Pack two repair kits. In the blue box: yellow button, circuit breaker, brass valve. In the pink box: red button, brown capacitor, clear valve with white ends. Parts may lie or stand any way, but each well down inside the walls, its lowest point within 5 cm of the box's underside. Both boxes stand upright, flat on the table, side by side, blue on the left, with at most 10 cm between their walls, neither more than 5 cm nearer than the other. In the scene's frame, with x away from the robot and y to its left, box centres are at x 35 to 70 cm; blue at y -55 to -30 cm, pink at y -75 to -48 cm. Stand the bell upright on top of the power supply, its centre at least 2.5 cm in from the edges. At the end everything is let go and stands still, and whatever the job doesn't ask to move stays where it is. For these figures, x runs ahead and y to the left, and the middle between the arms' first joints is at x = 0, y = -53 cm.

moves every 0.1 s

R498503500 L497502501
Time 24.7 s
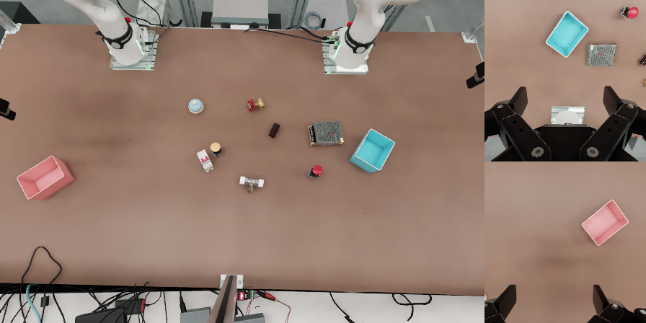C572 R352629317498600506400498501089e363566431 L637613331497599510400497496088e628562441

R496506500500502500500 L494503502
R488520499499506500468 L479511507
R479533498498511500468 L464518511499500500500
R466554497497517499468 L442527518497500500500
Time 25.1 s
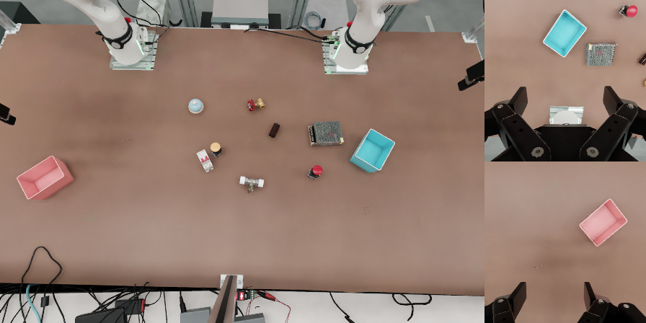C572 R348634316498600505400498506063e363566431 L633616331497599511400498497088e628562442

R457568497496522498486 L427533526496500500500
R452578498496525497500 L419537534496500500500
R452581498495527496500 L417538539495500501500
R454582498495528496500 L418539540495500501500
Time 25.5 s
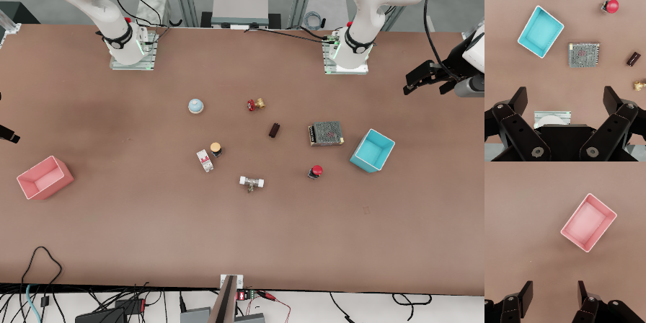C572 R333657315500600502404499529056e361567428 L609627337499600508400499498088e625561449

R455580497495528496500 L420540539495500501500
R456579496496528495500 L421540538495500501500
R455579495496528495500 L422540536496500501500
R454578494496528495500 L422539535496499501500
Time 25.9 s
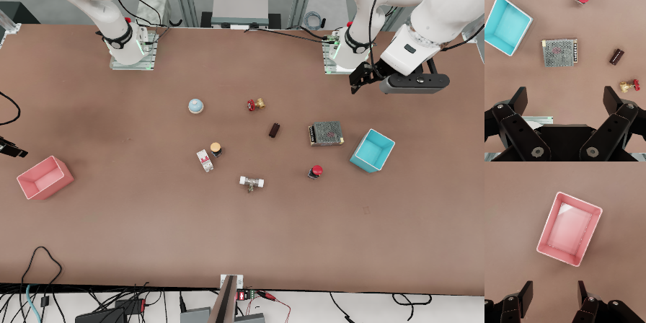C572 R319681314503600498415504552056e357571420 L584640345499600505400499499088e623561455

R453577493496528496500 L422538534496499501500
R458569493497525496500 L422538533496499501500
R462561492497523496500 L422538532496500501500
R472544492497518497500 L421539530496500501500
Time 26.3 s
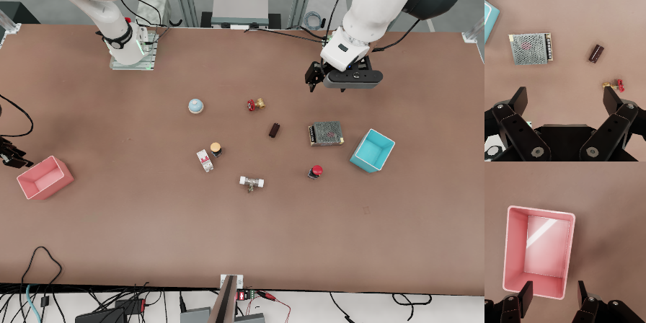C572 R308701314505600495428507569056e354578410 L563650354500600501400500500088e621561457

R479529490497514498500 L420540527497500502500
R488514489498509498500 L419542525
R495505489498506498500 L419542523498500501500
R498499489498504499500 L419543522
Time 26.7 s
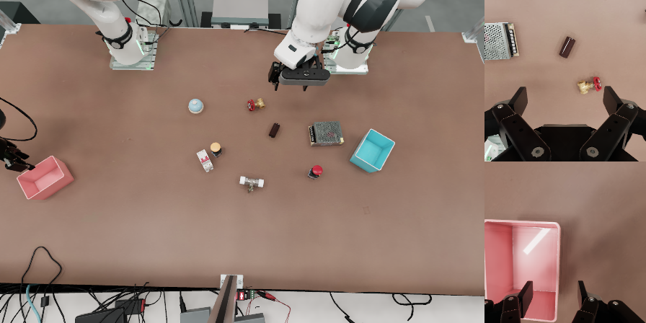C572 R303710314506600494435508575056e352582405 L539662363498600499400498500088e616562451

R499497491498504499500 L418542520497500499500
R499497492498503499500 L416540519497500499500
R499498493498503499500 L414540518
R499498493498503499500 L412540518498501500500
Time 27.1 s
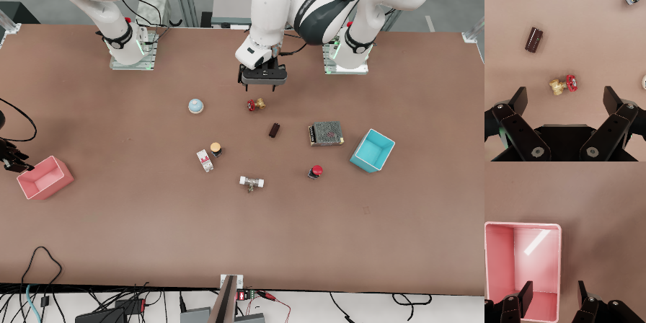C572 R303709313506600494436509576056e352582405 L513677372499600495400499500088e606566438

R499499494498502499500 L411541518498501500500
R499500495 L410541518498501500500
R499501497 L410542519497500500500
R499501499 L409542518
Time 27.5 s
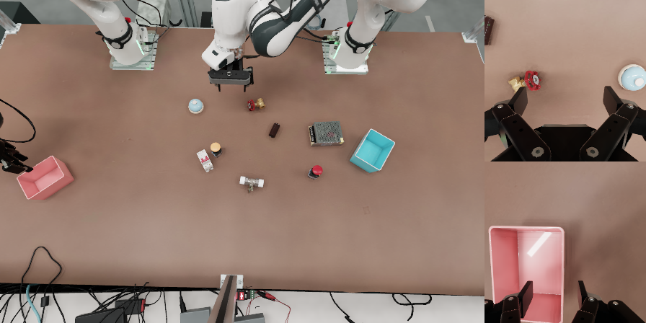C572 R302709312506599492437510577056e351582405 L488689380499600493400499502088e592576425

L410542517497500500500
L413541515497500499500
L417540514496500498500
L427540511496499498500
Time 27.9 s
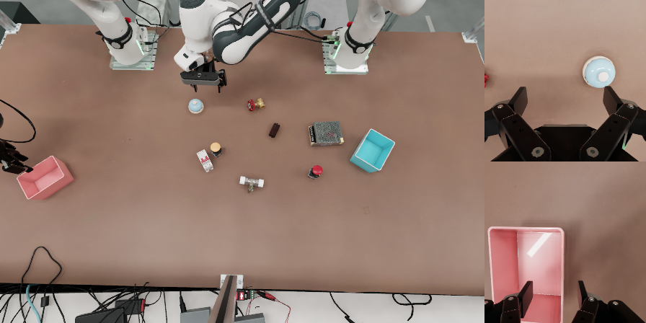C572 R302709312506599492437510577056e351582405 L464702387498600491400499503088e575592420

L436541508496499498500
L453538503497499498500
L466533498497499499500
L480520494
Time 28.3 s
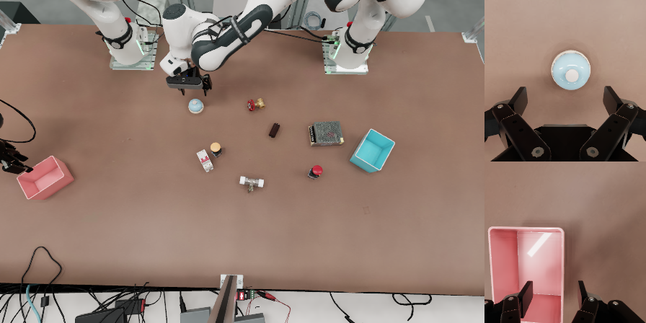C572 R302709312506599492437510577056e351582405 L450714391499600490400499503088e563607420

L489508492497499499500
L494498492497499499500
L497494493497499499500
L498494495497499498500
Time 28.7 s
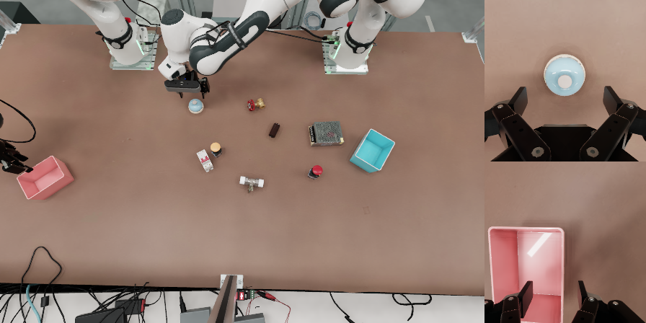C572 R302709312506599492437510577056e351582405 L449716390499599490400499503088e561610420

L499495497497500498500
L499497498
hold
hold
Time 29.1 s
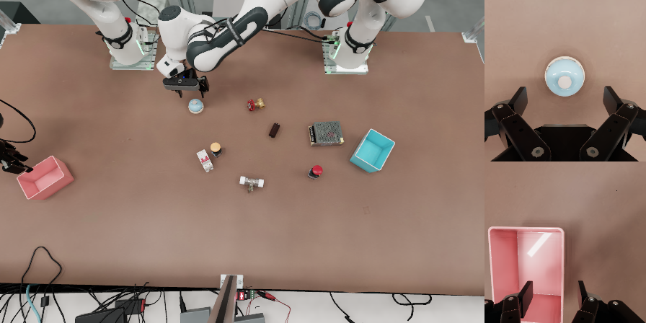C572 R302709312506599492437510577056e351582405 L448715389500599488400500503088e560611421

L500502499
L500502499
hold
hold
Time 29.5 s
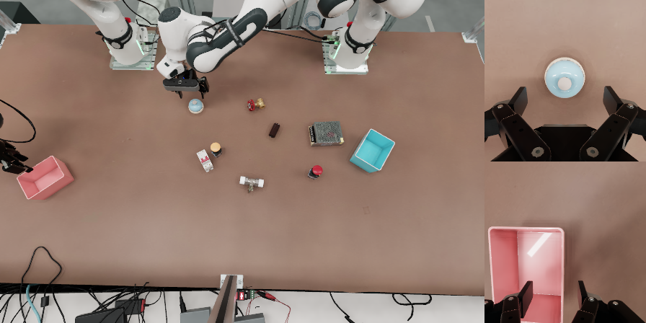C572 R302709312506599492437510577056e351583405 L448715389500599488400501502088e560611421

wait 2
R500506501 L500505503
R499512502 L500511505
R499525502 L500526505
R499537502 L500540504
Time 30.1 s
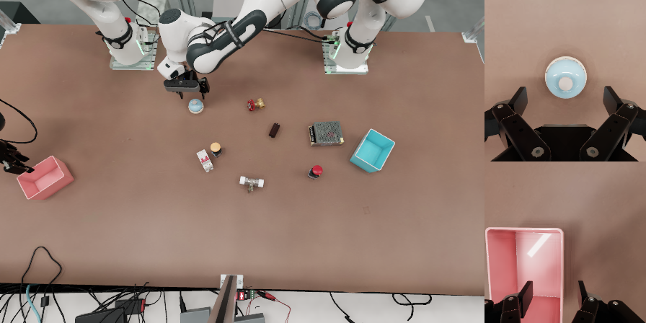C572 R302712312506599492437510577056e351584404 L449718390501599488400502502088e559613421

R500540502 L498546503
R500538502 L497547501
R500527502 L496536500
R500516501 L494524499
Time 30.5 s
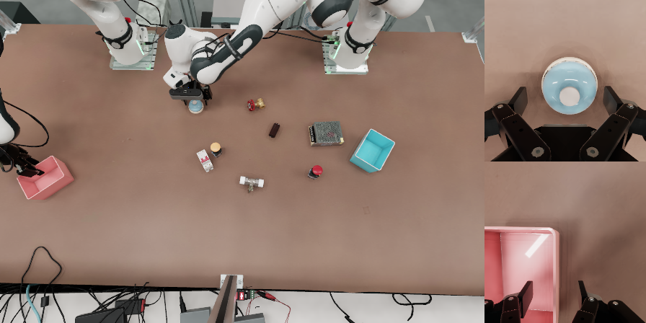C572 R302722312506600492437510577056e350588400 L450731391502599488400503503088e557618420

R499506499500500499460 L494511499
R499501499499500499460 L494503499
R499499498499500499461 L494499499500500502488
R500500499499499499479 L495499499500499502488
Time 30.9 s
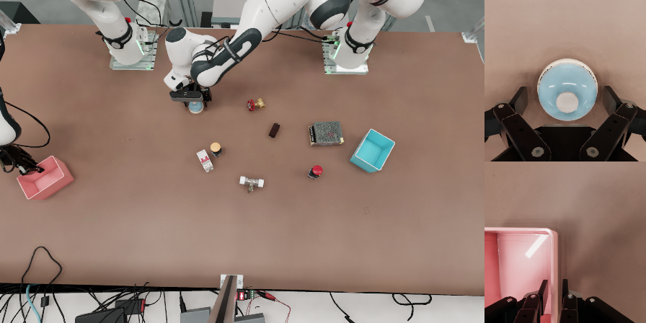C572 R302723312506600492437510577018e350589399 L449734390502599488400502502082e557621420

L496500499500499502489
L497501500
R500500499500500500485 L498502501
R500500500500500500485 L500502501
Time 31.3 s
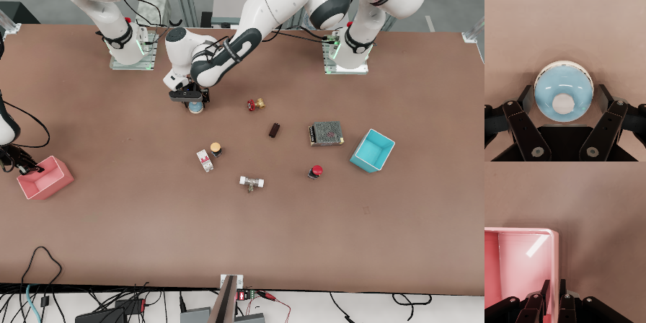C572 R302723312507599492437510577010e349589399 L448733390500599488400501502076e556621420

R500500500500500500485 L500501501500500500487
L501500501500500500487
R501494500 L501500501500500500460
R502488501 L501499501500500500460
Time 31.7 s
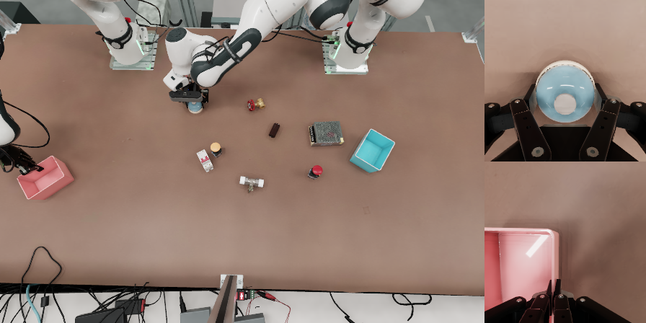C572 R302723312507599492437511577004e350588400 L448734390500599488400500502067e556621421

R512466504500499500496 L502493501500500500460
R523444507501497500496 L503486501500500500460
R547428517501494500496 L514467498
R567421528503491501496 L526449495
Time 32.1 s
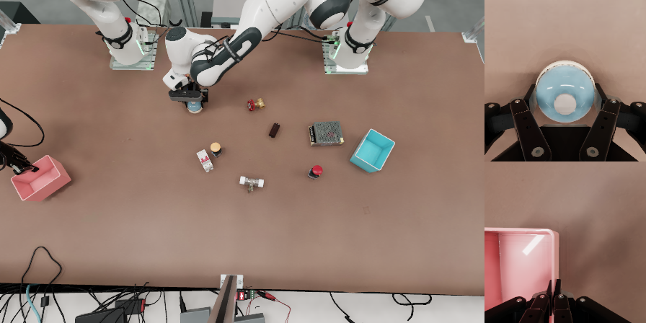C572 R308712309508599490433513573004e352583404 L448732389499599487400500502067e558618420

R585434541503490501496 L551441490
R595450549504489502496 L575441487
R598471554504489502496 L598456485
R596486554504489502496 L612471487503500498490
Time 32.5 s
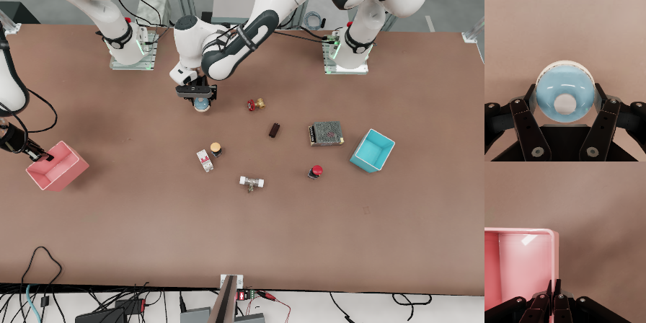C572 R331697315509599491425513565004e359572418 L458719383499599485400499501067e565604419

R593494552503489503496 L619484489503500498490
R589497548502489503496 L619491492503501498490
R588497545501489504496 L616493494503502499490
R587496543500488503496 L613491494502502499490
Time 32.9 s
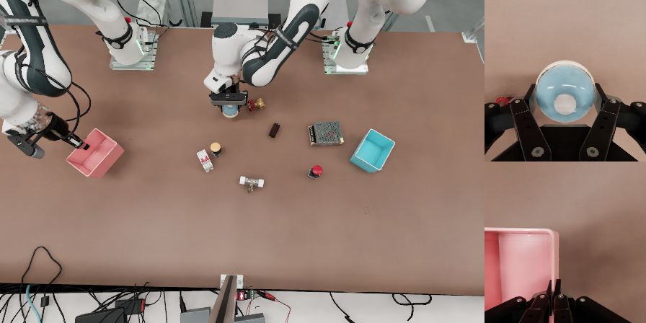C572 R364697327511599496416512554004e365567429 L492717375500599487400500499067e584585418

R586495542499488504496 L610490493
R584495541499488504496 L609488491
R583495541499489504496 L607488490501501500490
R583495540499489503496 L606488489
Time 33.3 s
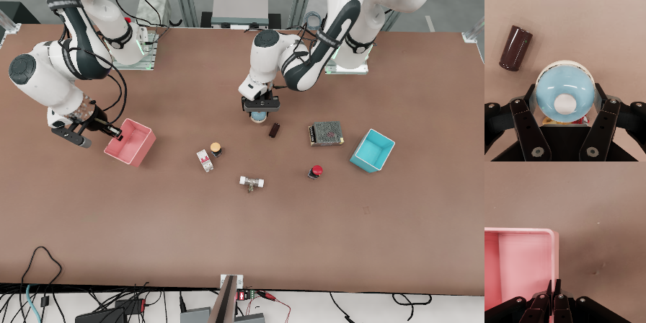C572 R393697336512599497410512541004e369565435 L521717370500599488400500498067e598575422

R582495539499489503496 L606488488
R581495537499489503496 L605488487
R581496536498489503496 L604489487
R580496534498489503496 L602489487499501499490
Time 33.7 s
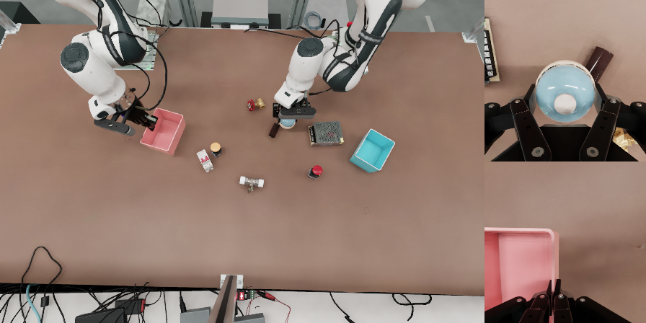C572 R421696346513599499405512528004e374564437 L551717363500599489400499497067e608569427

R581496532498488504496 L600489488
R581497529498488504496 L597489488
R583499525498489503496 L587490490
R584502522499489503496 L577490492
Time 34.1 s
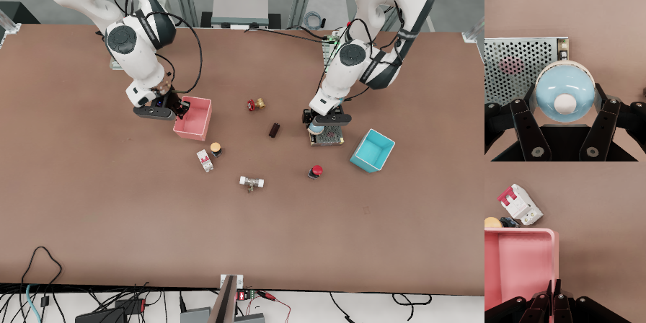C572 R447694357513599499402513515004e379565438 L579717357500599490400500496067e616566431

R578505518499490503496 L557492497
R572506515499491504496 L541493500
R554512510499493504496 L523495503
R540518507499495504496 L512496505
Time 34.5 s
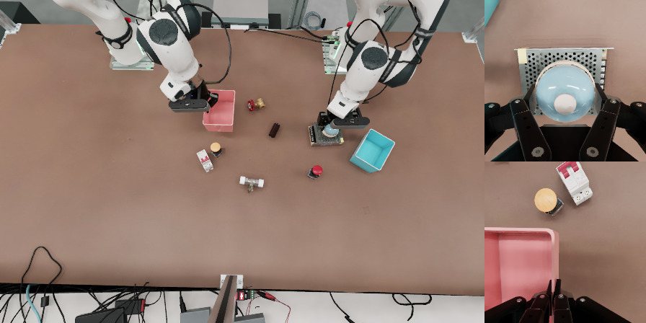C572 R469696363514599500401514503004e386568433 L591717355501599489400500496067e619565432

R522531502500498505496 L506495506
R510541498499500504496 L505495506
R504547496498501504496 L505494506
R501550496498501503496 L505494506
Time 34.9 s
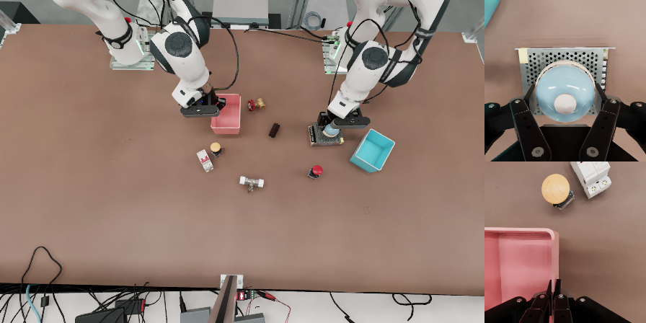C572 R473706364513599502401513501004e391572427 L591717355501599489400500496067e619565432

R500541497498501503496 L505494505
R500531497498501503496 L505494505
R499518496497501503496 L505494505
R499507496497501503496 L504494504
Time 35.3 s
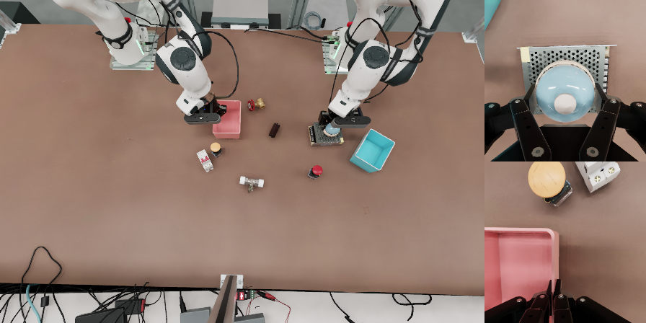C572 R473716364513599503401513502004e394576422 L592717356500599489400500498067e619564433

R499502496497501503496 L502495503
R499500497497501503496 L500497502
R499500498497501503496 L498499501
R498501498497501504496 L498501500
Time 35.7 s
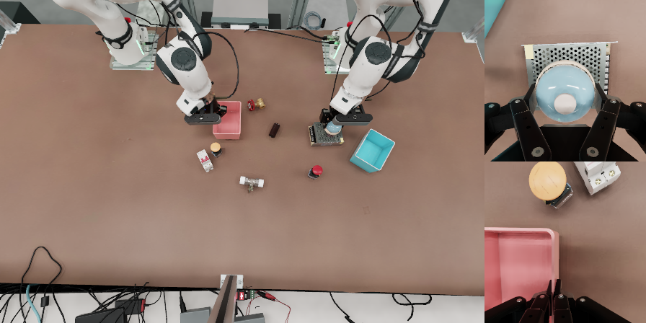C572 R474716364513599502401513501004e395576421 L592715357500599488400500499067e619564436

R499501499498501503496 L498502499
L499502499
L499502499
L499502499
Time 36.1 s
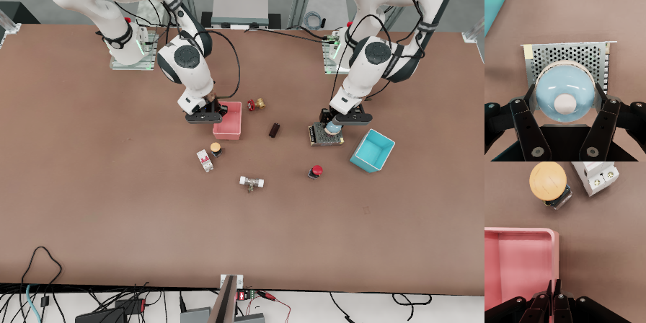C572 R474716364511599500401511502004e396576422 L592715357500599488400500499067e619564436

R498500499 L499502499
L499502499
L499502499
L499502499
L499502499
L499502499
L499502499
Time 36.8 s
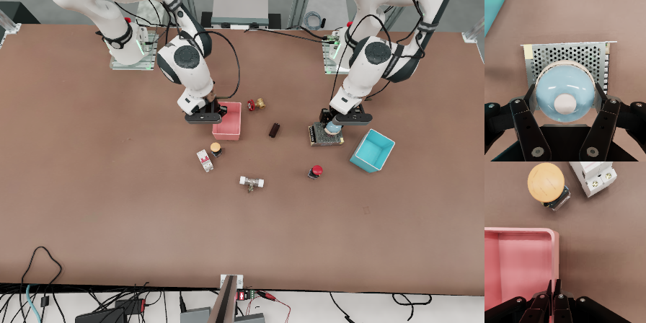C572 R473716363510599500401510502004e395576422 L592715357500599488400500499067e619564436

L499502499
L499502499
L499502499
hold
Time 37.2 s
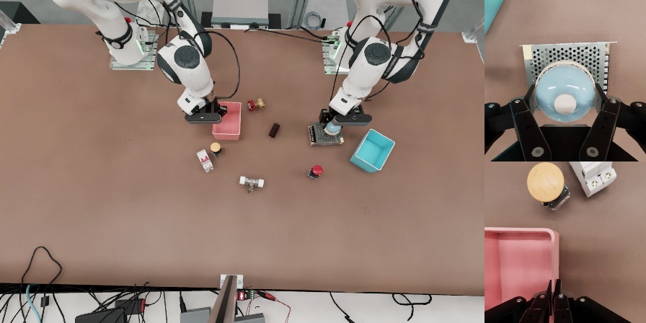C572 R473716363510599500401510502004e395576422 L592715356500599488400500499067e619564435

hold
hold
hold
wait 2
R502503499499500499496 L500502498499499500490
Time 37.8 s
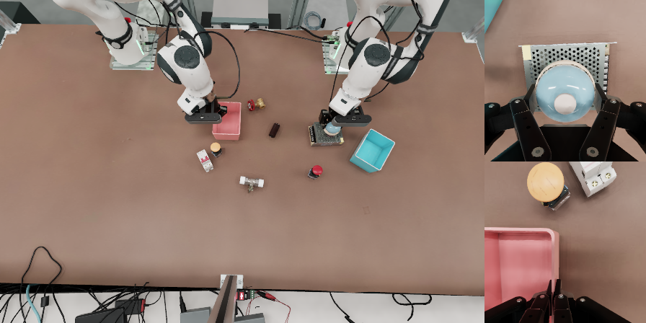C572 R473716363510599500401510502004e395576422 L592716356500599489400500498067e619564434

R504506497 L500505496
R504512497 L500511496
R504518497 L500517496
R504519497 L500519495
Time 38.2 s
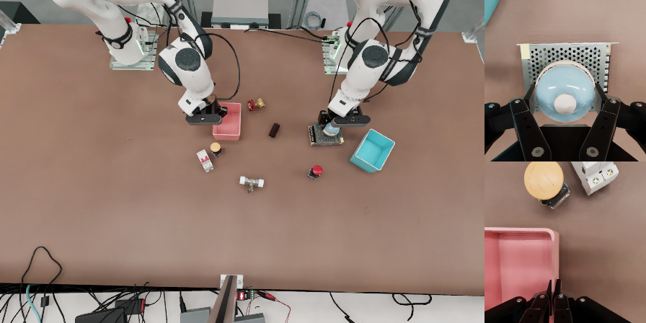C572 R473718364510600501401510502004e396577421 L592718357501599489400501497067e619565432

R504518497 L501519495
R503513496 L501514495
R503508495498501498496 L500509495
R503503495498501498496 L500504496
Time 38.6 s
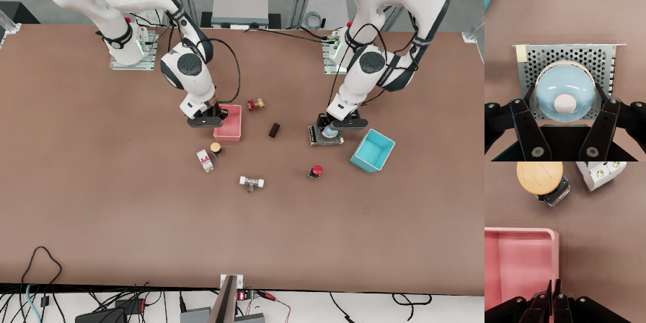C572 R474722364510599501401510502004e398579419 L592722356501599490400500496067e619566427

R502501496 L500501496497502501490
R501501496498501499530 L500500497497502501522
R501501496498501499530 L500500498498501500522
R501501497498500499530 L501501500498501500522
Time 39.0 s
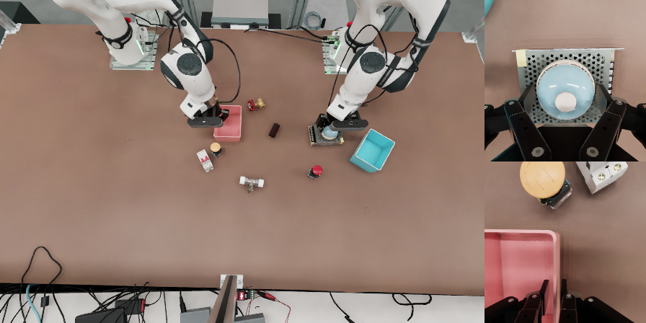C572 R474722363511599500401511502025e398580419 L592722355500599488400500497081e619567427

R500502499499500499516 L500502502499501500514
R499496500 L499495503
R498489502 L499488504
R498470501 L499468503
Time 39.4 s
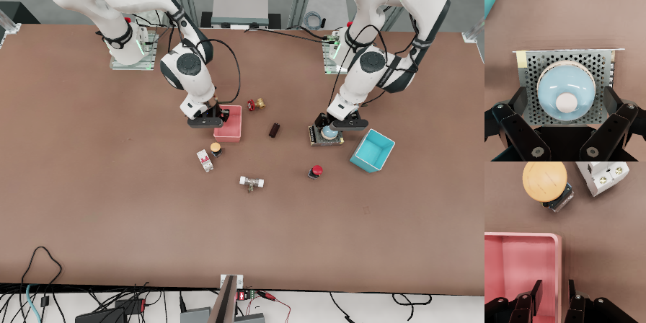C572 R475722362512599499401512502034e398580418 L592722355500599487400500497088e619567427

R498451501 L499448503
R500442496499495500500 L494438507501504499500
R502440492500490500500 L490434512500508498500
R509455479498479498540 L472447524501516497500
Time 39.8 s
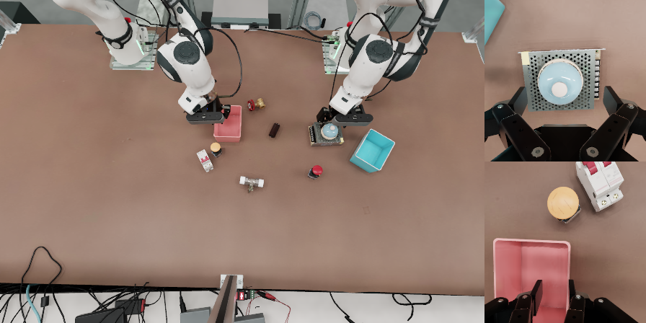C572 R477709358513599496401513498035e395576422 L589709354500599487400500501088e619563439

R516471466497469497540 L455463535502523497500
R523487452496460496540 L436480547504531497500
R530497442495454495539 L426490553506536497500
R537503435494451495526 L421494555506539497500
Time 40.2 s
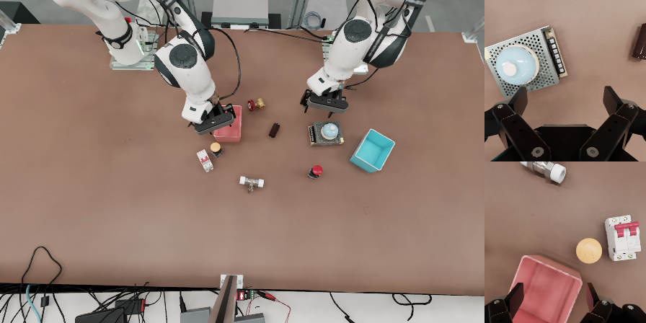C572 R481702347517598494407514466075e394577419 L573703364500599489403503526088e618562448

R541506432493450495513 L420494553506540497500
R542506431491450495500 L418493551507540497500
R543505431490450495500 L416495550507540497500
R542510433489451495500 L417501547508539498500
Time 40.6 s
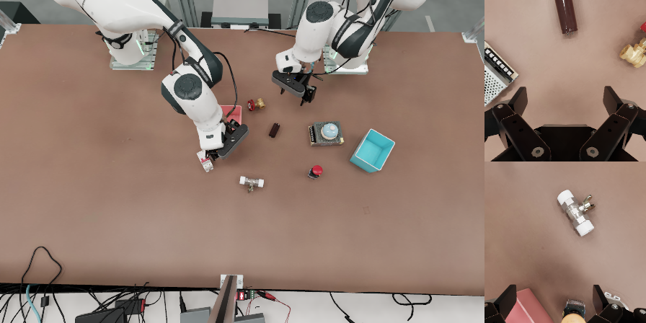C572 R491703327525597493435511425088e397589405 L550702379500600491421506562088e615562450

R541515435489453495500 L419506545509538498500
R537524445491460495500 L431518538508533498500
R532531454492466495500 L442529530507528498500
R525528468495476496500 L460535520506520498500
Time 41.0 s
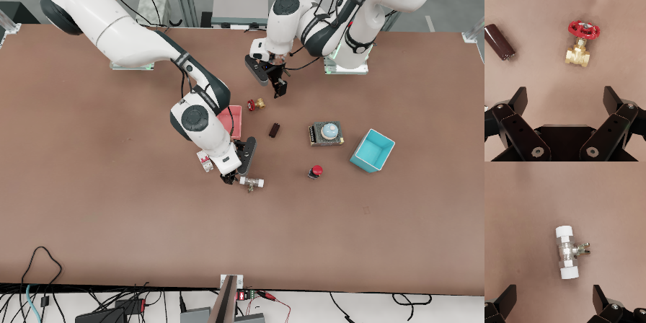C572 R500711308531595493474501404088e401608394 L527706393500600496449503586088e607565442

R519521480497483497500 L472536512505514499500
R513509490500489498500 L482527505504508500500
R510499497501492499500 L488517501503505500500
R507493501501494499500 L492506498501503500500
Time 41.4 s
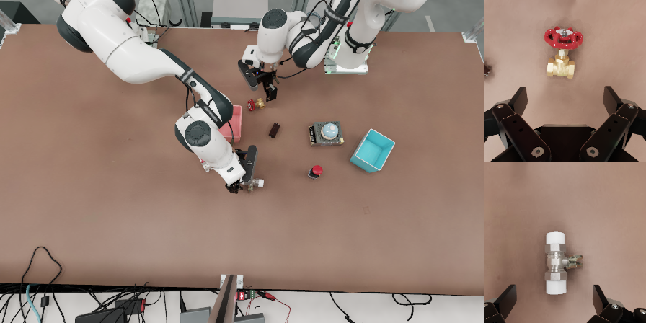C572 R503717303533594493481499402088e403618390 L523715395500600500455500590088e601569433

R506491504501495500500 L495499497
R506493506501495500500 L496496497
R505495506502495500500 L496495498
R504496505501496500500 L497496498
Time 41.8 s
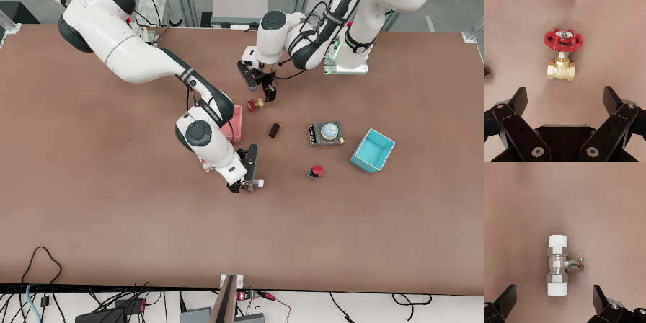C572 R504715304533594494484500401088e403618390 L522715395500600500456500590088e600569432

R503497503 L497496498
R502500501 L498496499
L499497500
hold
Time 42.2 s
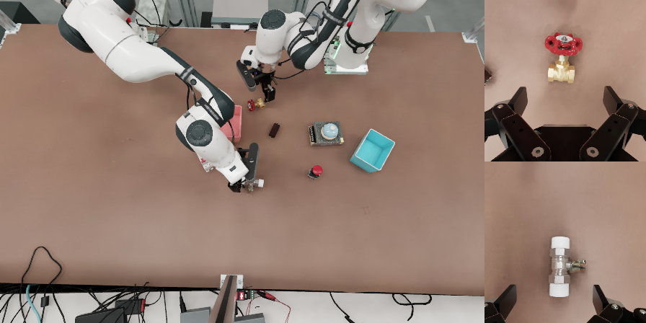C572 R504715304533594495486500401088e403618390 L521715394499600500456500590088e600569432

hold
L502499501
L502499501
hold
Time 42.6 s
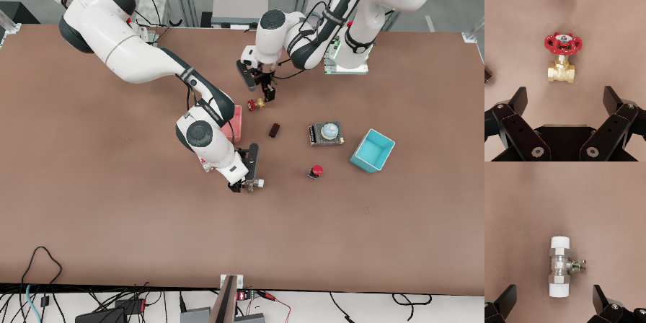C572 R504715304533594495486500401088e403619390 L521715395500600500457500590088e600569432

hold
hold
hold
R501505499 L500505500
R501511498 L500511499
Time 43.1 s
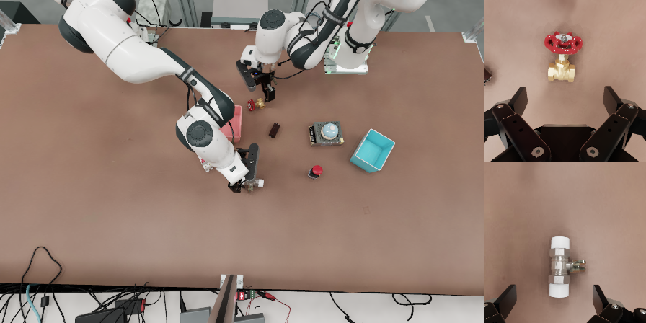C572 R504715304533594495485500401088e403619390 L521714395500600500457500590088e600569431

R501525498 L500526499
R501537498 L500540499
R502541497 L498549500
R503539496 L496552502
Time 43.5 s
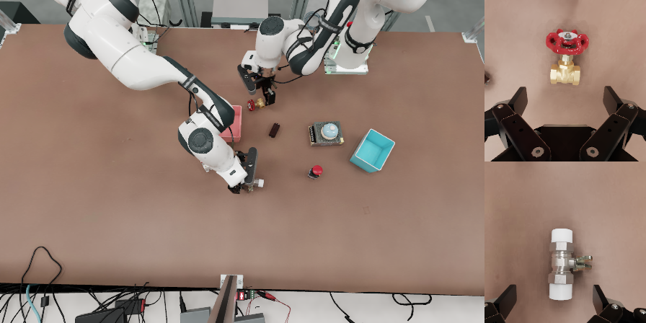C572 R504723305533594497486502401088e404623389 L523720394502600499459502591088e598571429

R504528494 L495543503502498502500
R504518494 L493532501501498502500
R503507494497501500460 L492519500
R502501494497501500460 L493511499500497502500
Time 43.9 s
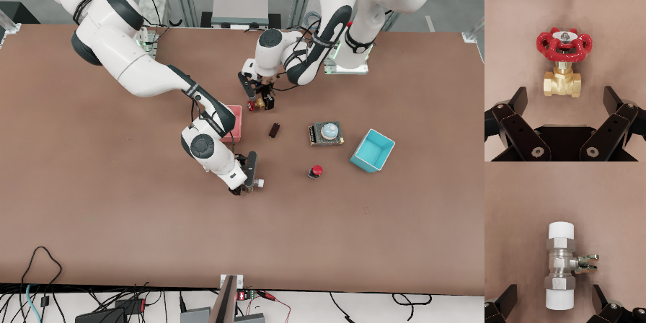C572 R504731305534594498485503401079e405629388 L523730395502600501459500591088e593576422

R501499494497501500460 L493507499499497502463
R501499495497501500475 L495506500499497502463
R501500495497500501492 L495506500499497502465
R501500496 L496506501500498502481
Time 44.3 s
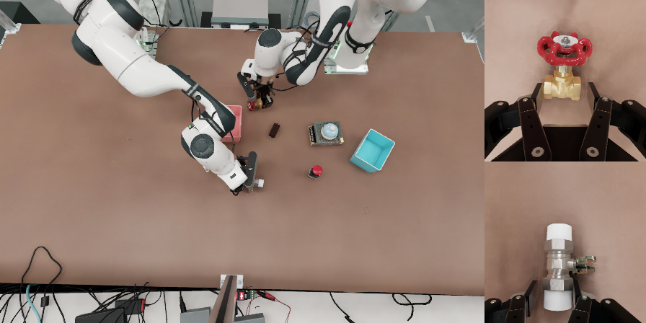C572 R505731304534594497485502401045e405629388 L522730394501600500458500591055e593576422

R500500497498500501486 L497506501
R500500498499501500486 L498506501
R500500499499501500460 L499504500500499500487
R499500499500501500466 L500502500500500500487
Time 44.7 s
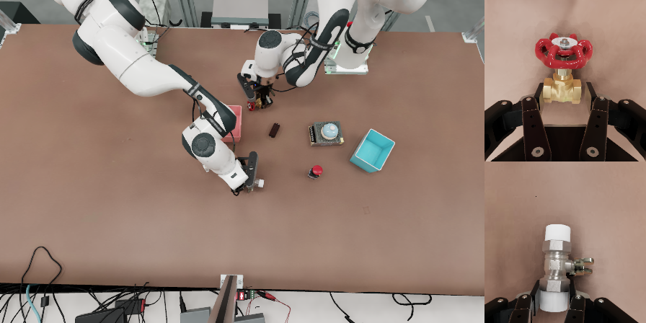C572 R505731303534594495485500401035e405629389 L522732395500600500457500590046e592577421

R499494500500501500466 L499500499500500500460
R499488501500501500466 L500496500500500500460
R498465505501503501490 L500490500500500500460
R497443509502504501490 L500484500500500500460
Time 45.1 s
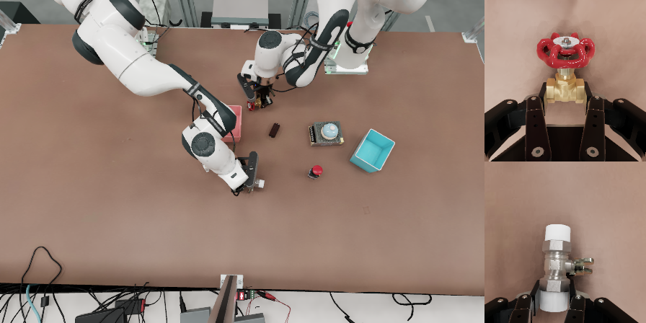C572 R505730303534594494485500401035e405629389 L522732394500600500457500590042e592577421

R491424528504512503490 L500462500
R484415550508518505490 L500440500
R474425579511527508490 L506422499500499499490
R465439599513533511490 L513412496499499499490
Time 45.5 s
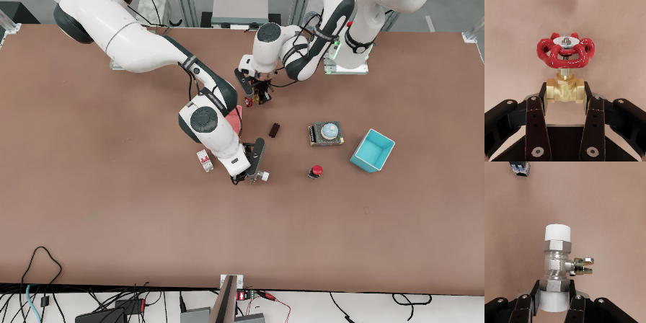C572 R507707310532594491467503406035e404610395 L519721394499600501455498589042e596573426

R456461611513539512490 L532422489499491499490
R450478614512542512490 L547438484499484499490
R448490613509544511490 L570461475499473498490
R449495609507544510490 L584478469500465498490
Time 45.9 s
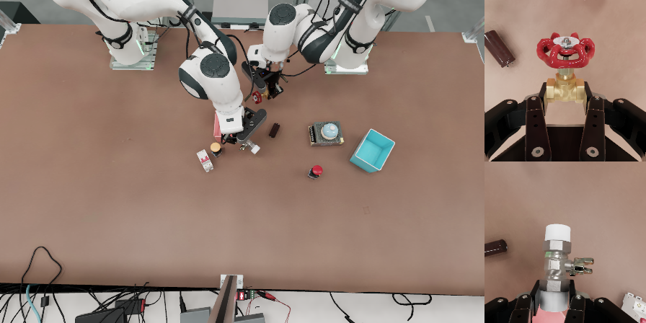C572 R500700340517598492432506427035e402588411 L529705387499600500439500579042e606566438

R452498600505542509490 L593488464501458499490
R456499591503539508490 L596491463501455500490
R462505571501531506490 L594490462500453500490
R466512555499525505490 L591489462499453501490
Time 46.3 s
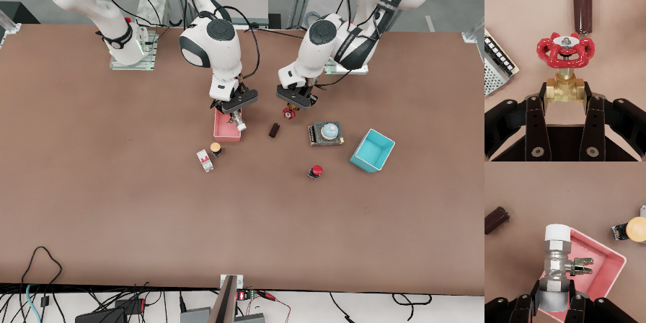C572 R493702366507599492410503457035e400577425 L556705373502600501410501545042e613563442

R472513533498516503490 L587488463498453501490
R476511518498510502490 L585488464498453502490
R481504508498506502490 L585488464499452502490
R484498503498503502490 L585489463499452501490
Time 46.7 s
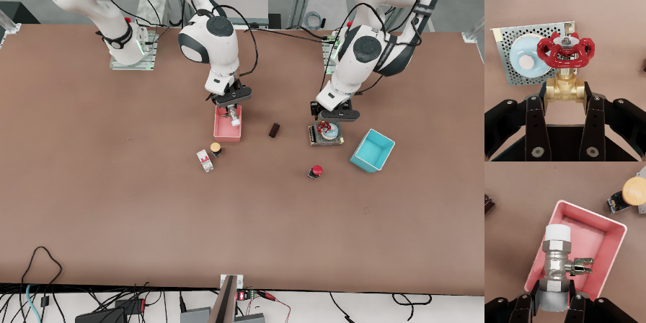C572 R490706372504600492406502466035e400576428 L582705360501600501400501497042e618563442

R487495502498502501490 L584489462499453501490
R488495503 L583490461499453501490
R488495503 L580491460499455500490
R488495504 L577494458500456500490
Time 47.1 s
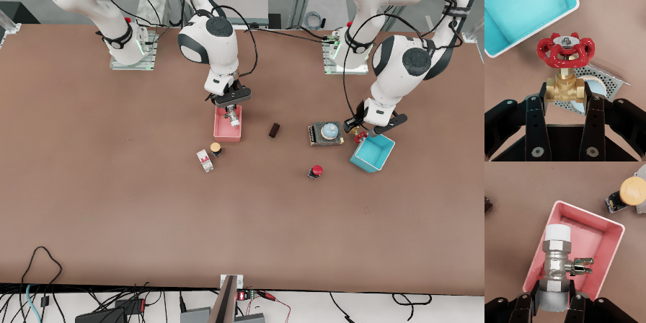C572 R489706372504600492406501467035e400576428 L608703348500600499414500450042e623563439

R489495504 L567504462501461500490
R491495503 L558514466501467500490
R494496502 L540521475502476500490
R497498501 L526523481501483501490
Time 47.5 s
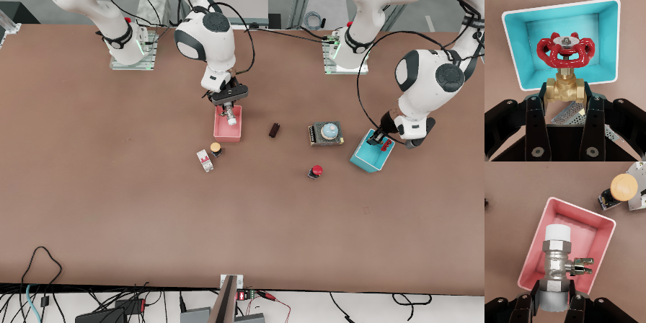C572 R487705373503599490405500468035e398574429 L625706340501600499434500425042e626564432

L512516487501491501490
R502501499 L505508492500496501490
R502502498 L502499495
R503502498 L501494497
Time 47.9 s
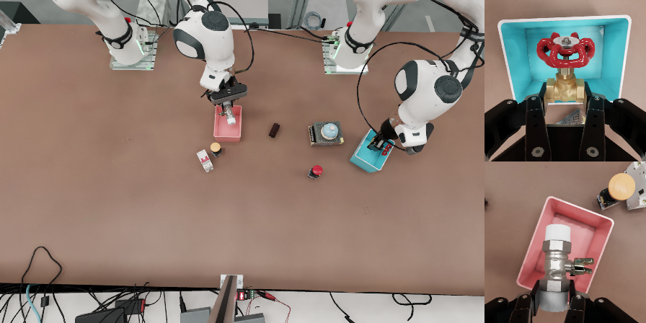C572 R486705373503599490405500468035e398574430 L628712337500600500440501420042e627567425

R503502498 L501493498
R503502499 L501493499
R503502499 L501494500
R503502499 L500494501
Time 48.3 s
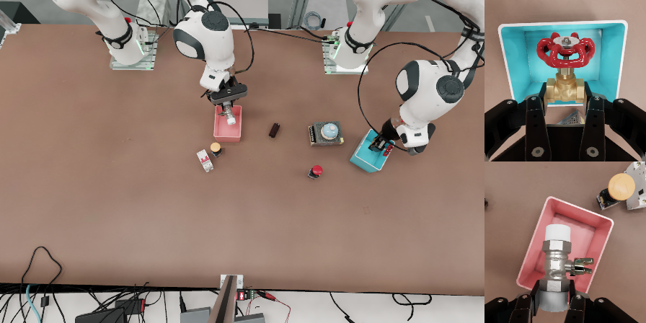C572 R486705373504599490405500468035e398574430 L629711336500600500440500420042e627567425

R503502499 L499495502
R503502499 L498495503
R503502499 L497496503
R503502499 L498497504
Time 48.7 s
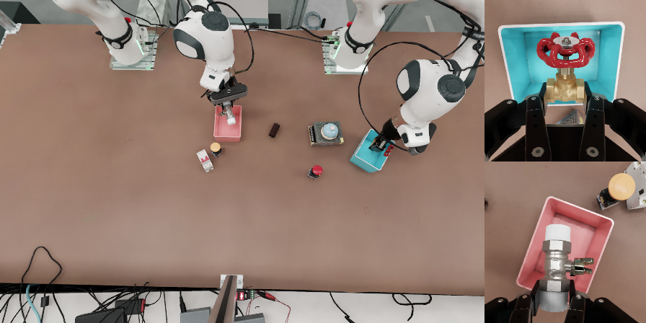C572 R486705373504599490405500468035e398574430 L629710336500600499440500420042e627567425

R503501499 L499498504
R503500499 L499500504
R502500499 L500501503
L500501503
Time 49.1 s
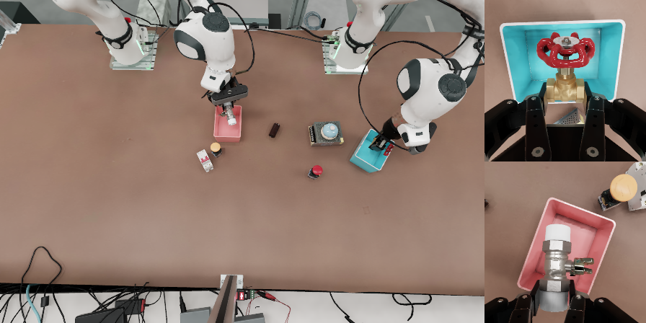C572 R486705373504599490405500468035e398574429 L629710336500600500440500420042e627566426

L500501502
hold
hold
hold
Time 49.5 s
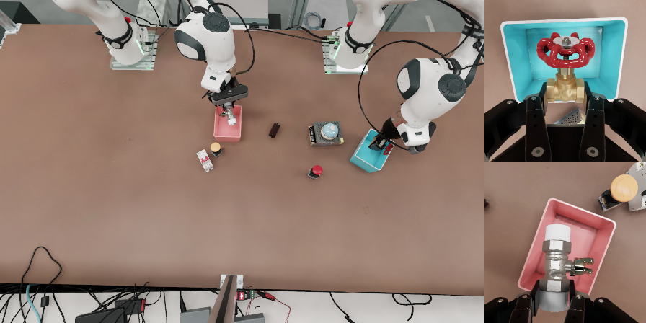C572 R487705373504599490405500468035e399574429 L629710337500600500440500420042e627566426

hold
R500502500 L500503498
R501505499 L500506496
R502514499 L500514494498500500490
R502522498 L500523492
R503528498 L500532492
R503532498 L500539493
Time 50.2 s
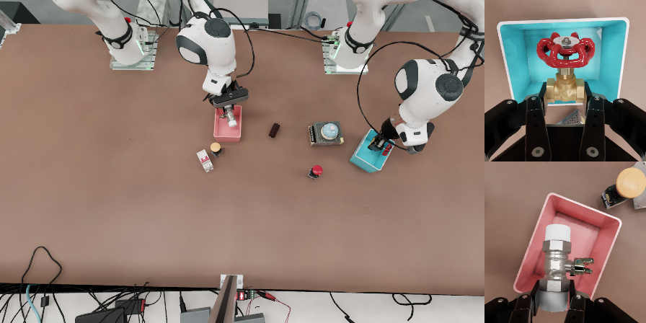C572 R487711373503600491406500467035e401576427 L628713337500600498440499420042e627567424

R502532497 L500542493
R502531497 L500543492
R502526496 L501539492
R502522497 L501535491
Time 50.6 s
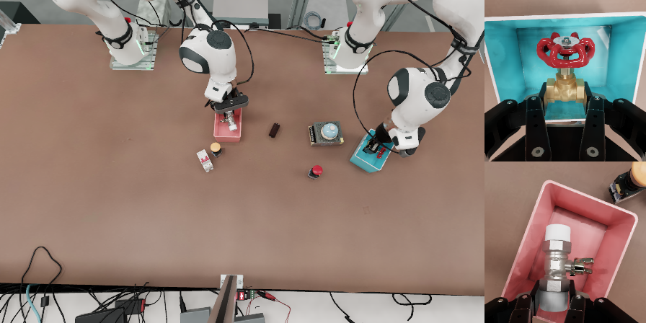C572 R487720373503600491406500467035e404580424 L628722337499600499440498420042e628570418

R501516497 L501528491
R501511497 L501523490
R501506497 L502517489
R501502496 L502514489
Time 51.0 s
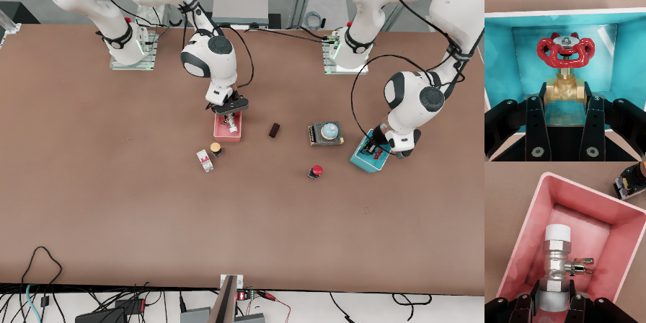C572 R487723373503600491406500467035e406582422 L628725338499600499440498420042e628572415

R500500497 L502512489
R500500497 L502511490
R499500497498501499515 L502512490499500499514
R499500497498501499515 L502512491499500499511
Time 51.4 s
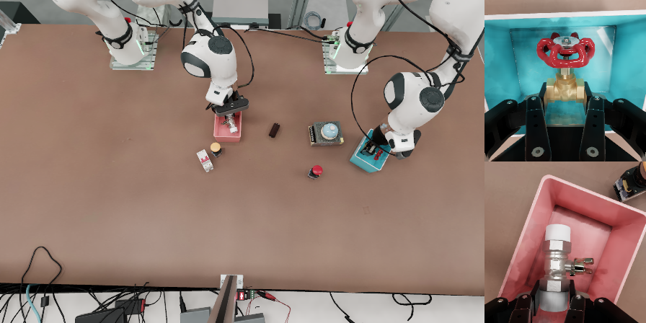C572 R487723373503600491406500467035e406582422 L628726337499600498440498420042e628572414

R499499498499501499515 L502510492499500499511
R498499501500501500510 L501507494
R497484502 L500489497
R497469502 L499471500
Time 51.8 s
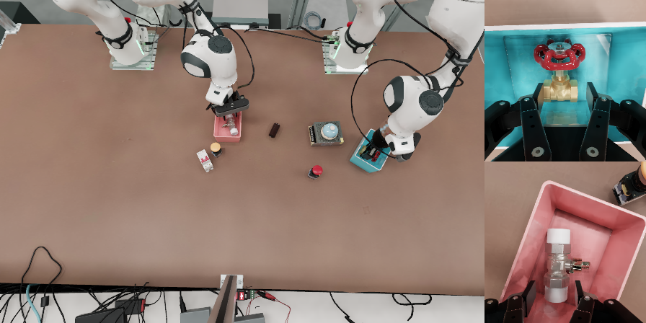C572 R488722371504599489405501467050e406582423 L629727334499600497440497420053e628573413

R501455501500503501500 L499451501502500498500
R503445502501505501500 L498433504503500498500
R520452500500513502539 L496431503507498495500
R536464499500519502539 L494437503511497493500
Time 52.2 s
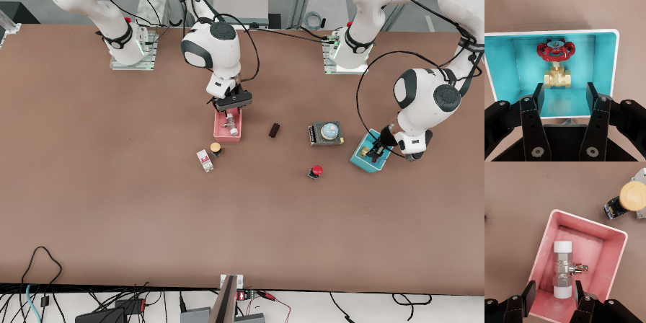C572 R491711369504599486404500472050e403578426 L628715332500600499440499420053e627569419

R559481494499528502539 L495457504510496493500
R576495487498534503524 L497476503508497494500
R586507479497537503511 L500492504505498496500
R589516473495536503500 L503499507503498496500
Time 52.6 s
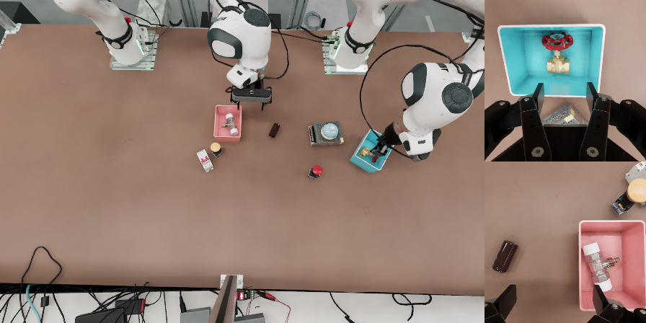C572 R512702367498598482400499508089e415587427 L626704331503600507442507419053e626567424

R567518476496525502500 L504501507503498497500
R557525477496522502500 L503501506502498497500
R551529479497521501500 L502501506502499497500
R541527482497518501500 L501501504502499497500
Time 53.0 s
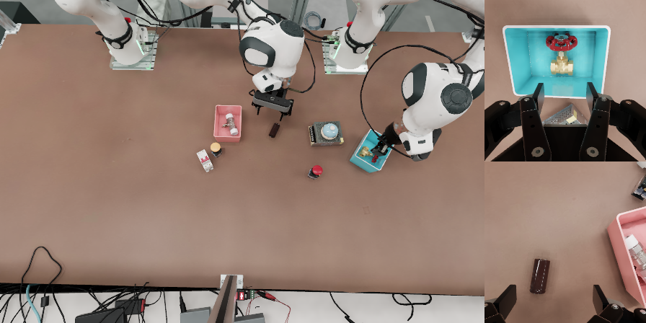C572 R529709362493597478405500532089e430606425 L627704332505600508443509419053e626567424

R535527487498513501500 L500501503
R522521493500508501500
R512513496501504501500
R505505498502502501500
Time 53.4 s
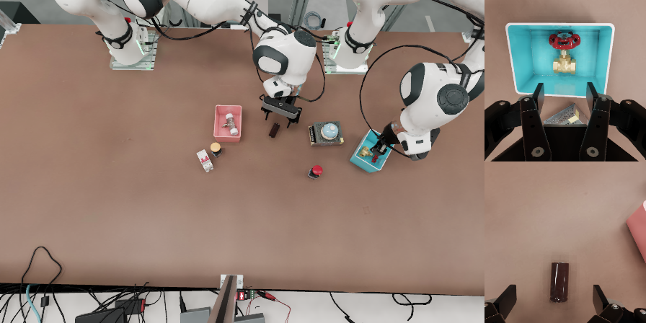C572 R537715359491596475408501540089e436621425 L627704333506599509443511418053e626567424

R501500500503501501500
R498499502503501501500
R498500503503501501500
R498502504503501500500
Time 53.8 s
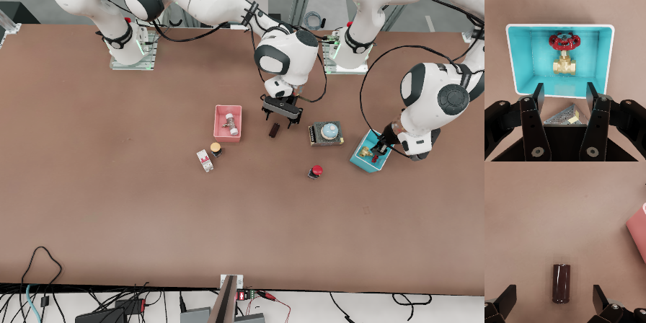C572 R537714358490596475409501541089e436623424 L627704333506599509443511418053e626568423

R499504504503500500500
R500504504503500500500
R500503502
hold
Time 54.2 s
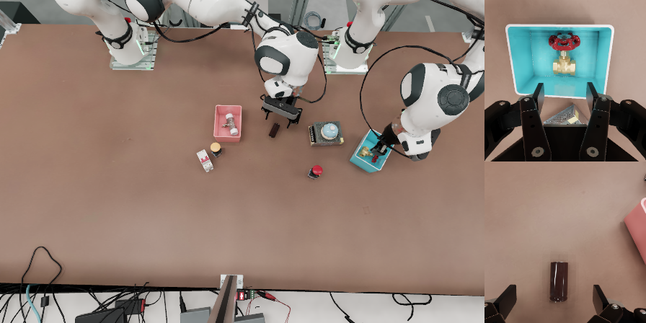C572 R536715359489597477409500542089e437624424 L627704333506599509443511418053e626568423

hold
hold
hold
hold
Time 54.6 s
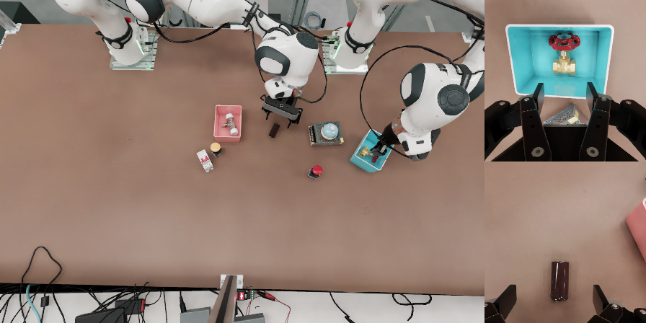C572 R537715359489597478409500541089e437624424 L627704333506599509443511418053e626568423

hold
hold
hold
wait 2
R500504501503501498500 L497499496
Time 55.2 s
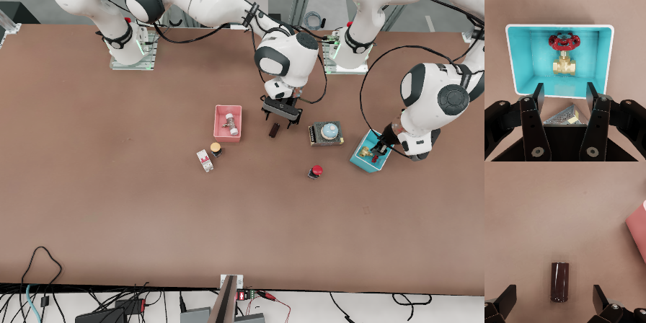C572 R537715359490597478409499541089e436624424 L627704333506599509443511418053e626568423

R500508502505501497500 L495499492
R499522501508501496500 L487504480
R500535501511501495500 L480509470
R501542500508501495500 L479525468
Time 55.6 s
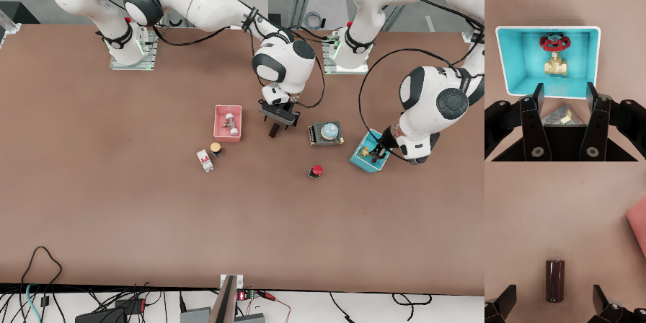C572 R535720360491599486409497542089e436626422 L625704328506599508443511419053e625569420

R504543498505501495500 L481539471500500500500
R507534499502500496500 L488547480
R509524501500500497500 L493549486
R510512502500500497500 L497539491
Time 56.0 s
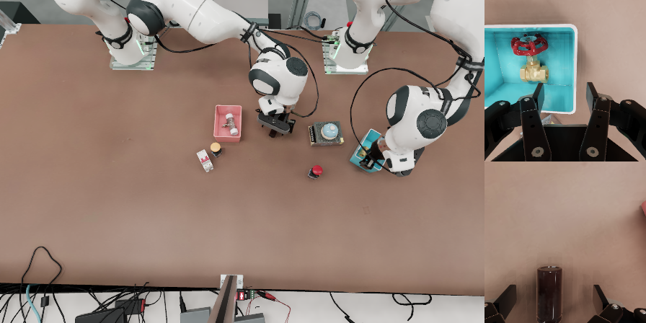C572 R534730359492599489410497543089e436631420 L621715324507599510442512419053e624575410

R509504501500500497500 L499527493
R508500500499500497460 L500513494
R507500500499500497460 L500504494
R507500500499500498460 L500500495498499500463
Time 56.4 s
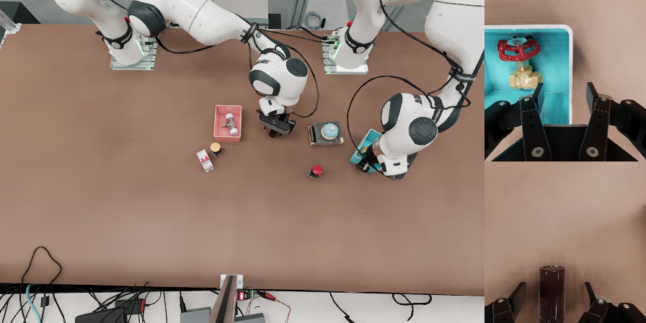C572 R535731359493599489410498543070e436633420 L620722323506599511442512419053e624578406

R506501501500500498470 L500499496498499500464
R505501501500500498487 L500499497498499500466
R504501500500500499492 L500500497498499500482
R501502500500500499487 L500500498
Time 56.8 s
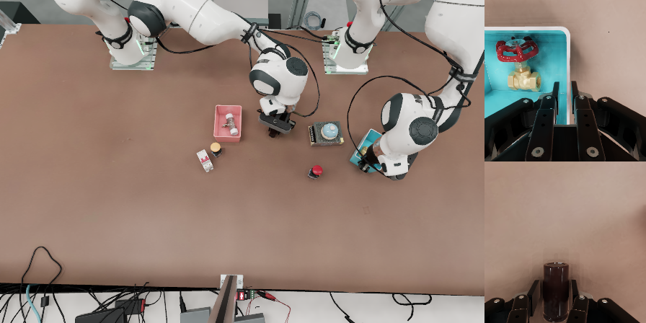C572 R536731360494599489409499542040e436633420 L620722322506599510442512419016e624578406

R500501499500500500487
R500501499500500500460 L501500500499500500485
R499500499500500500470 L501501501500500500485
R498494500500500500470 L501501502500500500486
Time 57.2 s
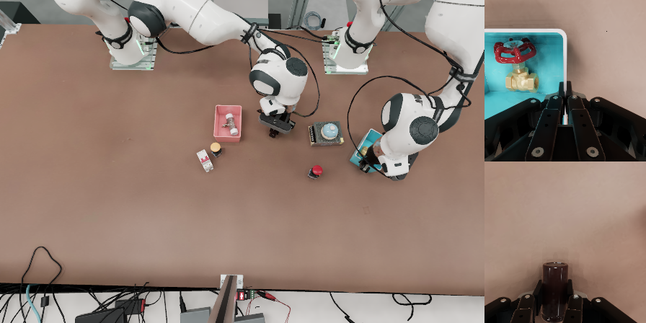C572 R537731359495599489409500542030e436632420 L620722321506599509443511419004e624578406

R497488500500500500470 L501501502
R487467502500495500490 L501495502
R477446505500490500490 L501489502
R455435510501482501490 L501466502
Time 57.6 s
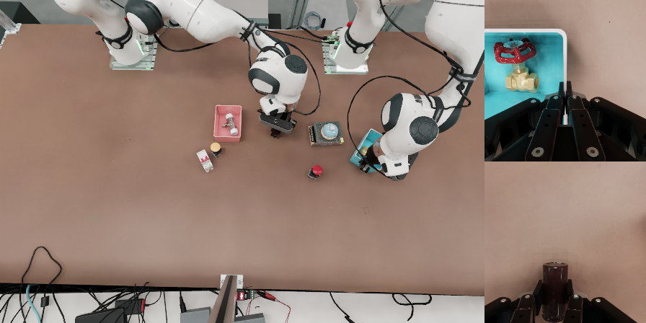C572 R537728358497599488408502540030e435630419 L620722321506599509443511419004e624578406

R449443514501483503490 L501466502
R427445521501477504490 L500445503
R409458526500470504490 L499430505
R393469530499462504490 L498418506501501501496
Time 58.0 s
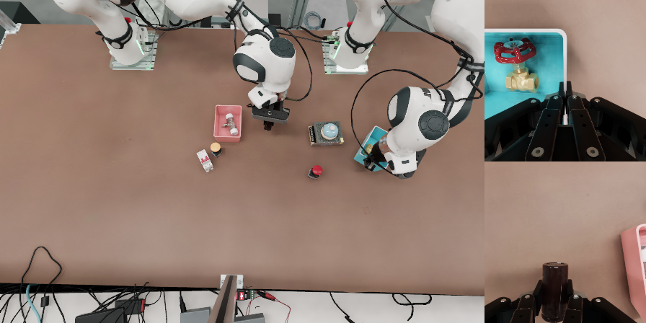C572 R525711359501599490401503515030e425604420 L621711321507599508443511418004e624574411

R387480531498462504490 L490423511501507502496
R388487532497463504490 L482434516501513503496
R405496529497470503490 L465455527501525504496
R423503525497477503490 L452473537501534506496
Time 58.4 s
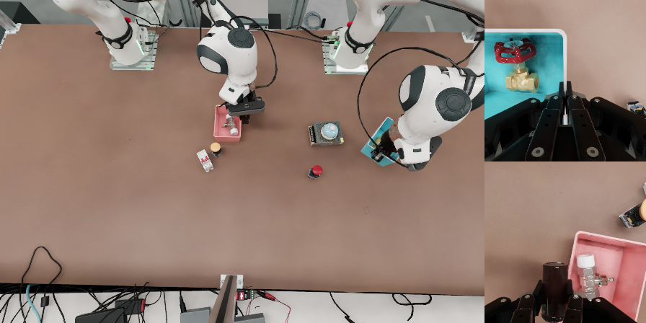C572 R501709364504599491402502481030e409584422 L617695323508599506432510427004e623568422

R446505519497485502490 L441485547502542506496
R463505513497490502490 L436489551501547506496
R476501509497494502490 L435489551500549506496
R481497506497496502490 L436487551499550506496
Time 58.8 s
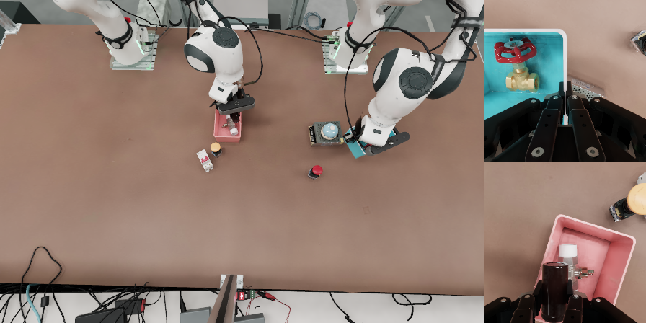C572 R493711367505599491404502473030e405580424 L598695335507600505406509466004e620565430

R484494504497497502490 L437486551498550506496
R484494503497497502490 L438485550498550505496
R484494503497497502490 L439485549498551505496
R484494503497498502490 L439485548498551504496
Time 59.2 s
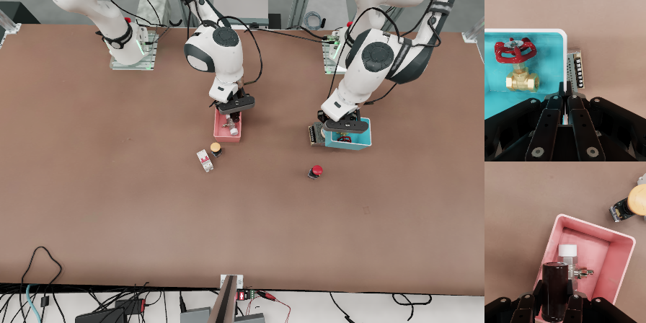C572 R493711367504599490404501471030e405580424 L579695349506600501402505517004e618563439

R484494503 L440486547497550504496
R487496504 L441486546497549503496
R491498503 L446487541497545502496
R496501502 L452487537497541502496
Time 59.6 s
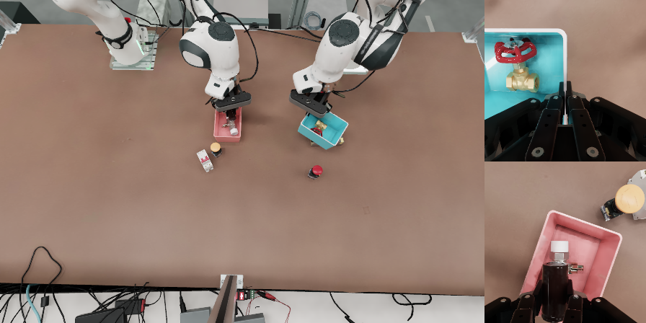C572 R489709368503599488405500470030e402578426 L563695360504600498418505557004e616562444

R500502500 L464493527498532502496
R502503499 L474499520498524502496
R503502498 L486500511499515502496
R503502498 L492499505499509502496
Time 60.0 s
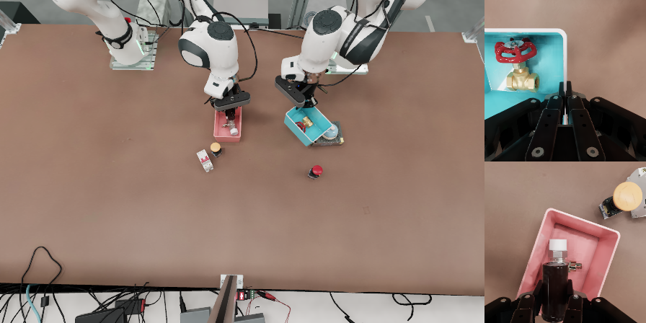C572 R489709369503599488405499470030e402577426 L554697368503600495436506577004e615562446

R503502498 L495496501499505502496
R503502498 L495494499499504502496
R503502499 L495493499500503501496
R503502499 L495493499500503501496
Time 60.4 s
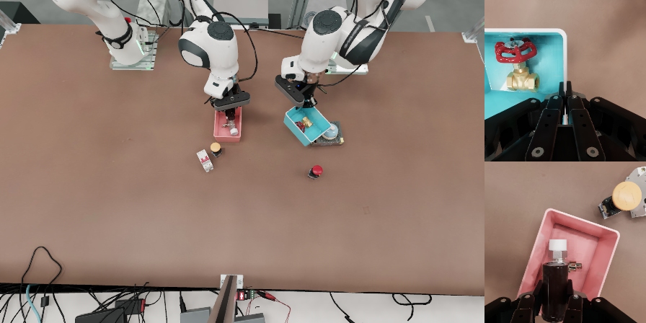C572 R489709369503599488404499471030e402577426 L554697369503600495438506578004e615562446

R503502499 L495493499
R503502499 L495493499
R503502499 L496493498
R503502499 L498494498
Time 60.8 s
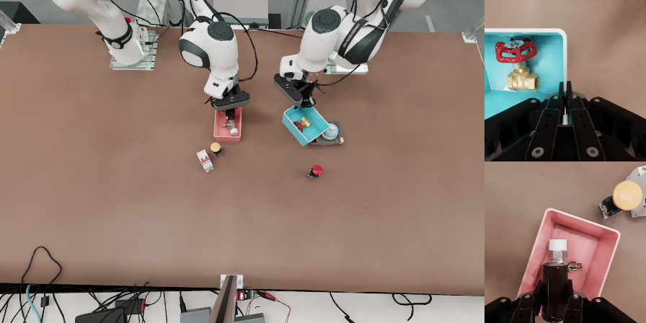C572 R489710369503599488404499471030e402578426 L552696368502600495440505580004e615562446

R503501498 L501495499
R502500499 L503497500
L503498501
L503498502
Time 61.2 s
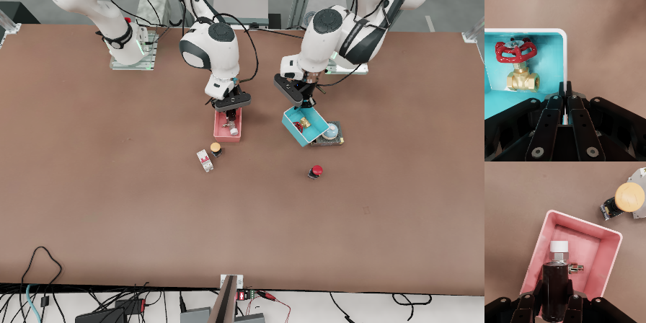C572 R489710368503599488404500471030e402578426 L552696368501600495440505579004e615562446

L502498502
L501499502
hold
hold
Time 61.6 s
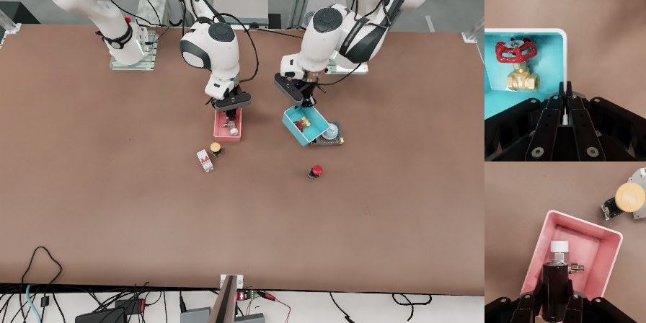C572 R490710368503599488404500471030e403578426 L552695368502600495440505580004e615562447

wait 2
R500502500
R500505500
R501514500
R501522499500500499490
R502526499
R502528498
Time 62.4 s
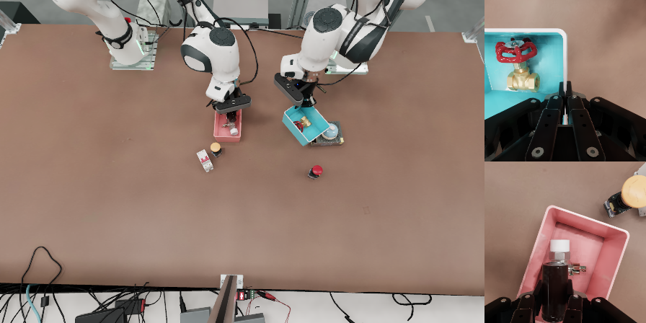C572 R490715369503599489404500471030e404580424 L552695368502600495440505580004e615562447

R501524497
R500519496
R501511496
R501506496
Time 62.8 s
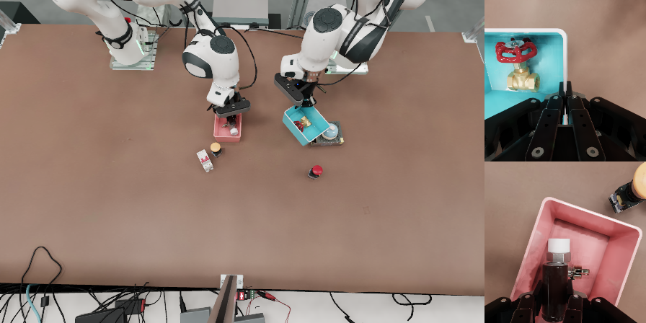C572 R489721369504599489404500471030e406582422 L553696368502600495440505580004e615562447

R501502496
R501500496
R501500496499500500514
R501500496499500500511
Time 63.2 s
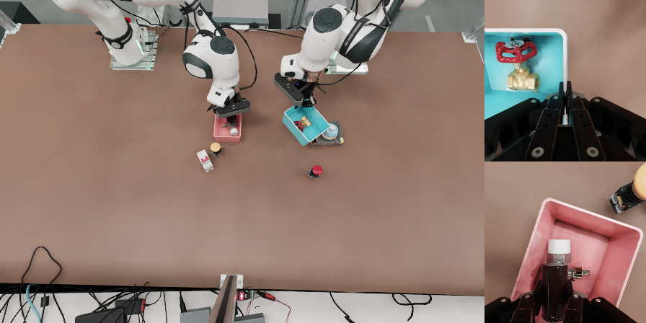C572 R490721369504599489404500471030e406583422 L553696368502600495440505580004e615562447

R500500497499500500511
R500499499499500500505
R500485500
R500470501
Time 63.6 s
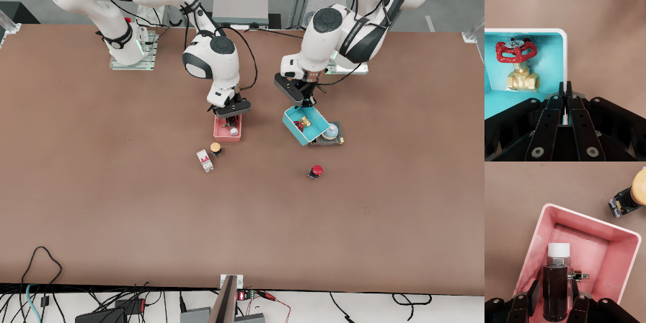C572 R490720367504599488404501471041e406582422 L553696368502600495440505580004e615562447

R497457497500504500500 L497495500499501500496
R491448495502508500500 L495491501499503500496
R481455486504519499540 L482491507499512500496
R473466478506528498540 L470491512498521500496
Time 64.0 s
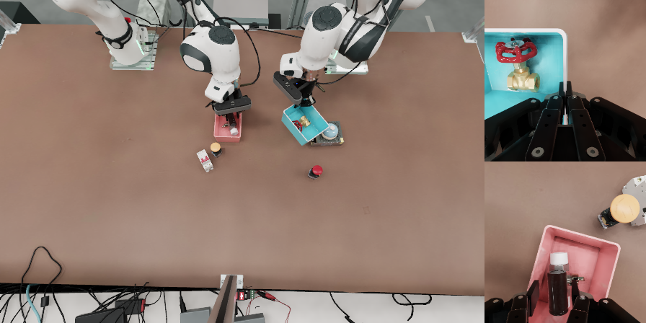C572 R490708362504599486402501480049e403579424 L551695369502600494443506582004e615562448

R465481467508538498540 L453493519498532499496
R462491460509544497533 L442495523498539498496
R462496457510548497519 L440501522497540497496
R465498456510549496506 L442508518497539497496
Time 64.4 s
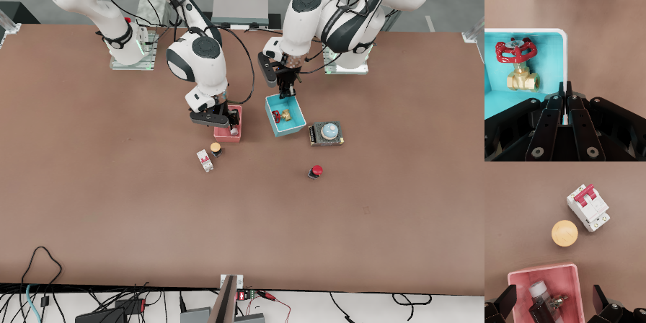C572 R478705348501599488403504524089e400578423 L536692377500600491475509596004e613562448

R469500456510549497500 L453524511498532497496
R472502455510549497500 L462538505500525497496
R476503458510547497500 L474552499501517498496
R479504460509544497500 L482559495501511499496
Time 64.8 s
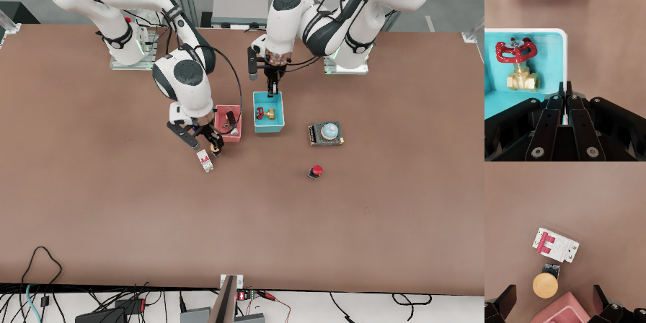C572 R468704332499600493426504568089e400581418 L528700381500599489498511599004e608564442

R485504468508536497500 L486555494501506499496
R490504476507529497500 L489549494501503500496
R497506488507520497500 L490534494
R501508497506513497500 L490521494
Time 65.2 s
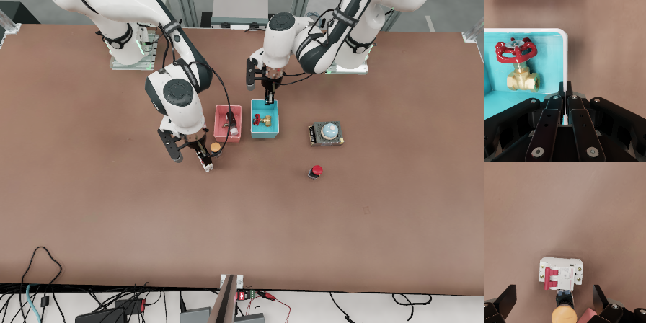C572 R463705323498600495447503585089e401585414 L527711381500600490501510600004e603568432

R504506503506507497500 L492511494
R505504506506504497500 L492506494
R505501507506503497500 L493505495
R504499507505502497500 L494505495
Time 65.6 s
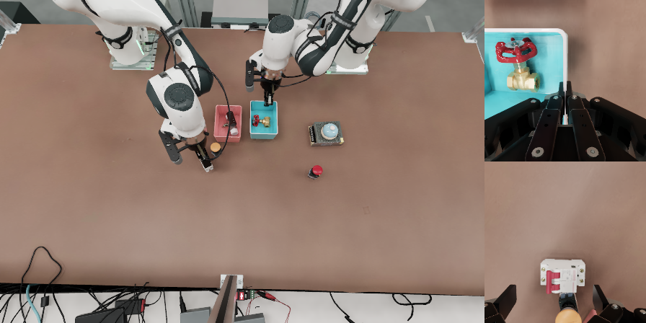C572 R463707322497600496451503587089e402586412 L526713381499600490502510600004e602569430

R504499507505502497500 L495506496
R504499507505501497500 L495506496
R503499506505501498500 L495506498
R502500504503500498500 L496505499
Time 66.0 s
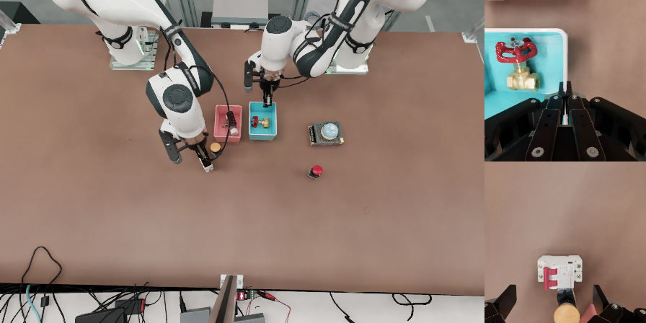C572 R463707323499600499454501589089e402586412 L525714380500599489502511599004e602569430

R502500502 L498503499
R501501501
hold
L501498500
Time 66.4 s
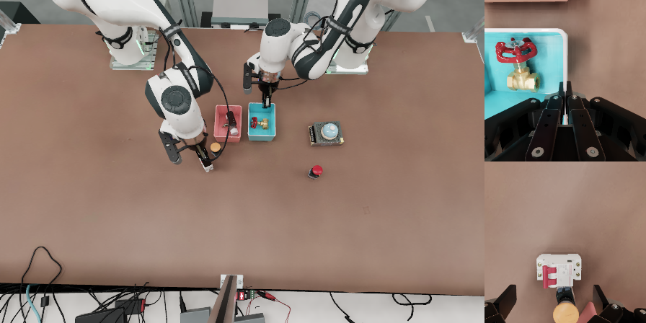C572 R464707324500600500453500588089e402586412 L524715380499599490502510599004e601570428

L502497500
L502498501
L502498501
L502498501
L502498501
L502498501
L502498501
L502498501
L502498501
L502498501
L502498501
L502498501
L502499501
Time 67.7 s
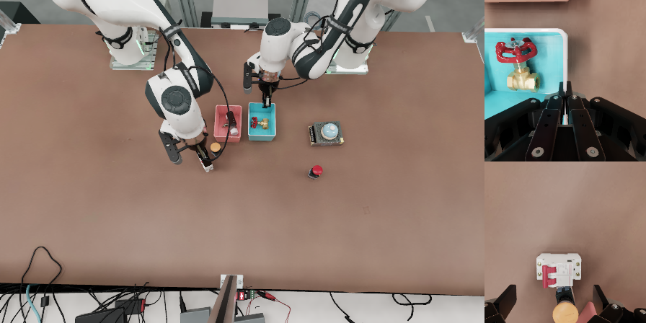C572 R464707324500600500453500588089e402586412 L524715380499599489502511599004e601570428

hold
hold
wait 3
R499507501500499500500 L497503499
R499513501 L496506497
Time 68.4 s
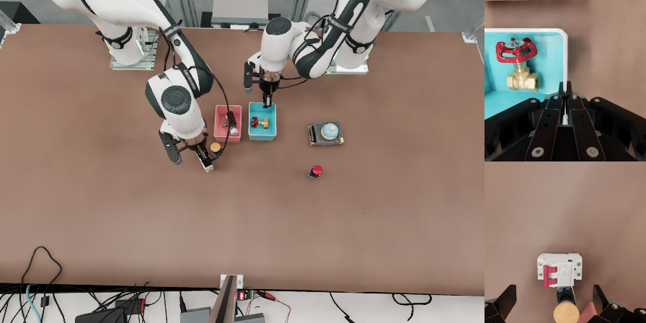C572 R464707324500600500453500588089e402587412 L525714380500599489502511599004e601570429

R499525501 L496513497
R499534501 L496519498
R499535501 L496523498
R500531501 L496526499
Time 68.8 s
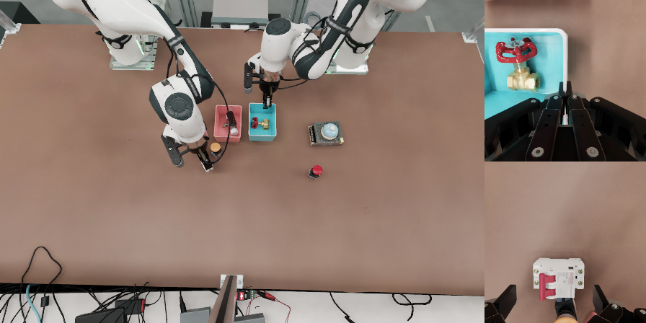C572 R463714323500600500452500588089e403589410 L525715379500599488503512599004e601570428

R501520502 L495523499
R501511502 L495519498
R502503502501499500478 L494514498
R502500501501499500478 L494511497
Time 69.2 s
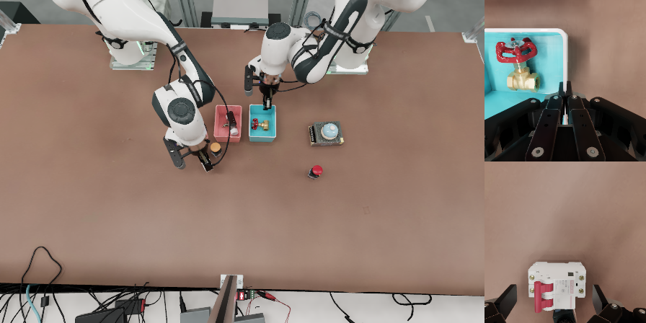C572 R463719324499600500452500588079e405591409 L525719380499599489502511599004e599572426

R502499501501499500479 L494509496500500501530
L494509496500499501530
L495509497501499500529
L497509499501500500516
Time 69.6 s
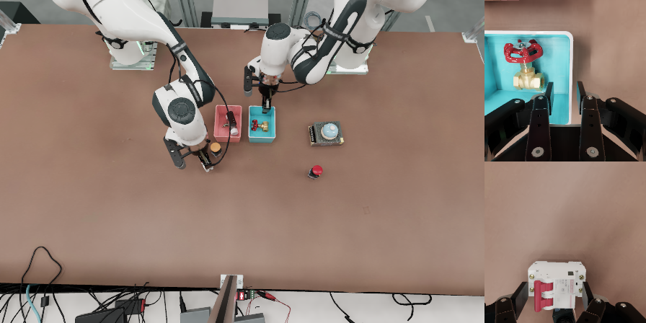C572 R463719324500600500452500588067e405591409 L524720379498599488502512599032e599572425

R501499500500500500476 L498502501
R500499500500500500476 L500493501
R500500500500500500477 L502471499
R500499501500500500494 L504451499
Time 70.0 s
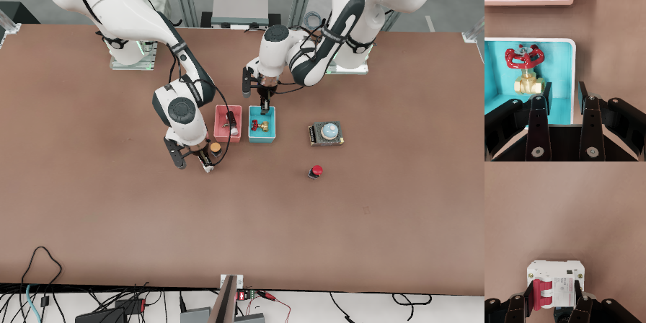C572 R464719324500600500452500587046e404591409 L522719378498599489501511599034e599572425

R499498502501500500460 L516441490502499499500
R499498502501500500460 L530437481
R499492502501500500460 L549450464502497498540
R499486502 L562466453503496498540
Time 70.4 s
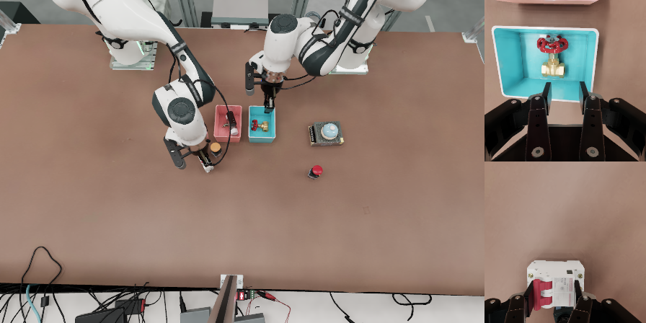C572 R464719324500600500452500587046e404591409 L527704370498599489499511599042e605568431

R499464502 L571482445505495499540
R498443502 L574493441506494499540
R498426503 L573496440507494499528
R498417504500499500490 L569496439507494500516
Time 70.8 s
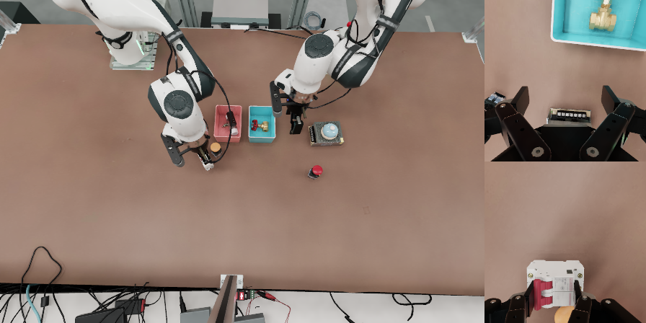C572 R465706323500600501451499587045e402588411 L549702349501600492492508599087e611567429

R507428510499494501490 L562497441507495501500
R516444514499488501490 L557499441507495501500
R537467524499478502490 L547502449507496501500
R554484531498469503490 L539502456507496502500
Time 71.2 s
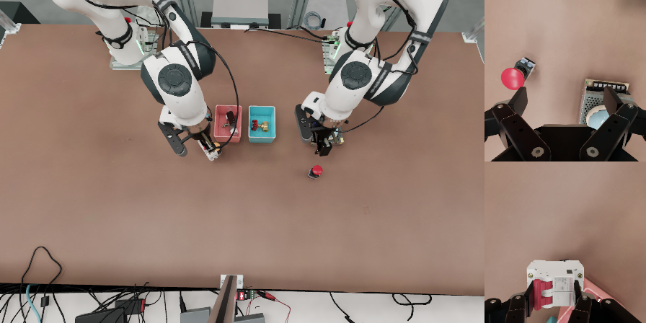C572 R472690328503600502440500580045e400582416 L569701331502600495485506599088e614569422

R568494537498462503490 L524502470507498502500
R576499537496458504490 L514501482506499503500
R579501534496456504490 L505499493505500503500
R580503530495455504490 L500498501504501503500
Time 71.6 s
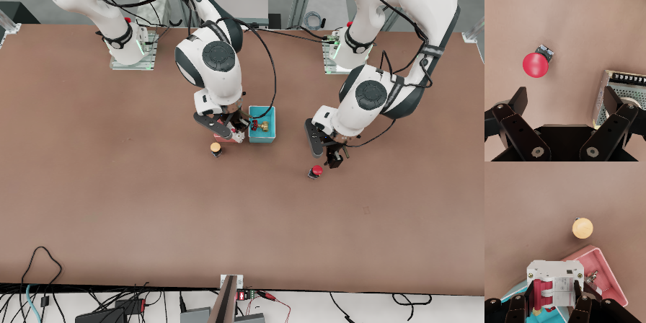C572 R495688343503600504412501547045e407586417 L575702323502600497482503598088e615572417

R573509524495459504490 L498497505504501503500
R567515519495463503490 L498496507504502503500
R552522511495471503490 L499496507504502503500
R539526505495478504490 L499497507504502503500
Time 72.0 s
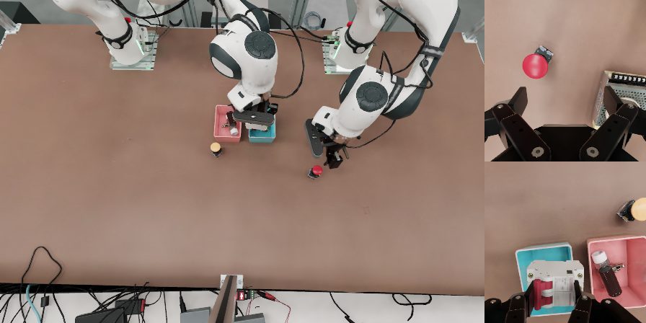C572 R515693353503600504401503512045e416595416 L574702323501600499483502598088e615572416

R523521498495486504490 L499497506503501502500
R512513494495492504490 L500497504
R505504492495496503490 L500497503
R501498492495498503490 L499498502
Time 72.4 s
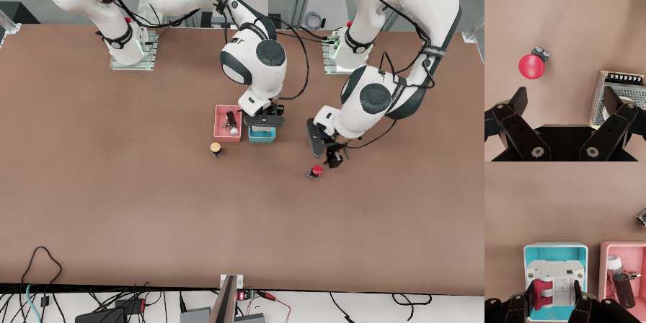C572 R520698354503600504400503504045e420601415 L574702324500600501483499599088e615572416

R499496493495498503490 L500498502
R499496494495499504490 L500498501
R498497494495499504490 L501498501
R499498496496500503490 L501498501
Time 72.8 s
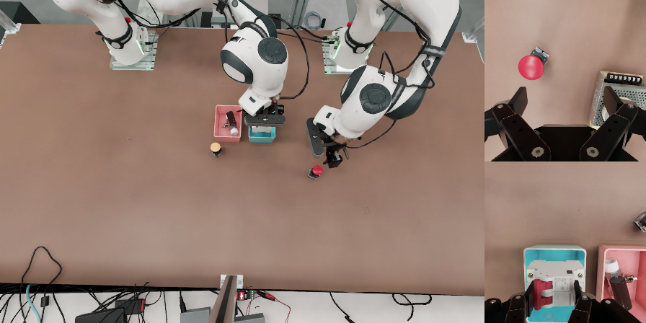C572 R519697353501600502400501502045e420601415 L574702324500600501484499599088e615572416

R501500498497500502490 L501498501
R501501499 L501498501
R500502499 L501499501
R500501498
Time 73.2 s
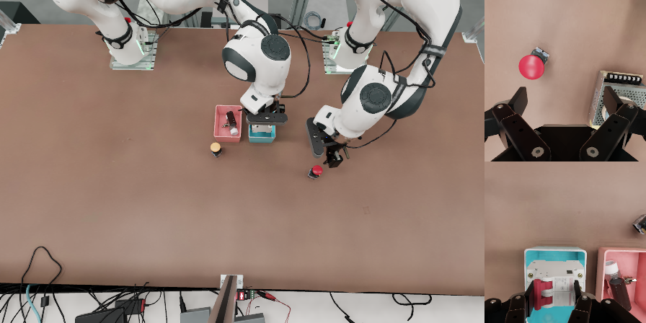C572 R520697353500600500400500501045e421601415 L574701324500600501484499599088e616572416

R499501498
hold
hold
hold
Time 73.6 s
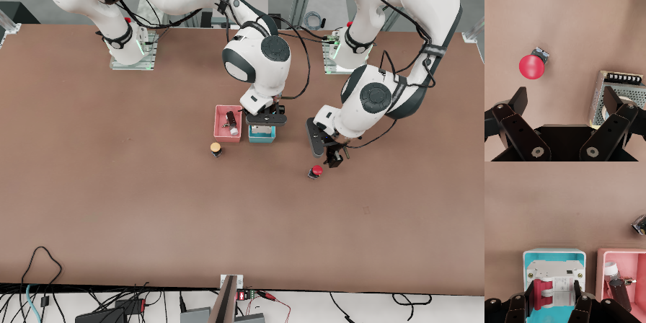C572 R520697352500600500400500502045e421602415 L574701324500600501484499599088e616572416

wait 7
R503502502500499499490
R507505504500498499490
R508514503 L500500495
R508522501499498498490 L500500490
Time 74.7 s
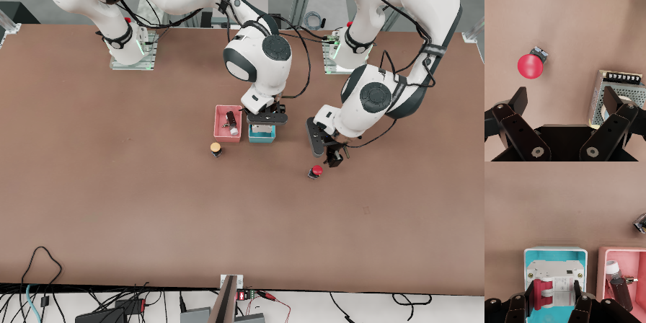C572 R520698353499600500400499501045e421602416 L574701324500600501484499599088e616572417

R507529497499498498490 L499504475
R506533494499499497490 L498509461
R504534494 L497524457
R503533494 L496541458
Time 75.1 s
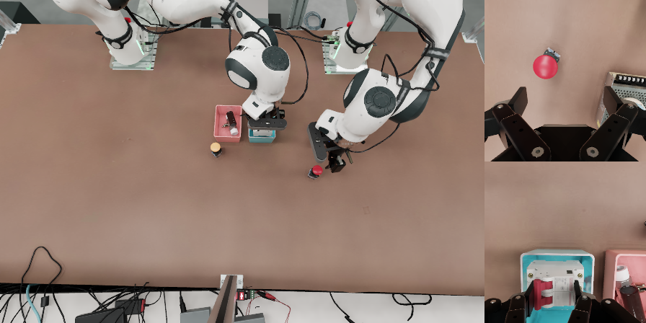C572 R521707353500600500400500501045e423606414 L574701318499600499482500598088e615574413

R503530495 L497551469
R502526496 L497553476
R502520497 L497542481499503499500
R502516497 L497530484499503498500
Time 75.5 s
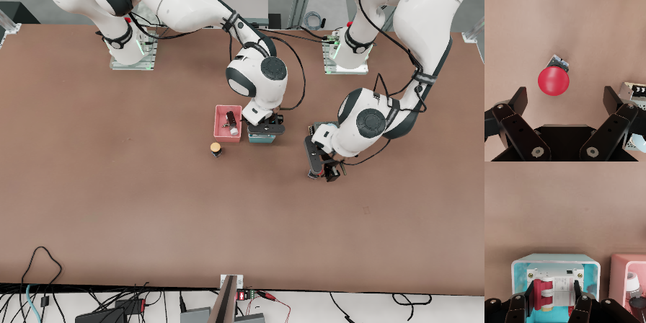C572 R521715353500600500400500502045e424609413 L574713314498600502481498598088e614580405

R502510497 L498518486498502498461
R502506497 L498510487498502498461
R502504497 L498508488498502498463
R502502497 L499508489498502498479
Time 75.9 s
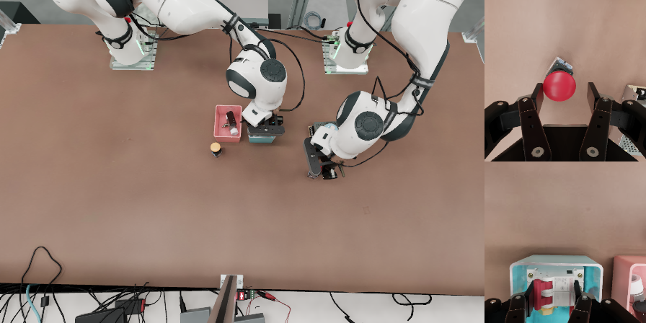C572 R522716353501600500400501502045e424610413 L574714314498600501482498598055e614581404

R501503498499498499530 L499508489499502498494
R500502499499498499530 L499509490499502498500
R500502500500498499530 L498509491499502498487
R499502501500498500522 L498508493499501499487
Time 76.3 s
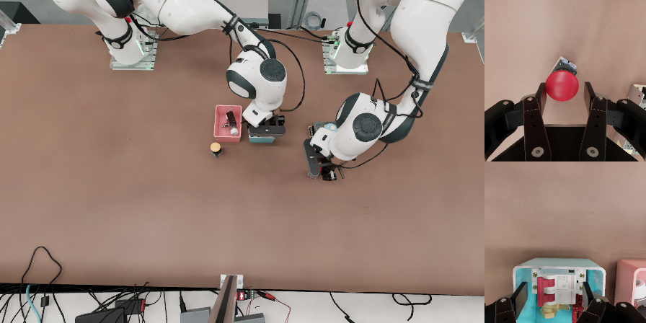C572 R523716351502600498400502501071e424610413 L574715312500600500484500599043e614582403

R497495502501499501508 L498506495500500499460
R497488502 L499504498500499500462
R495472505 L499498500500499500462
R494457508 L499492502500499500462
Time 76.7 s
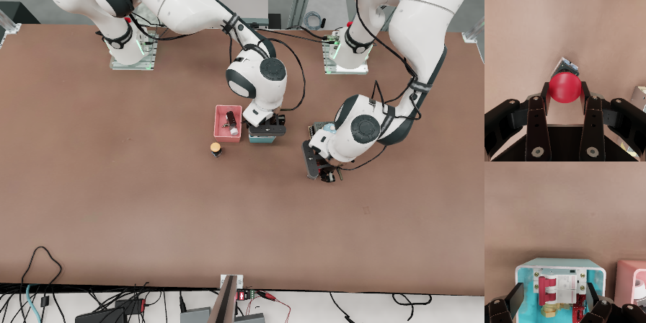C572 R523714351503600498400503500075e424609414 L573715311500600500484500599038e613582402

R485455524 L490470506
R477459540 L480448511501498500490
R464474565502500502500 L460430524501496500490
R454485582502501502500 L444419536501495500490
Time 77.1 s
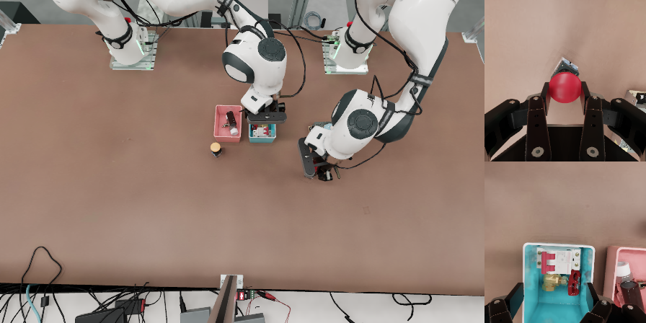C572 R520704359503600498400503497075e420598418 L566706311500600499483501599038e612580405

R447492593501502502500 L429429547501494500490
R441495599501503502500 L421444554502494500490
R438494599501504501500 L419466555502494501490
R437493597501504501500 L420482553503493501490
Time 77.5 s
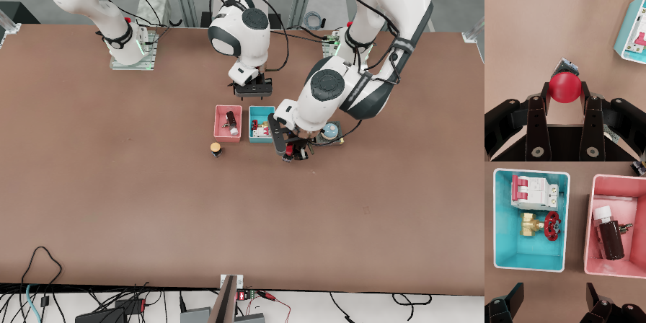C572 R509704386502600499400502496075e410582429 L541691323500600498478502597038e606576414

R438492593500505500514 L422491550503493500490
R440491591500505500514 L422495547503493500490
R446491582500505500513 L420497543502494500490
R452491574500505500500 L418498540502494499490
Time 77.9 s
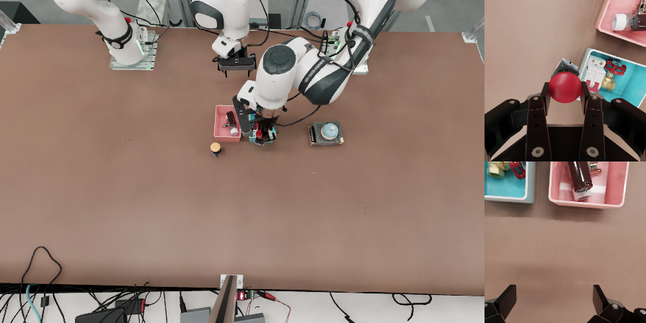C572 R494704411501600498400500495089e399571440 L516689338499600499472501596038e598578415

R462496556501505499500 L420498538502494499490
R471501542501505499500 L421497537502494499490
R481503526501506498500 L431499531502494499490
R489503515502506499500 L440500526502495499490
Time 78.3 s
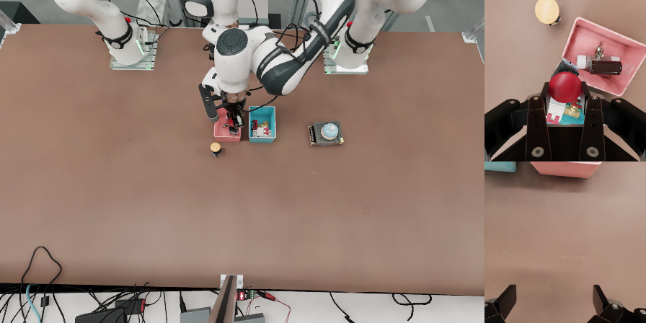C572 R487705422501600497400500495089e394567446 L494690349500600499467501594038e588584414

R494500509502506499500 L458508517502496499490
R497496506502506499500 L472515510502497500490
R499495505502506499500 L487514504
R499495505502506499500 L496511500
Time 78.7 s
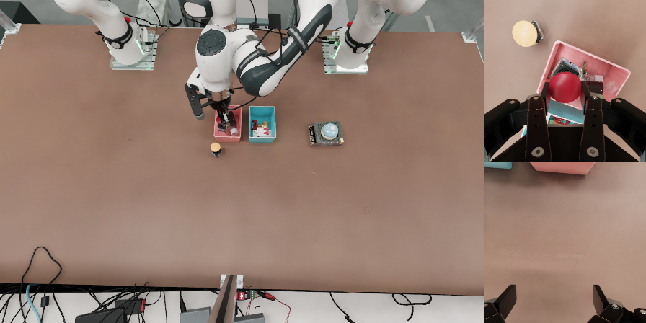C572 R485706423501600497400501496089e393567446 L482696354500600500464500593038e581591413

R499495505502505499500 L499502498
R499495505501504499500 L499496499
R499495504501503499500 L500492499
R498496503 L500492500
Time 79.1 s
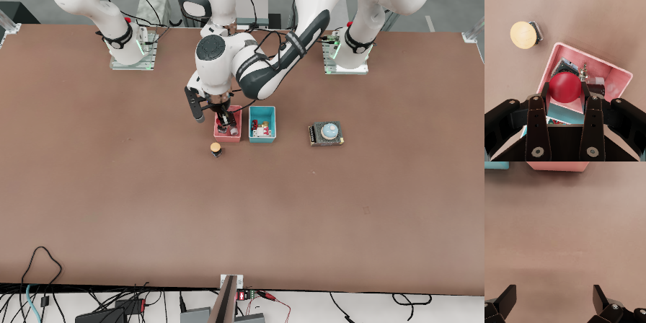C572 R486706424501600499400501500089e393567447 L482697353500600500464500593038e580592412

R498497503 L501492500
R499499501 L501493500
L501493501
L502494501
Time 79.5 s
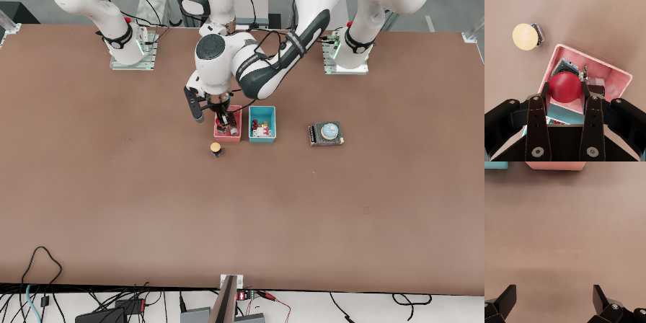C572 R485705425502600499400502500089e392566447 L482697353500600500464500593038e580592412

L503495502
L503496503
L504497503
L504498503
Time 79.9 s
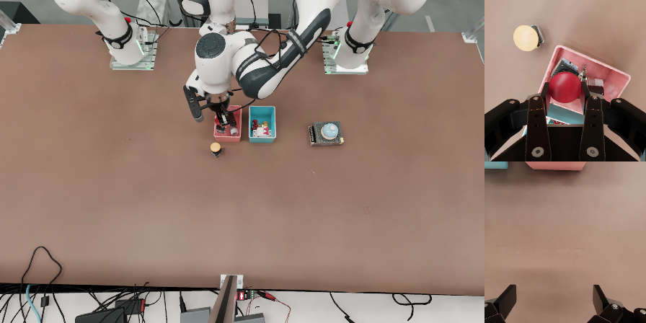C572 R485705425502600499400502500089e392566447 L481696353499600500464500593038e581592412

L505499502
L505500502
L504501502
L502501502
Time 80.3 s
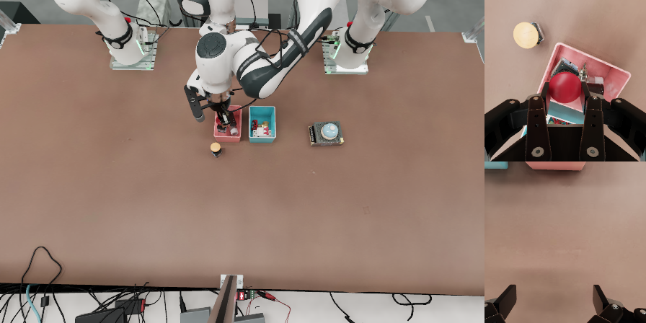C572 R485705425502600499400502500089e392566447 L482696353500600500463499593038e581591412

hold
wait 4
L498503498
L497506498499500501490
L495514497
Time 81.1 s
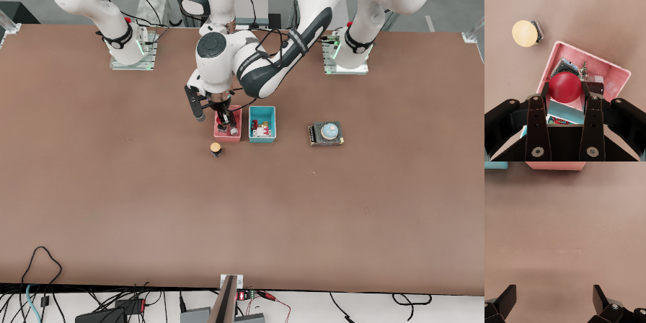C572 R485705425502600499400502500089e392566447 L483696354500600500464500593038e581591412

L494523496498500502490
L493530496
L492536495
L493538495
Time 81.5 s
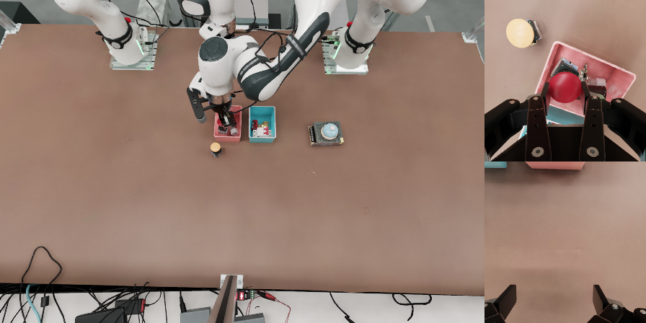C572 R485705425502600499400502500089e392567447 L483702354500600499464501593038e581592411

L493538494
L492535493
L492531493
L492525494
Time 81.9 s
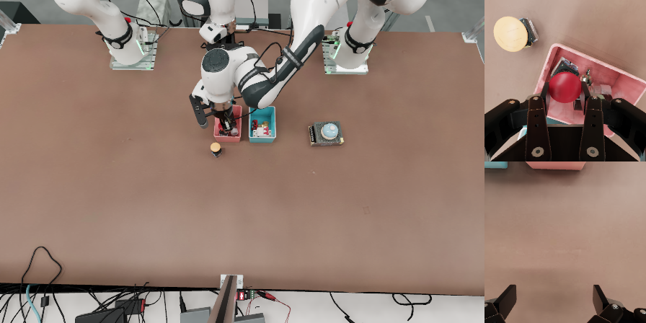C572 R485705425502600499400502500089e392567447 L483710354500600500464500593038e579595409

L492520494
L492514494
L492511494
L492509494
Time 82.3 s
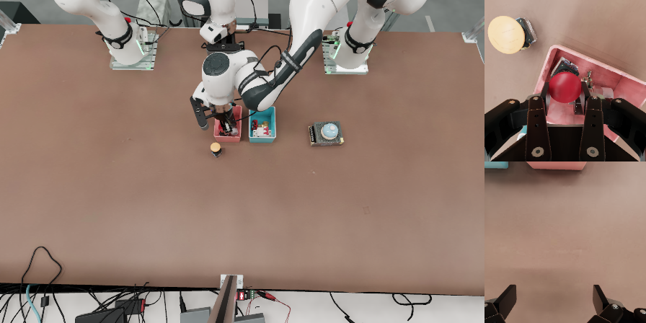C572 R485705425502600499400502500089e392567447 L483712354500600500464500593038e579596409

L492509494
L492509494499500501530
L492509494499499501530
L493508495499500501530
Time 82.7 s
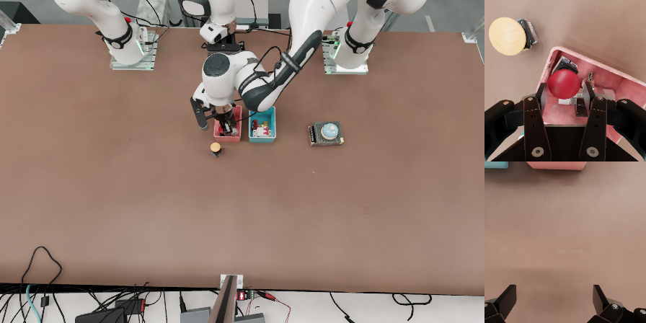C572 R485705425502600499400502500089e392567447 L483713354499600500464500593047e578597409

L493506496499500501521
L494496498500500501509
L496487498
L498471495500497501500
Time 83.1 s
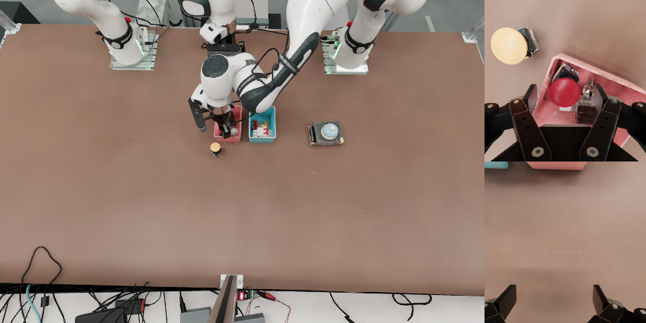C572 R485705425502600499400502500089e392567447 L480713352497600498464501593068e577598408

L500459493500495501500
L500459485499486502521
L501463478499479503521
L501475475499475504519
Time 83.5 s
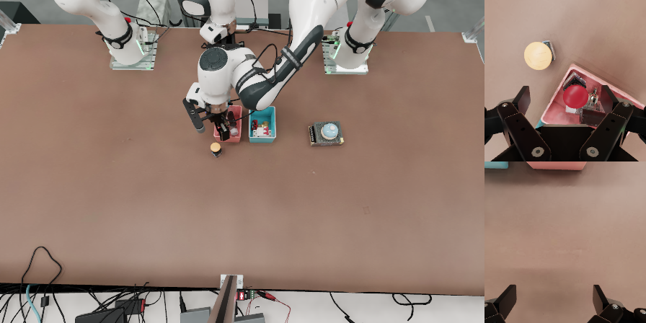C572 R485705425502600499400502500089e392567447 L478704345494600493451503587086e578597409

L501486474500474505506
L500497483501480504500
L498504490502486504500
L496506498503492503500
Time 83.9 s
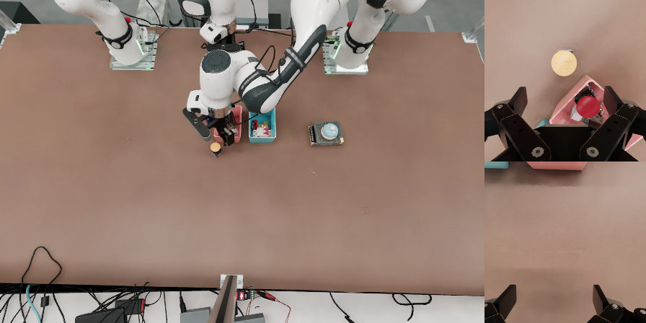C572 R485705425502600499400502500089e392567447 L478702338493599490435503576089e578597409

L496505502503496503500
L497502503503498502500
L498499503503498502500
L499498503503498502500
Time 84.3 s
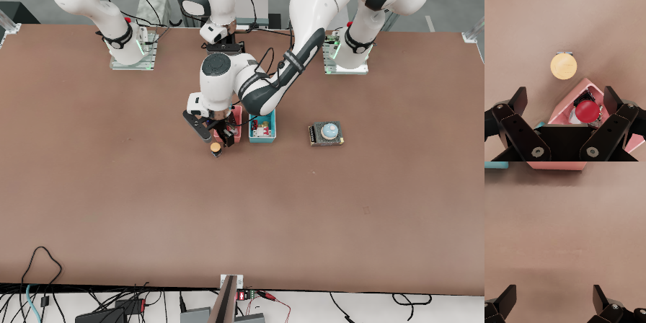C572 R485705425502600499400502500089e392567447 L478704338492599490434502575089e577598408

L499498503503499502500
L500498503
L501499502
L501499502
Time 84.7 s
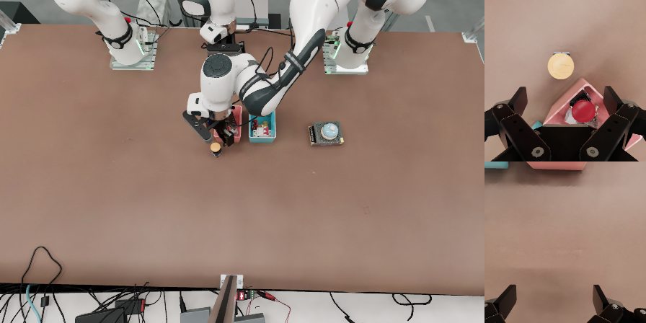C572 R485705425502600499400502500089e392567447 L477704338491599492432500573089e577598408

L501499501
L502499501
L502499500
L502498500
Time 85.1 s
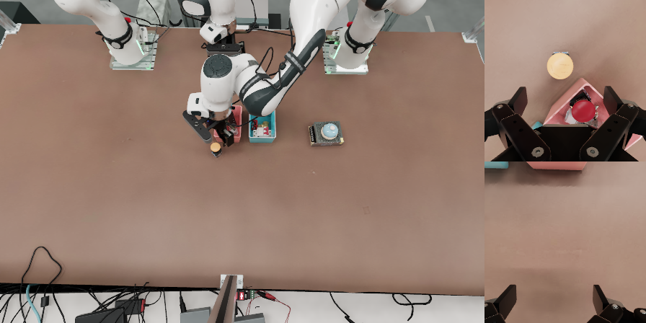C572 R485705425502600499400502500089e392567447 L477704339491599492433500574089e577598408

L502498500
L501498501
L501498501
L501498501
L501499501
L501499501
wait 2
L502500501
L502500501
L502500501
L502500501
L499501497
L496502492
L491514486
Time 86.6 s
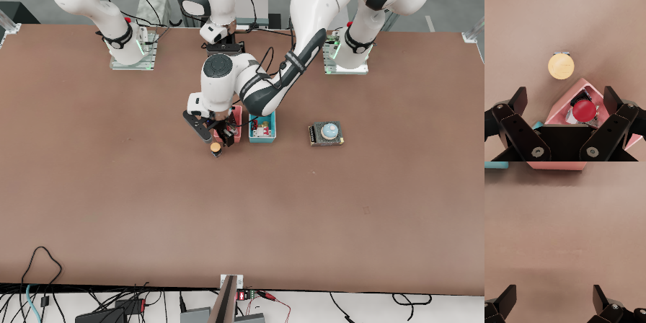C572 R485705425502600499400502500089e392567447 L477703338491599492433500574089e577599408

L487526480
L486536482
L486544485
L488540489
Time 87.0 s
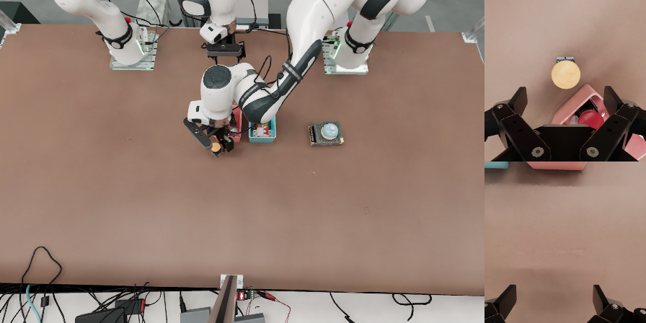C572 R485705425502600499400502500089e392567447 L477710336491599494433499574089e575604406

L488531490
L488519490
L489510491
L490505491497500500461
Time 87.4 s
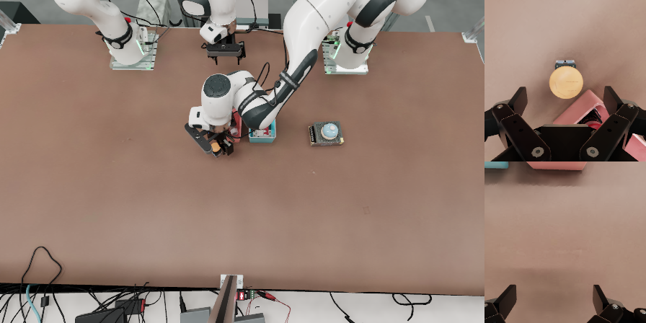C572 R485705425502600499400502500089e392567447 L476715335491599494433498574087e574607404

L490505492497500500461
L491506493498500500463
L491507493498500500479
L492507494498500500494
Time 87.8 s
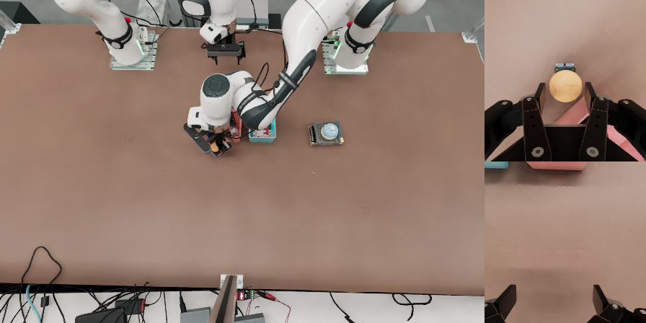C572 R485705425502600499400502500089e392567447 L475715334491599494433499574049e574608404

L494506495
L496503496499500500487
L499500497499500500487
L501498497499500499460
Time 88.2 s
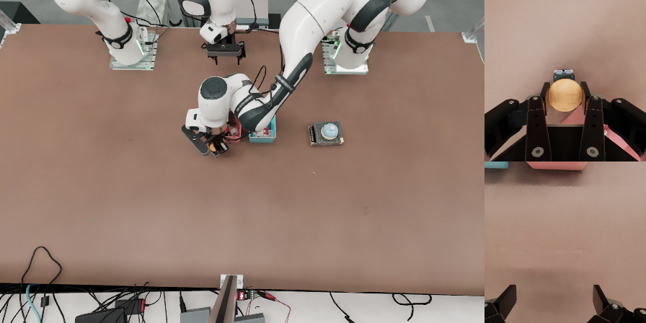C572 R485705425502600499400502500089e392567447 L473717333490599493433499574039e572611404

L503498499499500499461
L503492500500500499461
L502487501500499499461
L502464502
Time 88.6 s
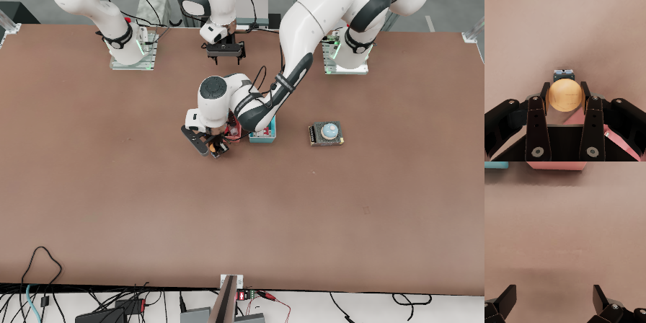C572 R485705425502600499400502500089e392567447 L473716332490599492433500574039e572611404

L503444503
L505428505
L507419508
L516431518502495499490
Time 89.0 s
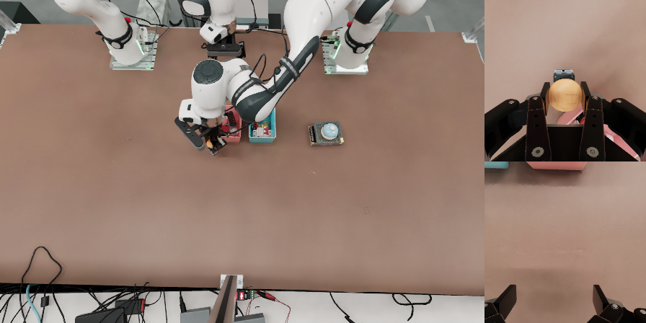C572 R485705425502600499400502500089e392567447 L473698330491599490433502574039e574605406

L525446526503491500490
L543469542504482500490
L560486556505475500490
L577495567504469500490
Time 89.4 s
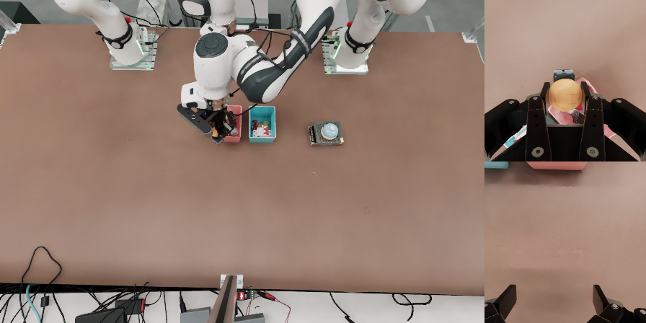C572 R485705425502600499400502500089e392567447 L479688337493599489421502562039e580592413

L589497573503465500490
L596496577502463501490
L598494579502463501490
L592496575501465502490
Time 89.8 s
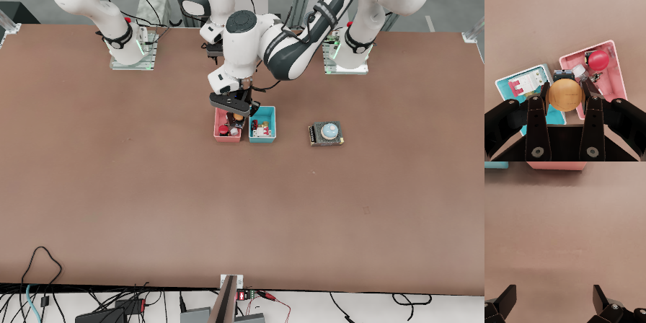C572 R485705425502600499400502500089e392567447 L501688355499599488405502531039e592576425

L585499570501468502490
L568510558500474503490
L554519547500480503490
L537522533500487503490
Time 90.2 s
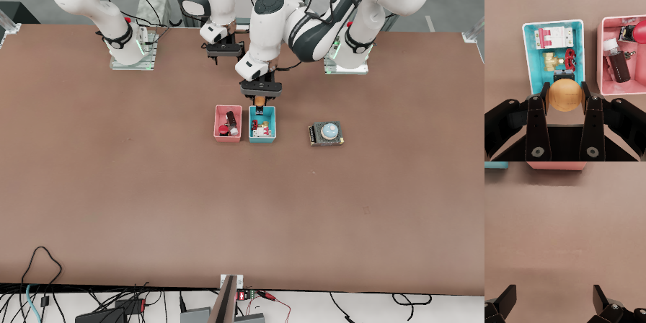C572 R485705425502600499400502500089e392567447 L518691369501599488400502507039e602567436

L525521522500492502490
L515513513500495502490
L510505509500497501490
L507500507
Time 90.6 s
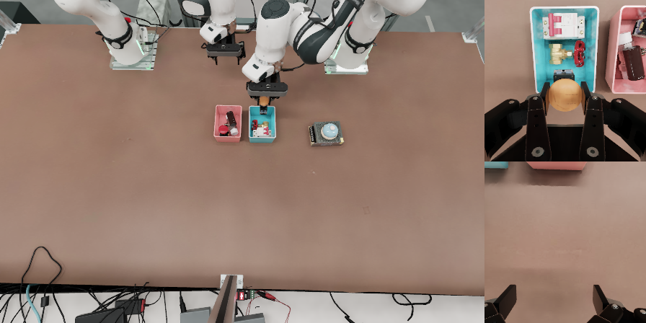C572 R485705425502600499400502500089e392567447 L521696372501599488400501502039e603567437

L506499506
L506499506
L506499506
L506499506
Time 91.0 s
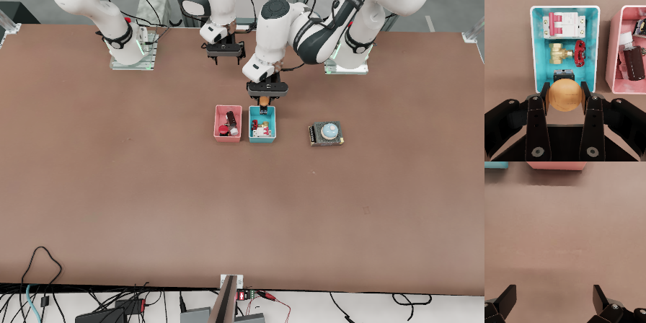C572 R485705425502600499400502500089e392567447 L521696372501599489400501502039e603567437

L506498506
L505497504
L504496503
L502496501
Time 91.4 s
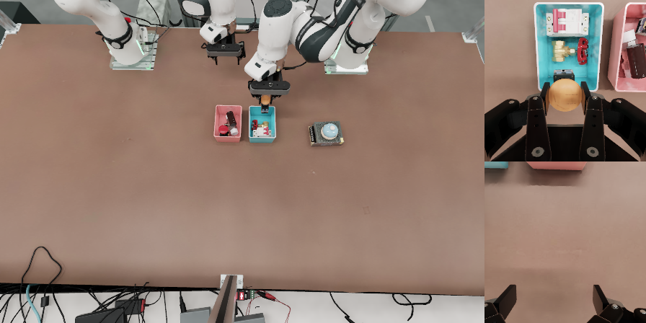C572 R485705425502600499400502500089e392567447 L523696373501599488400501501039e605566438

L500498501
hold
L499502500
L499502500
L499502500
L498502500
L498502500
L498502500
L498502500
L498502500
L498502500
L498502500
L499502499
L499502499
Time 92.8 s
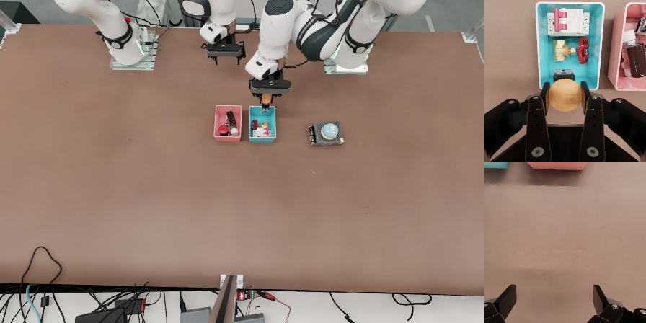C572 R485705425502600499400502500089e392567447 L523695374500599488400500501039e605566439

L499501499
L498500499
L498500499
L498499498
L498499499
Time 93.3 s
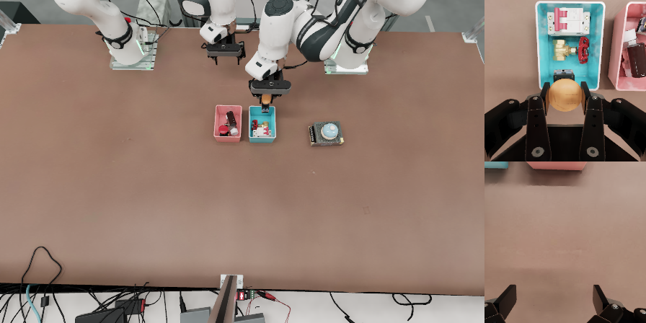C572 R485705425502600499400502500089e392567447 L523695374500599488400500501039e605566439

hold
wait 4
L500503500
L500506500
L499514499500500501490
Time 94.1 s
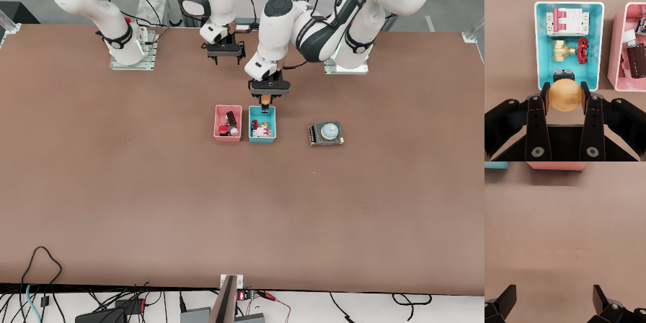C572 R485705425502600499400502500089e392567447 L523696373500599488400500501039e604566438

L499522499
L500528500
L502532502
L504533503
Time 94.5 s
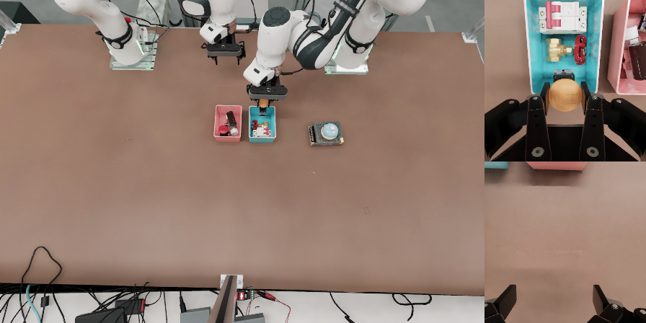C572 R485705425502600499400502500089e392567447 L521703374499599490400499501039e601568435

L505531503
L506528501
L506524499497499499490
L506520500497500499490
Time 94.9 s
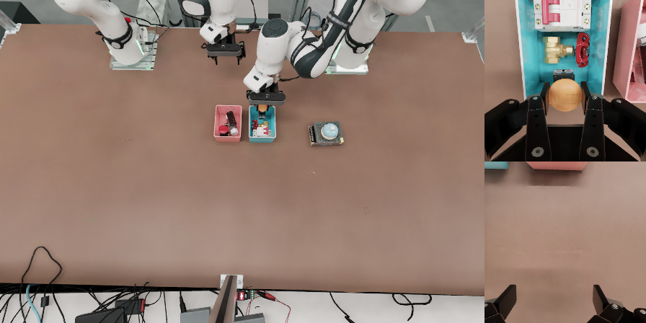C572 R485705425502600499400502500089e392567447 L521712374499599490400499501039e597570431

L506516500497500499490
L505510501
L506506501
L505502501
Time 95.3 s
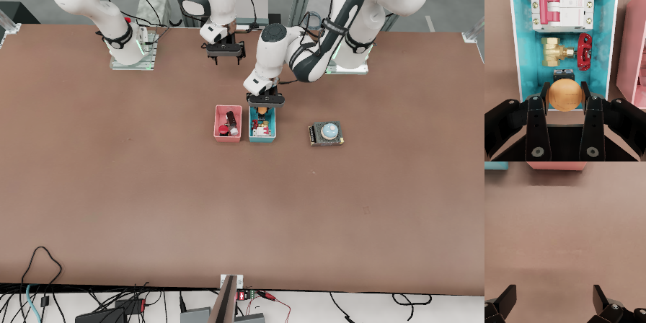C572 R485705425502600499400502500089e392567447 L521715374499599490400499501039e595572430

L505501501
L505500501498499499530
L505500501498499499530
L505500501498500499540
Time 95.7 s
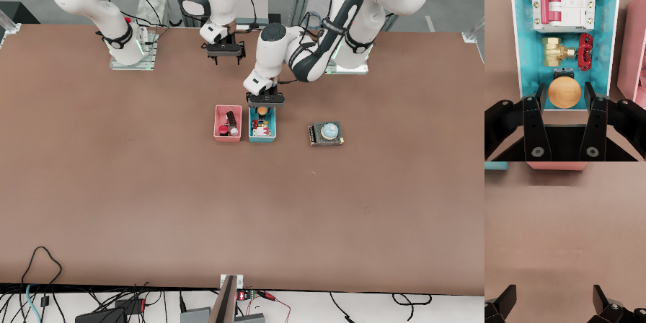C572 R485705425502600499400502500089e392567447 L521715374499599489400499500048e595572430

L505500501499500500540
L504492500499500500529
L503484500499500500516
L502472499
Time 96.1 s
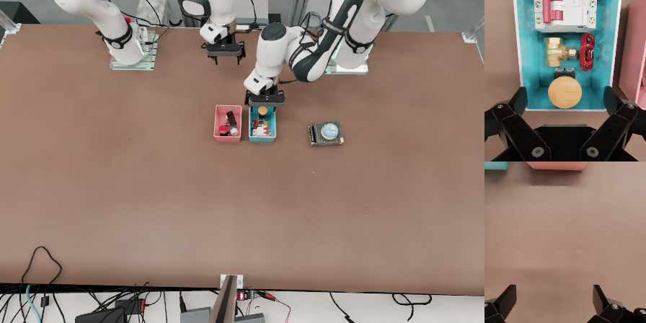C572 R485705425502600499400502500089e392567447 L522715374499599488400500501088e595572430

L503461500
L504464501
L505471504
L504482506
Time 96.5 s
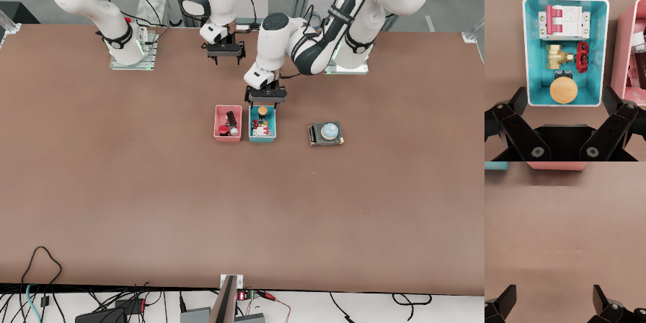C572 R485705425502600499400502500089e392567447 L522707372499599485400499500088e599569433

L504490508503501499500
L504495508503501499500
L504496508503501499500
L503495508503501499500
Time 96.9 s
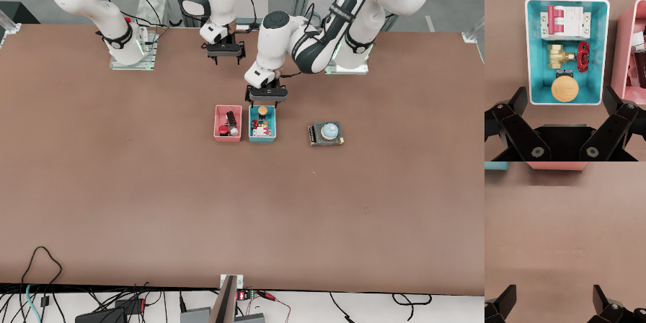C572 R485705425502600499400502500089e392567447 L522706373499599485400499500088e600569434

L502495507503501499500
L502494506
L502494503
L502495500
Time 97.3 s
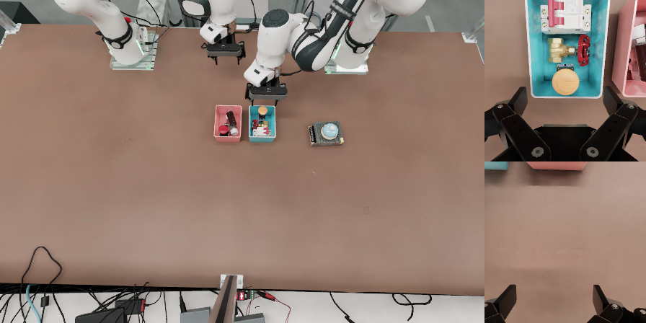C572 R485705425502600499400502500089e392567447 L522706375500599487400500501088e600568435

L502498499
L502500499
L501502499
L500502500
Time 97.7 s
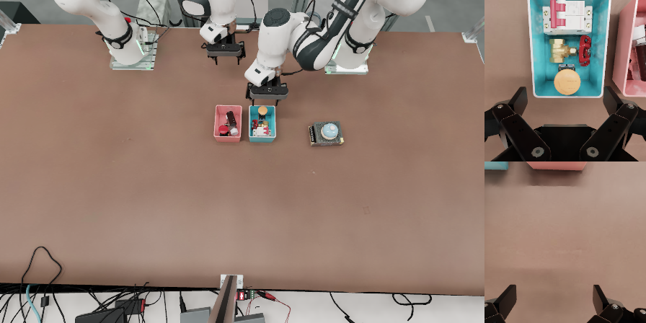C572 R485705425502600499400502500089e392567447 L523705374500599487400500501088e601568435

hold
hold
hold
hold
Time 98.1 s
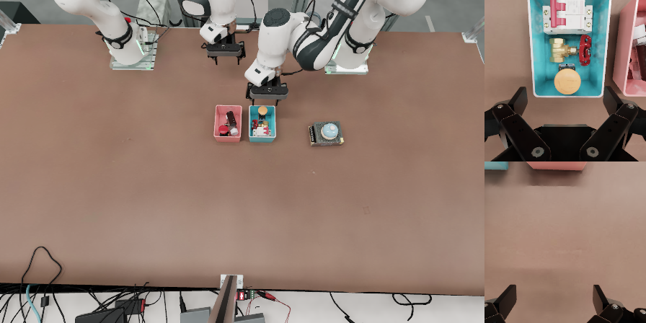C572 R485705425502600499400502500089e392567447 L523705375500599488400500501088e601568435

hold
hold
hold
hold
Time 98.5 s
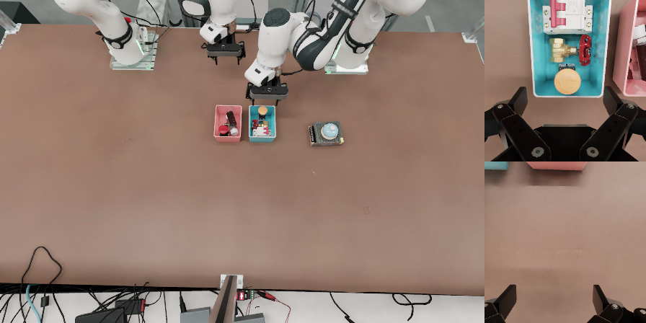C572 R485705425502600499400502500089e392567447 L523705375500599488400500501088e601568435

hold
hold
hold
hold
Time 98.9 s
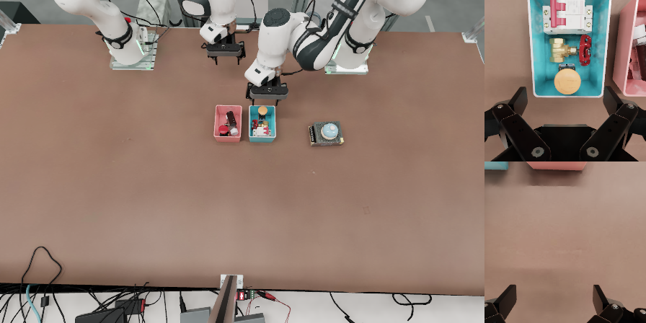C572 R485705425502600499400502500089e392567447 L523705375500599488400500501088e601568435

done
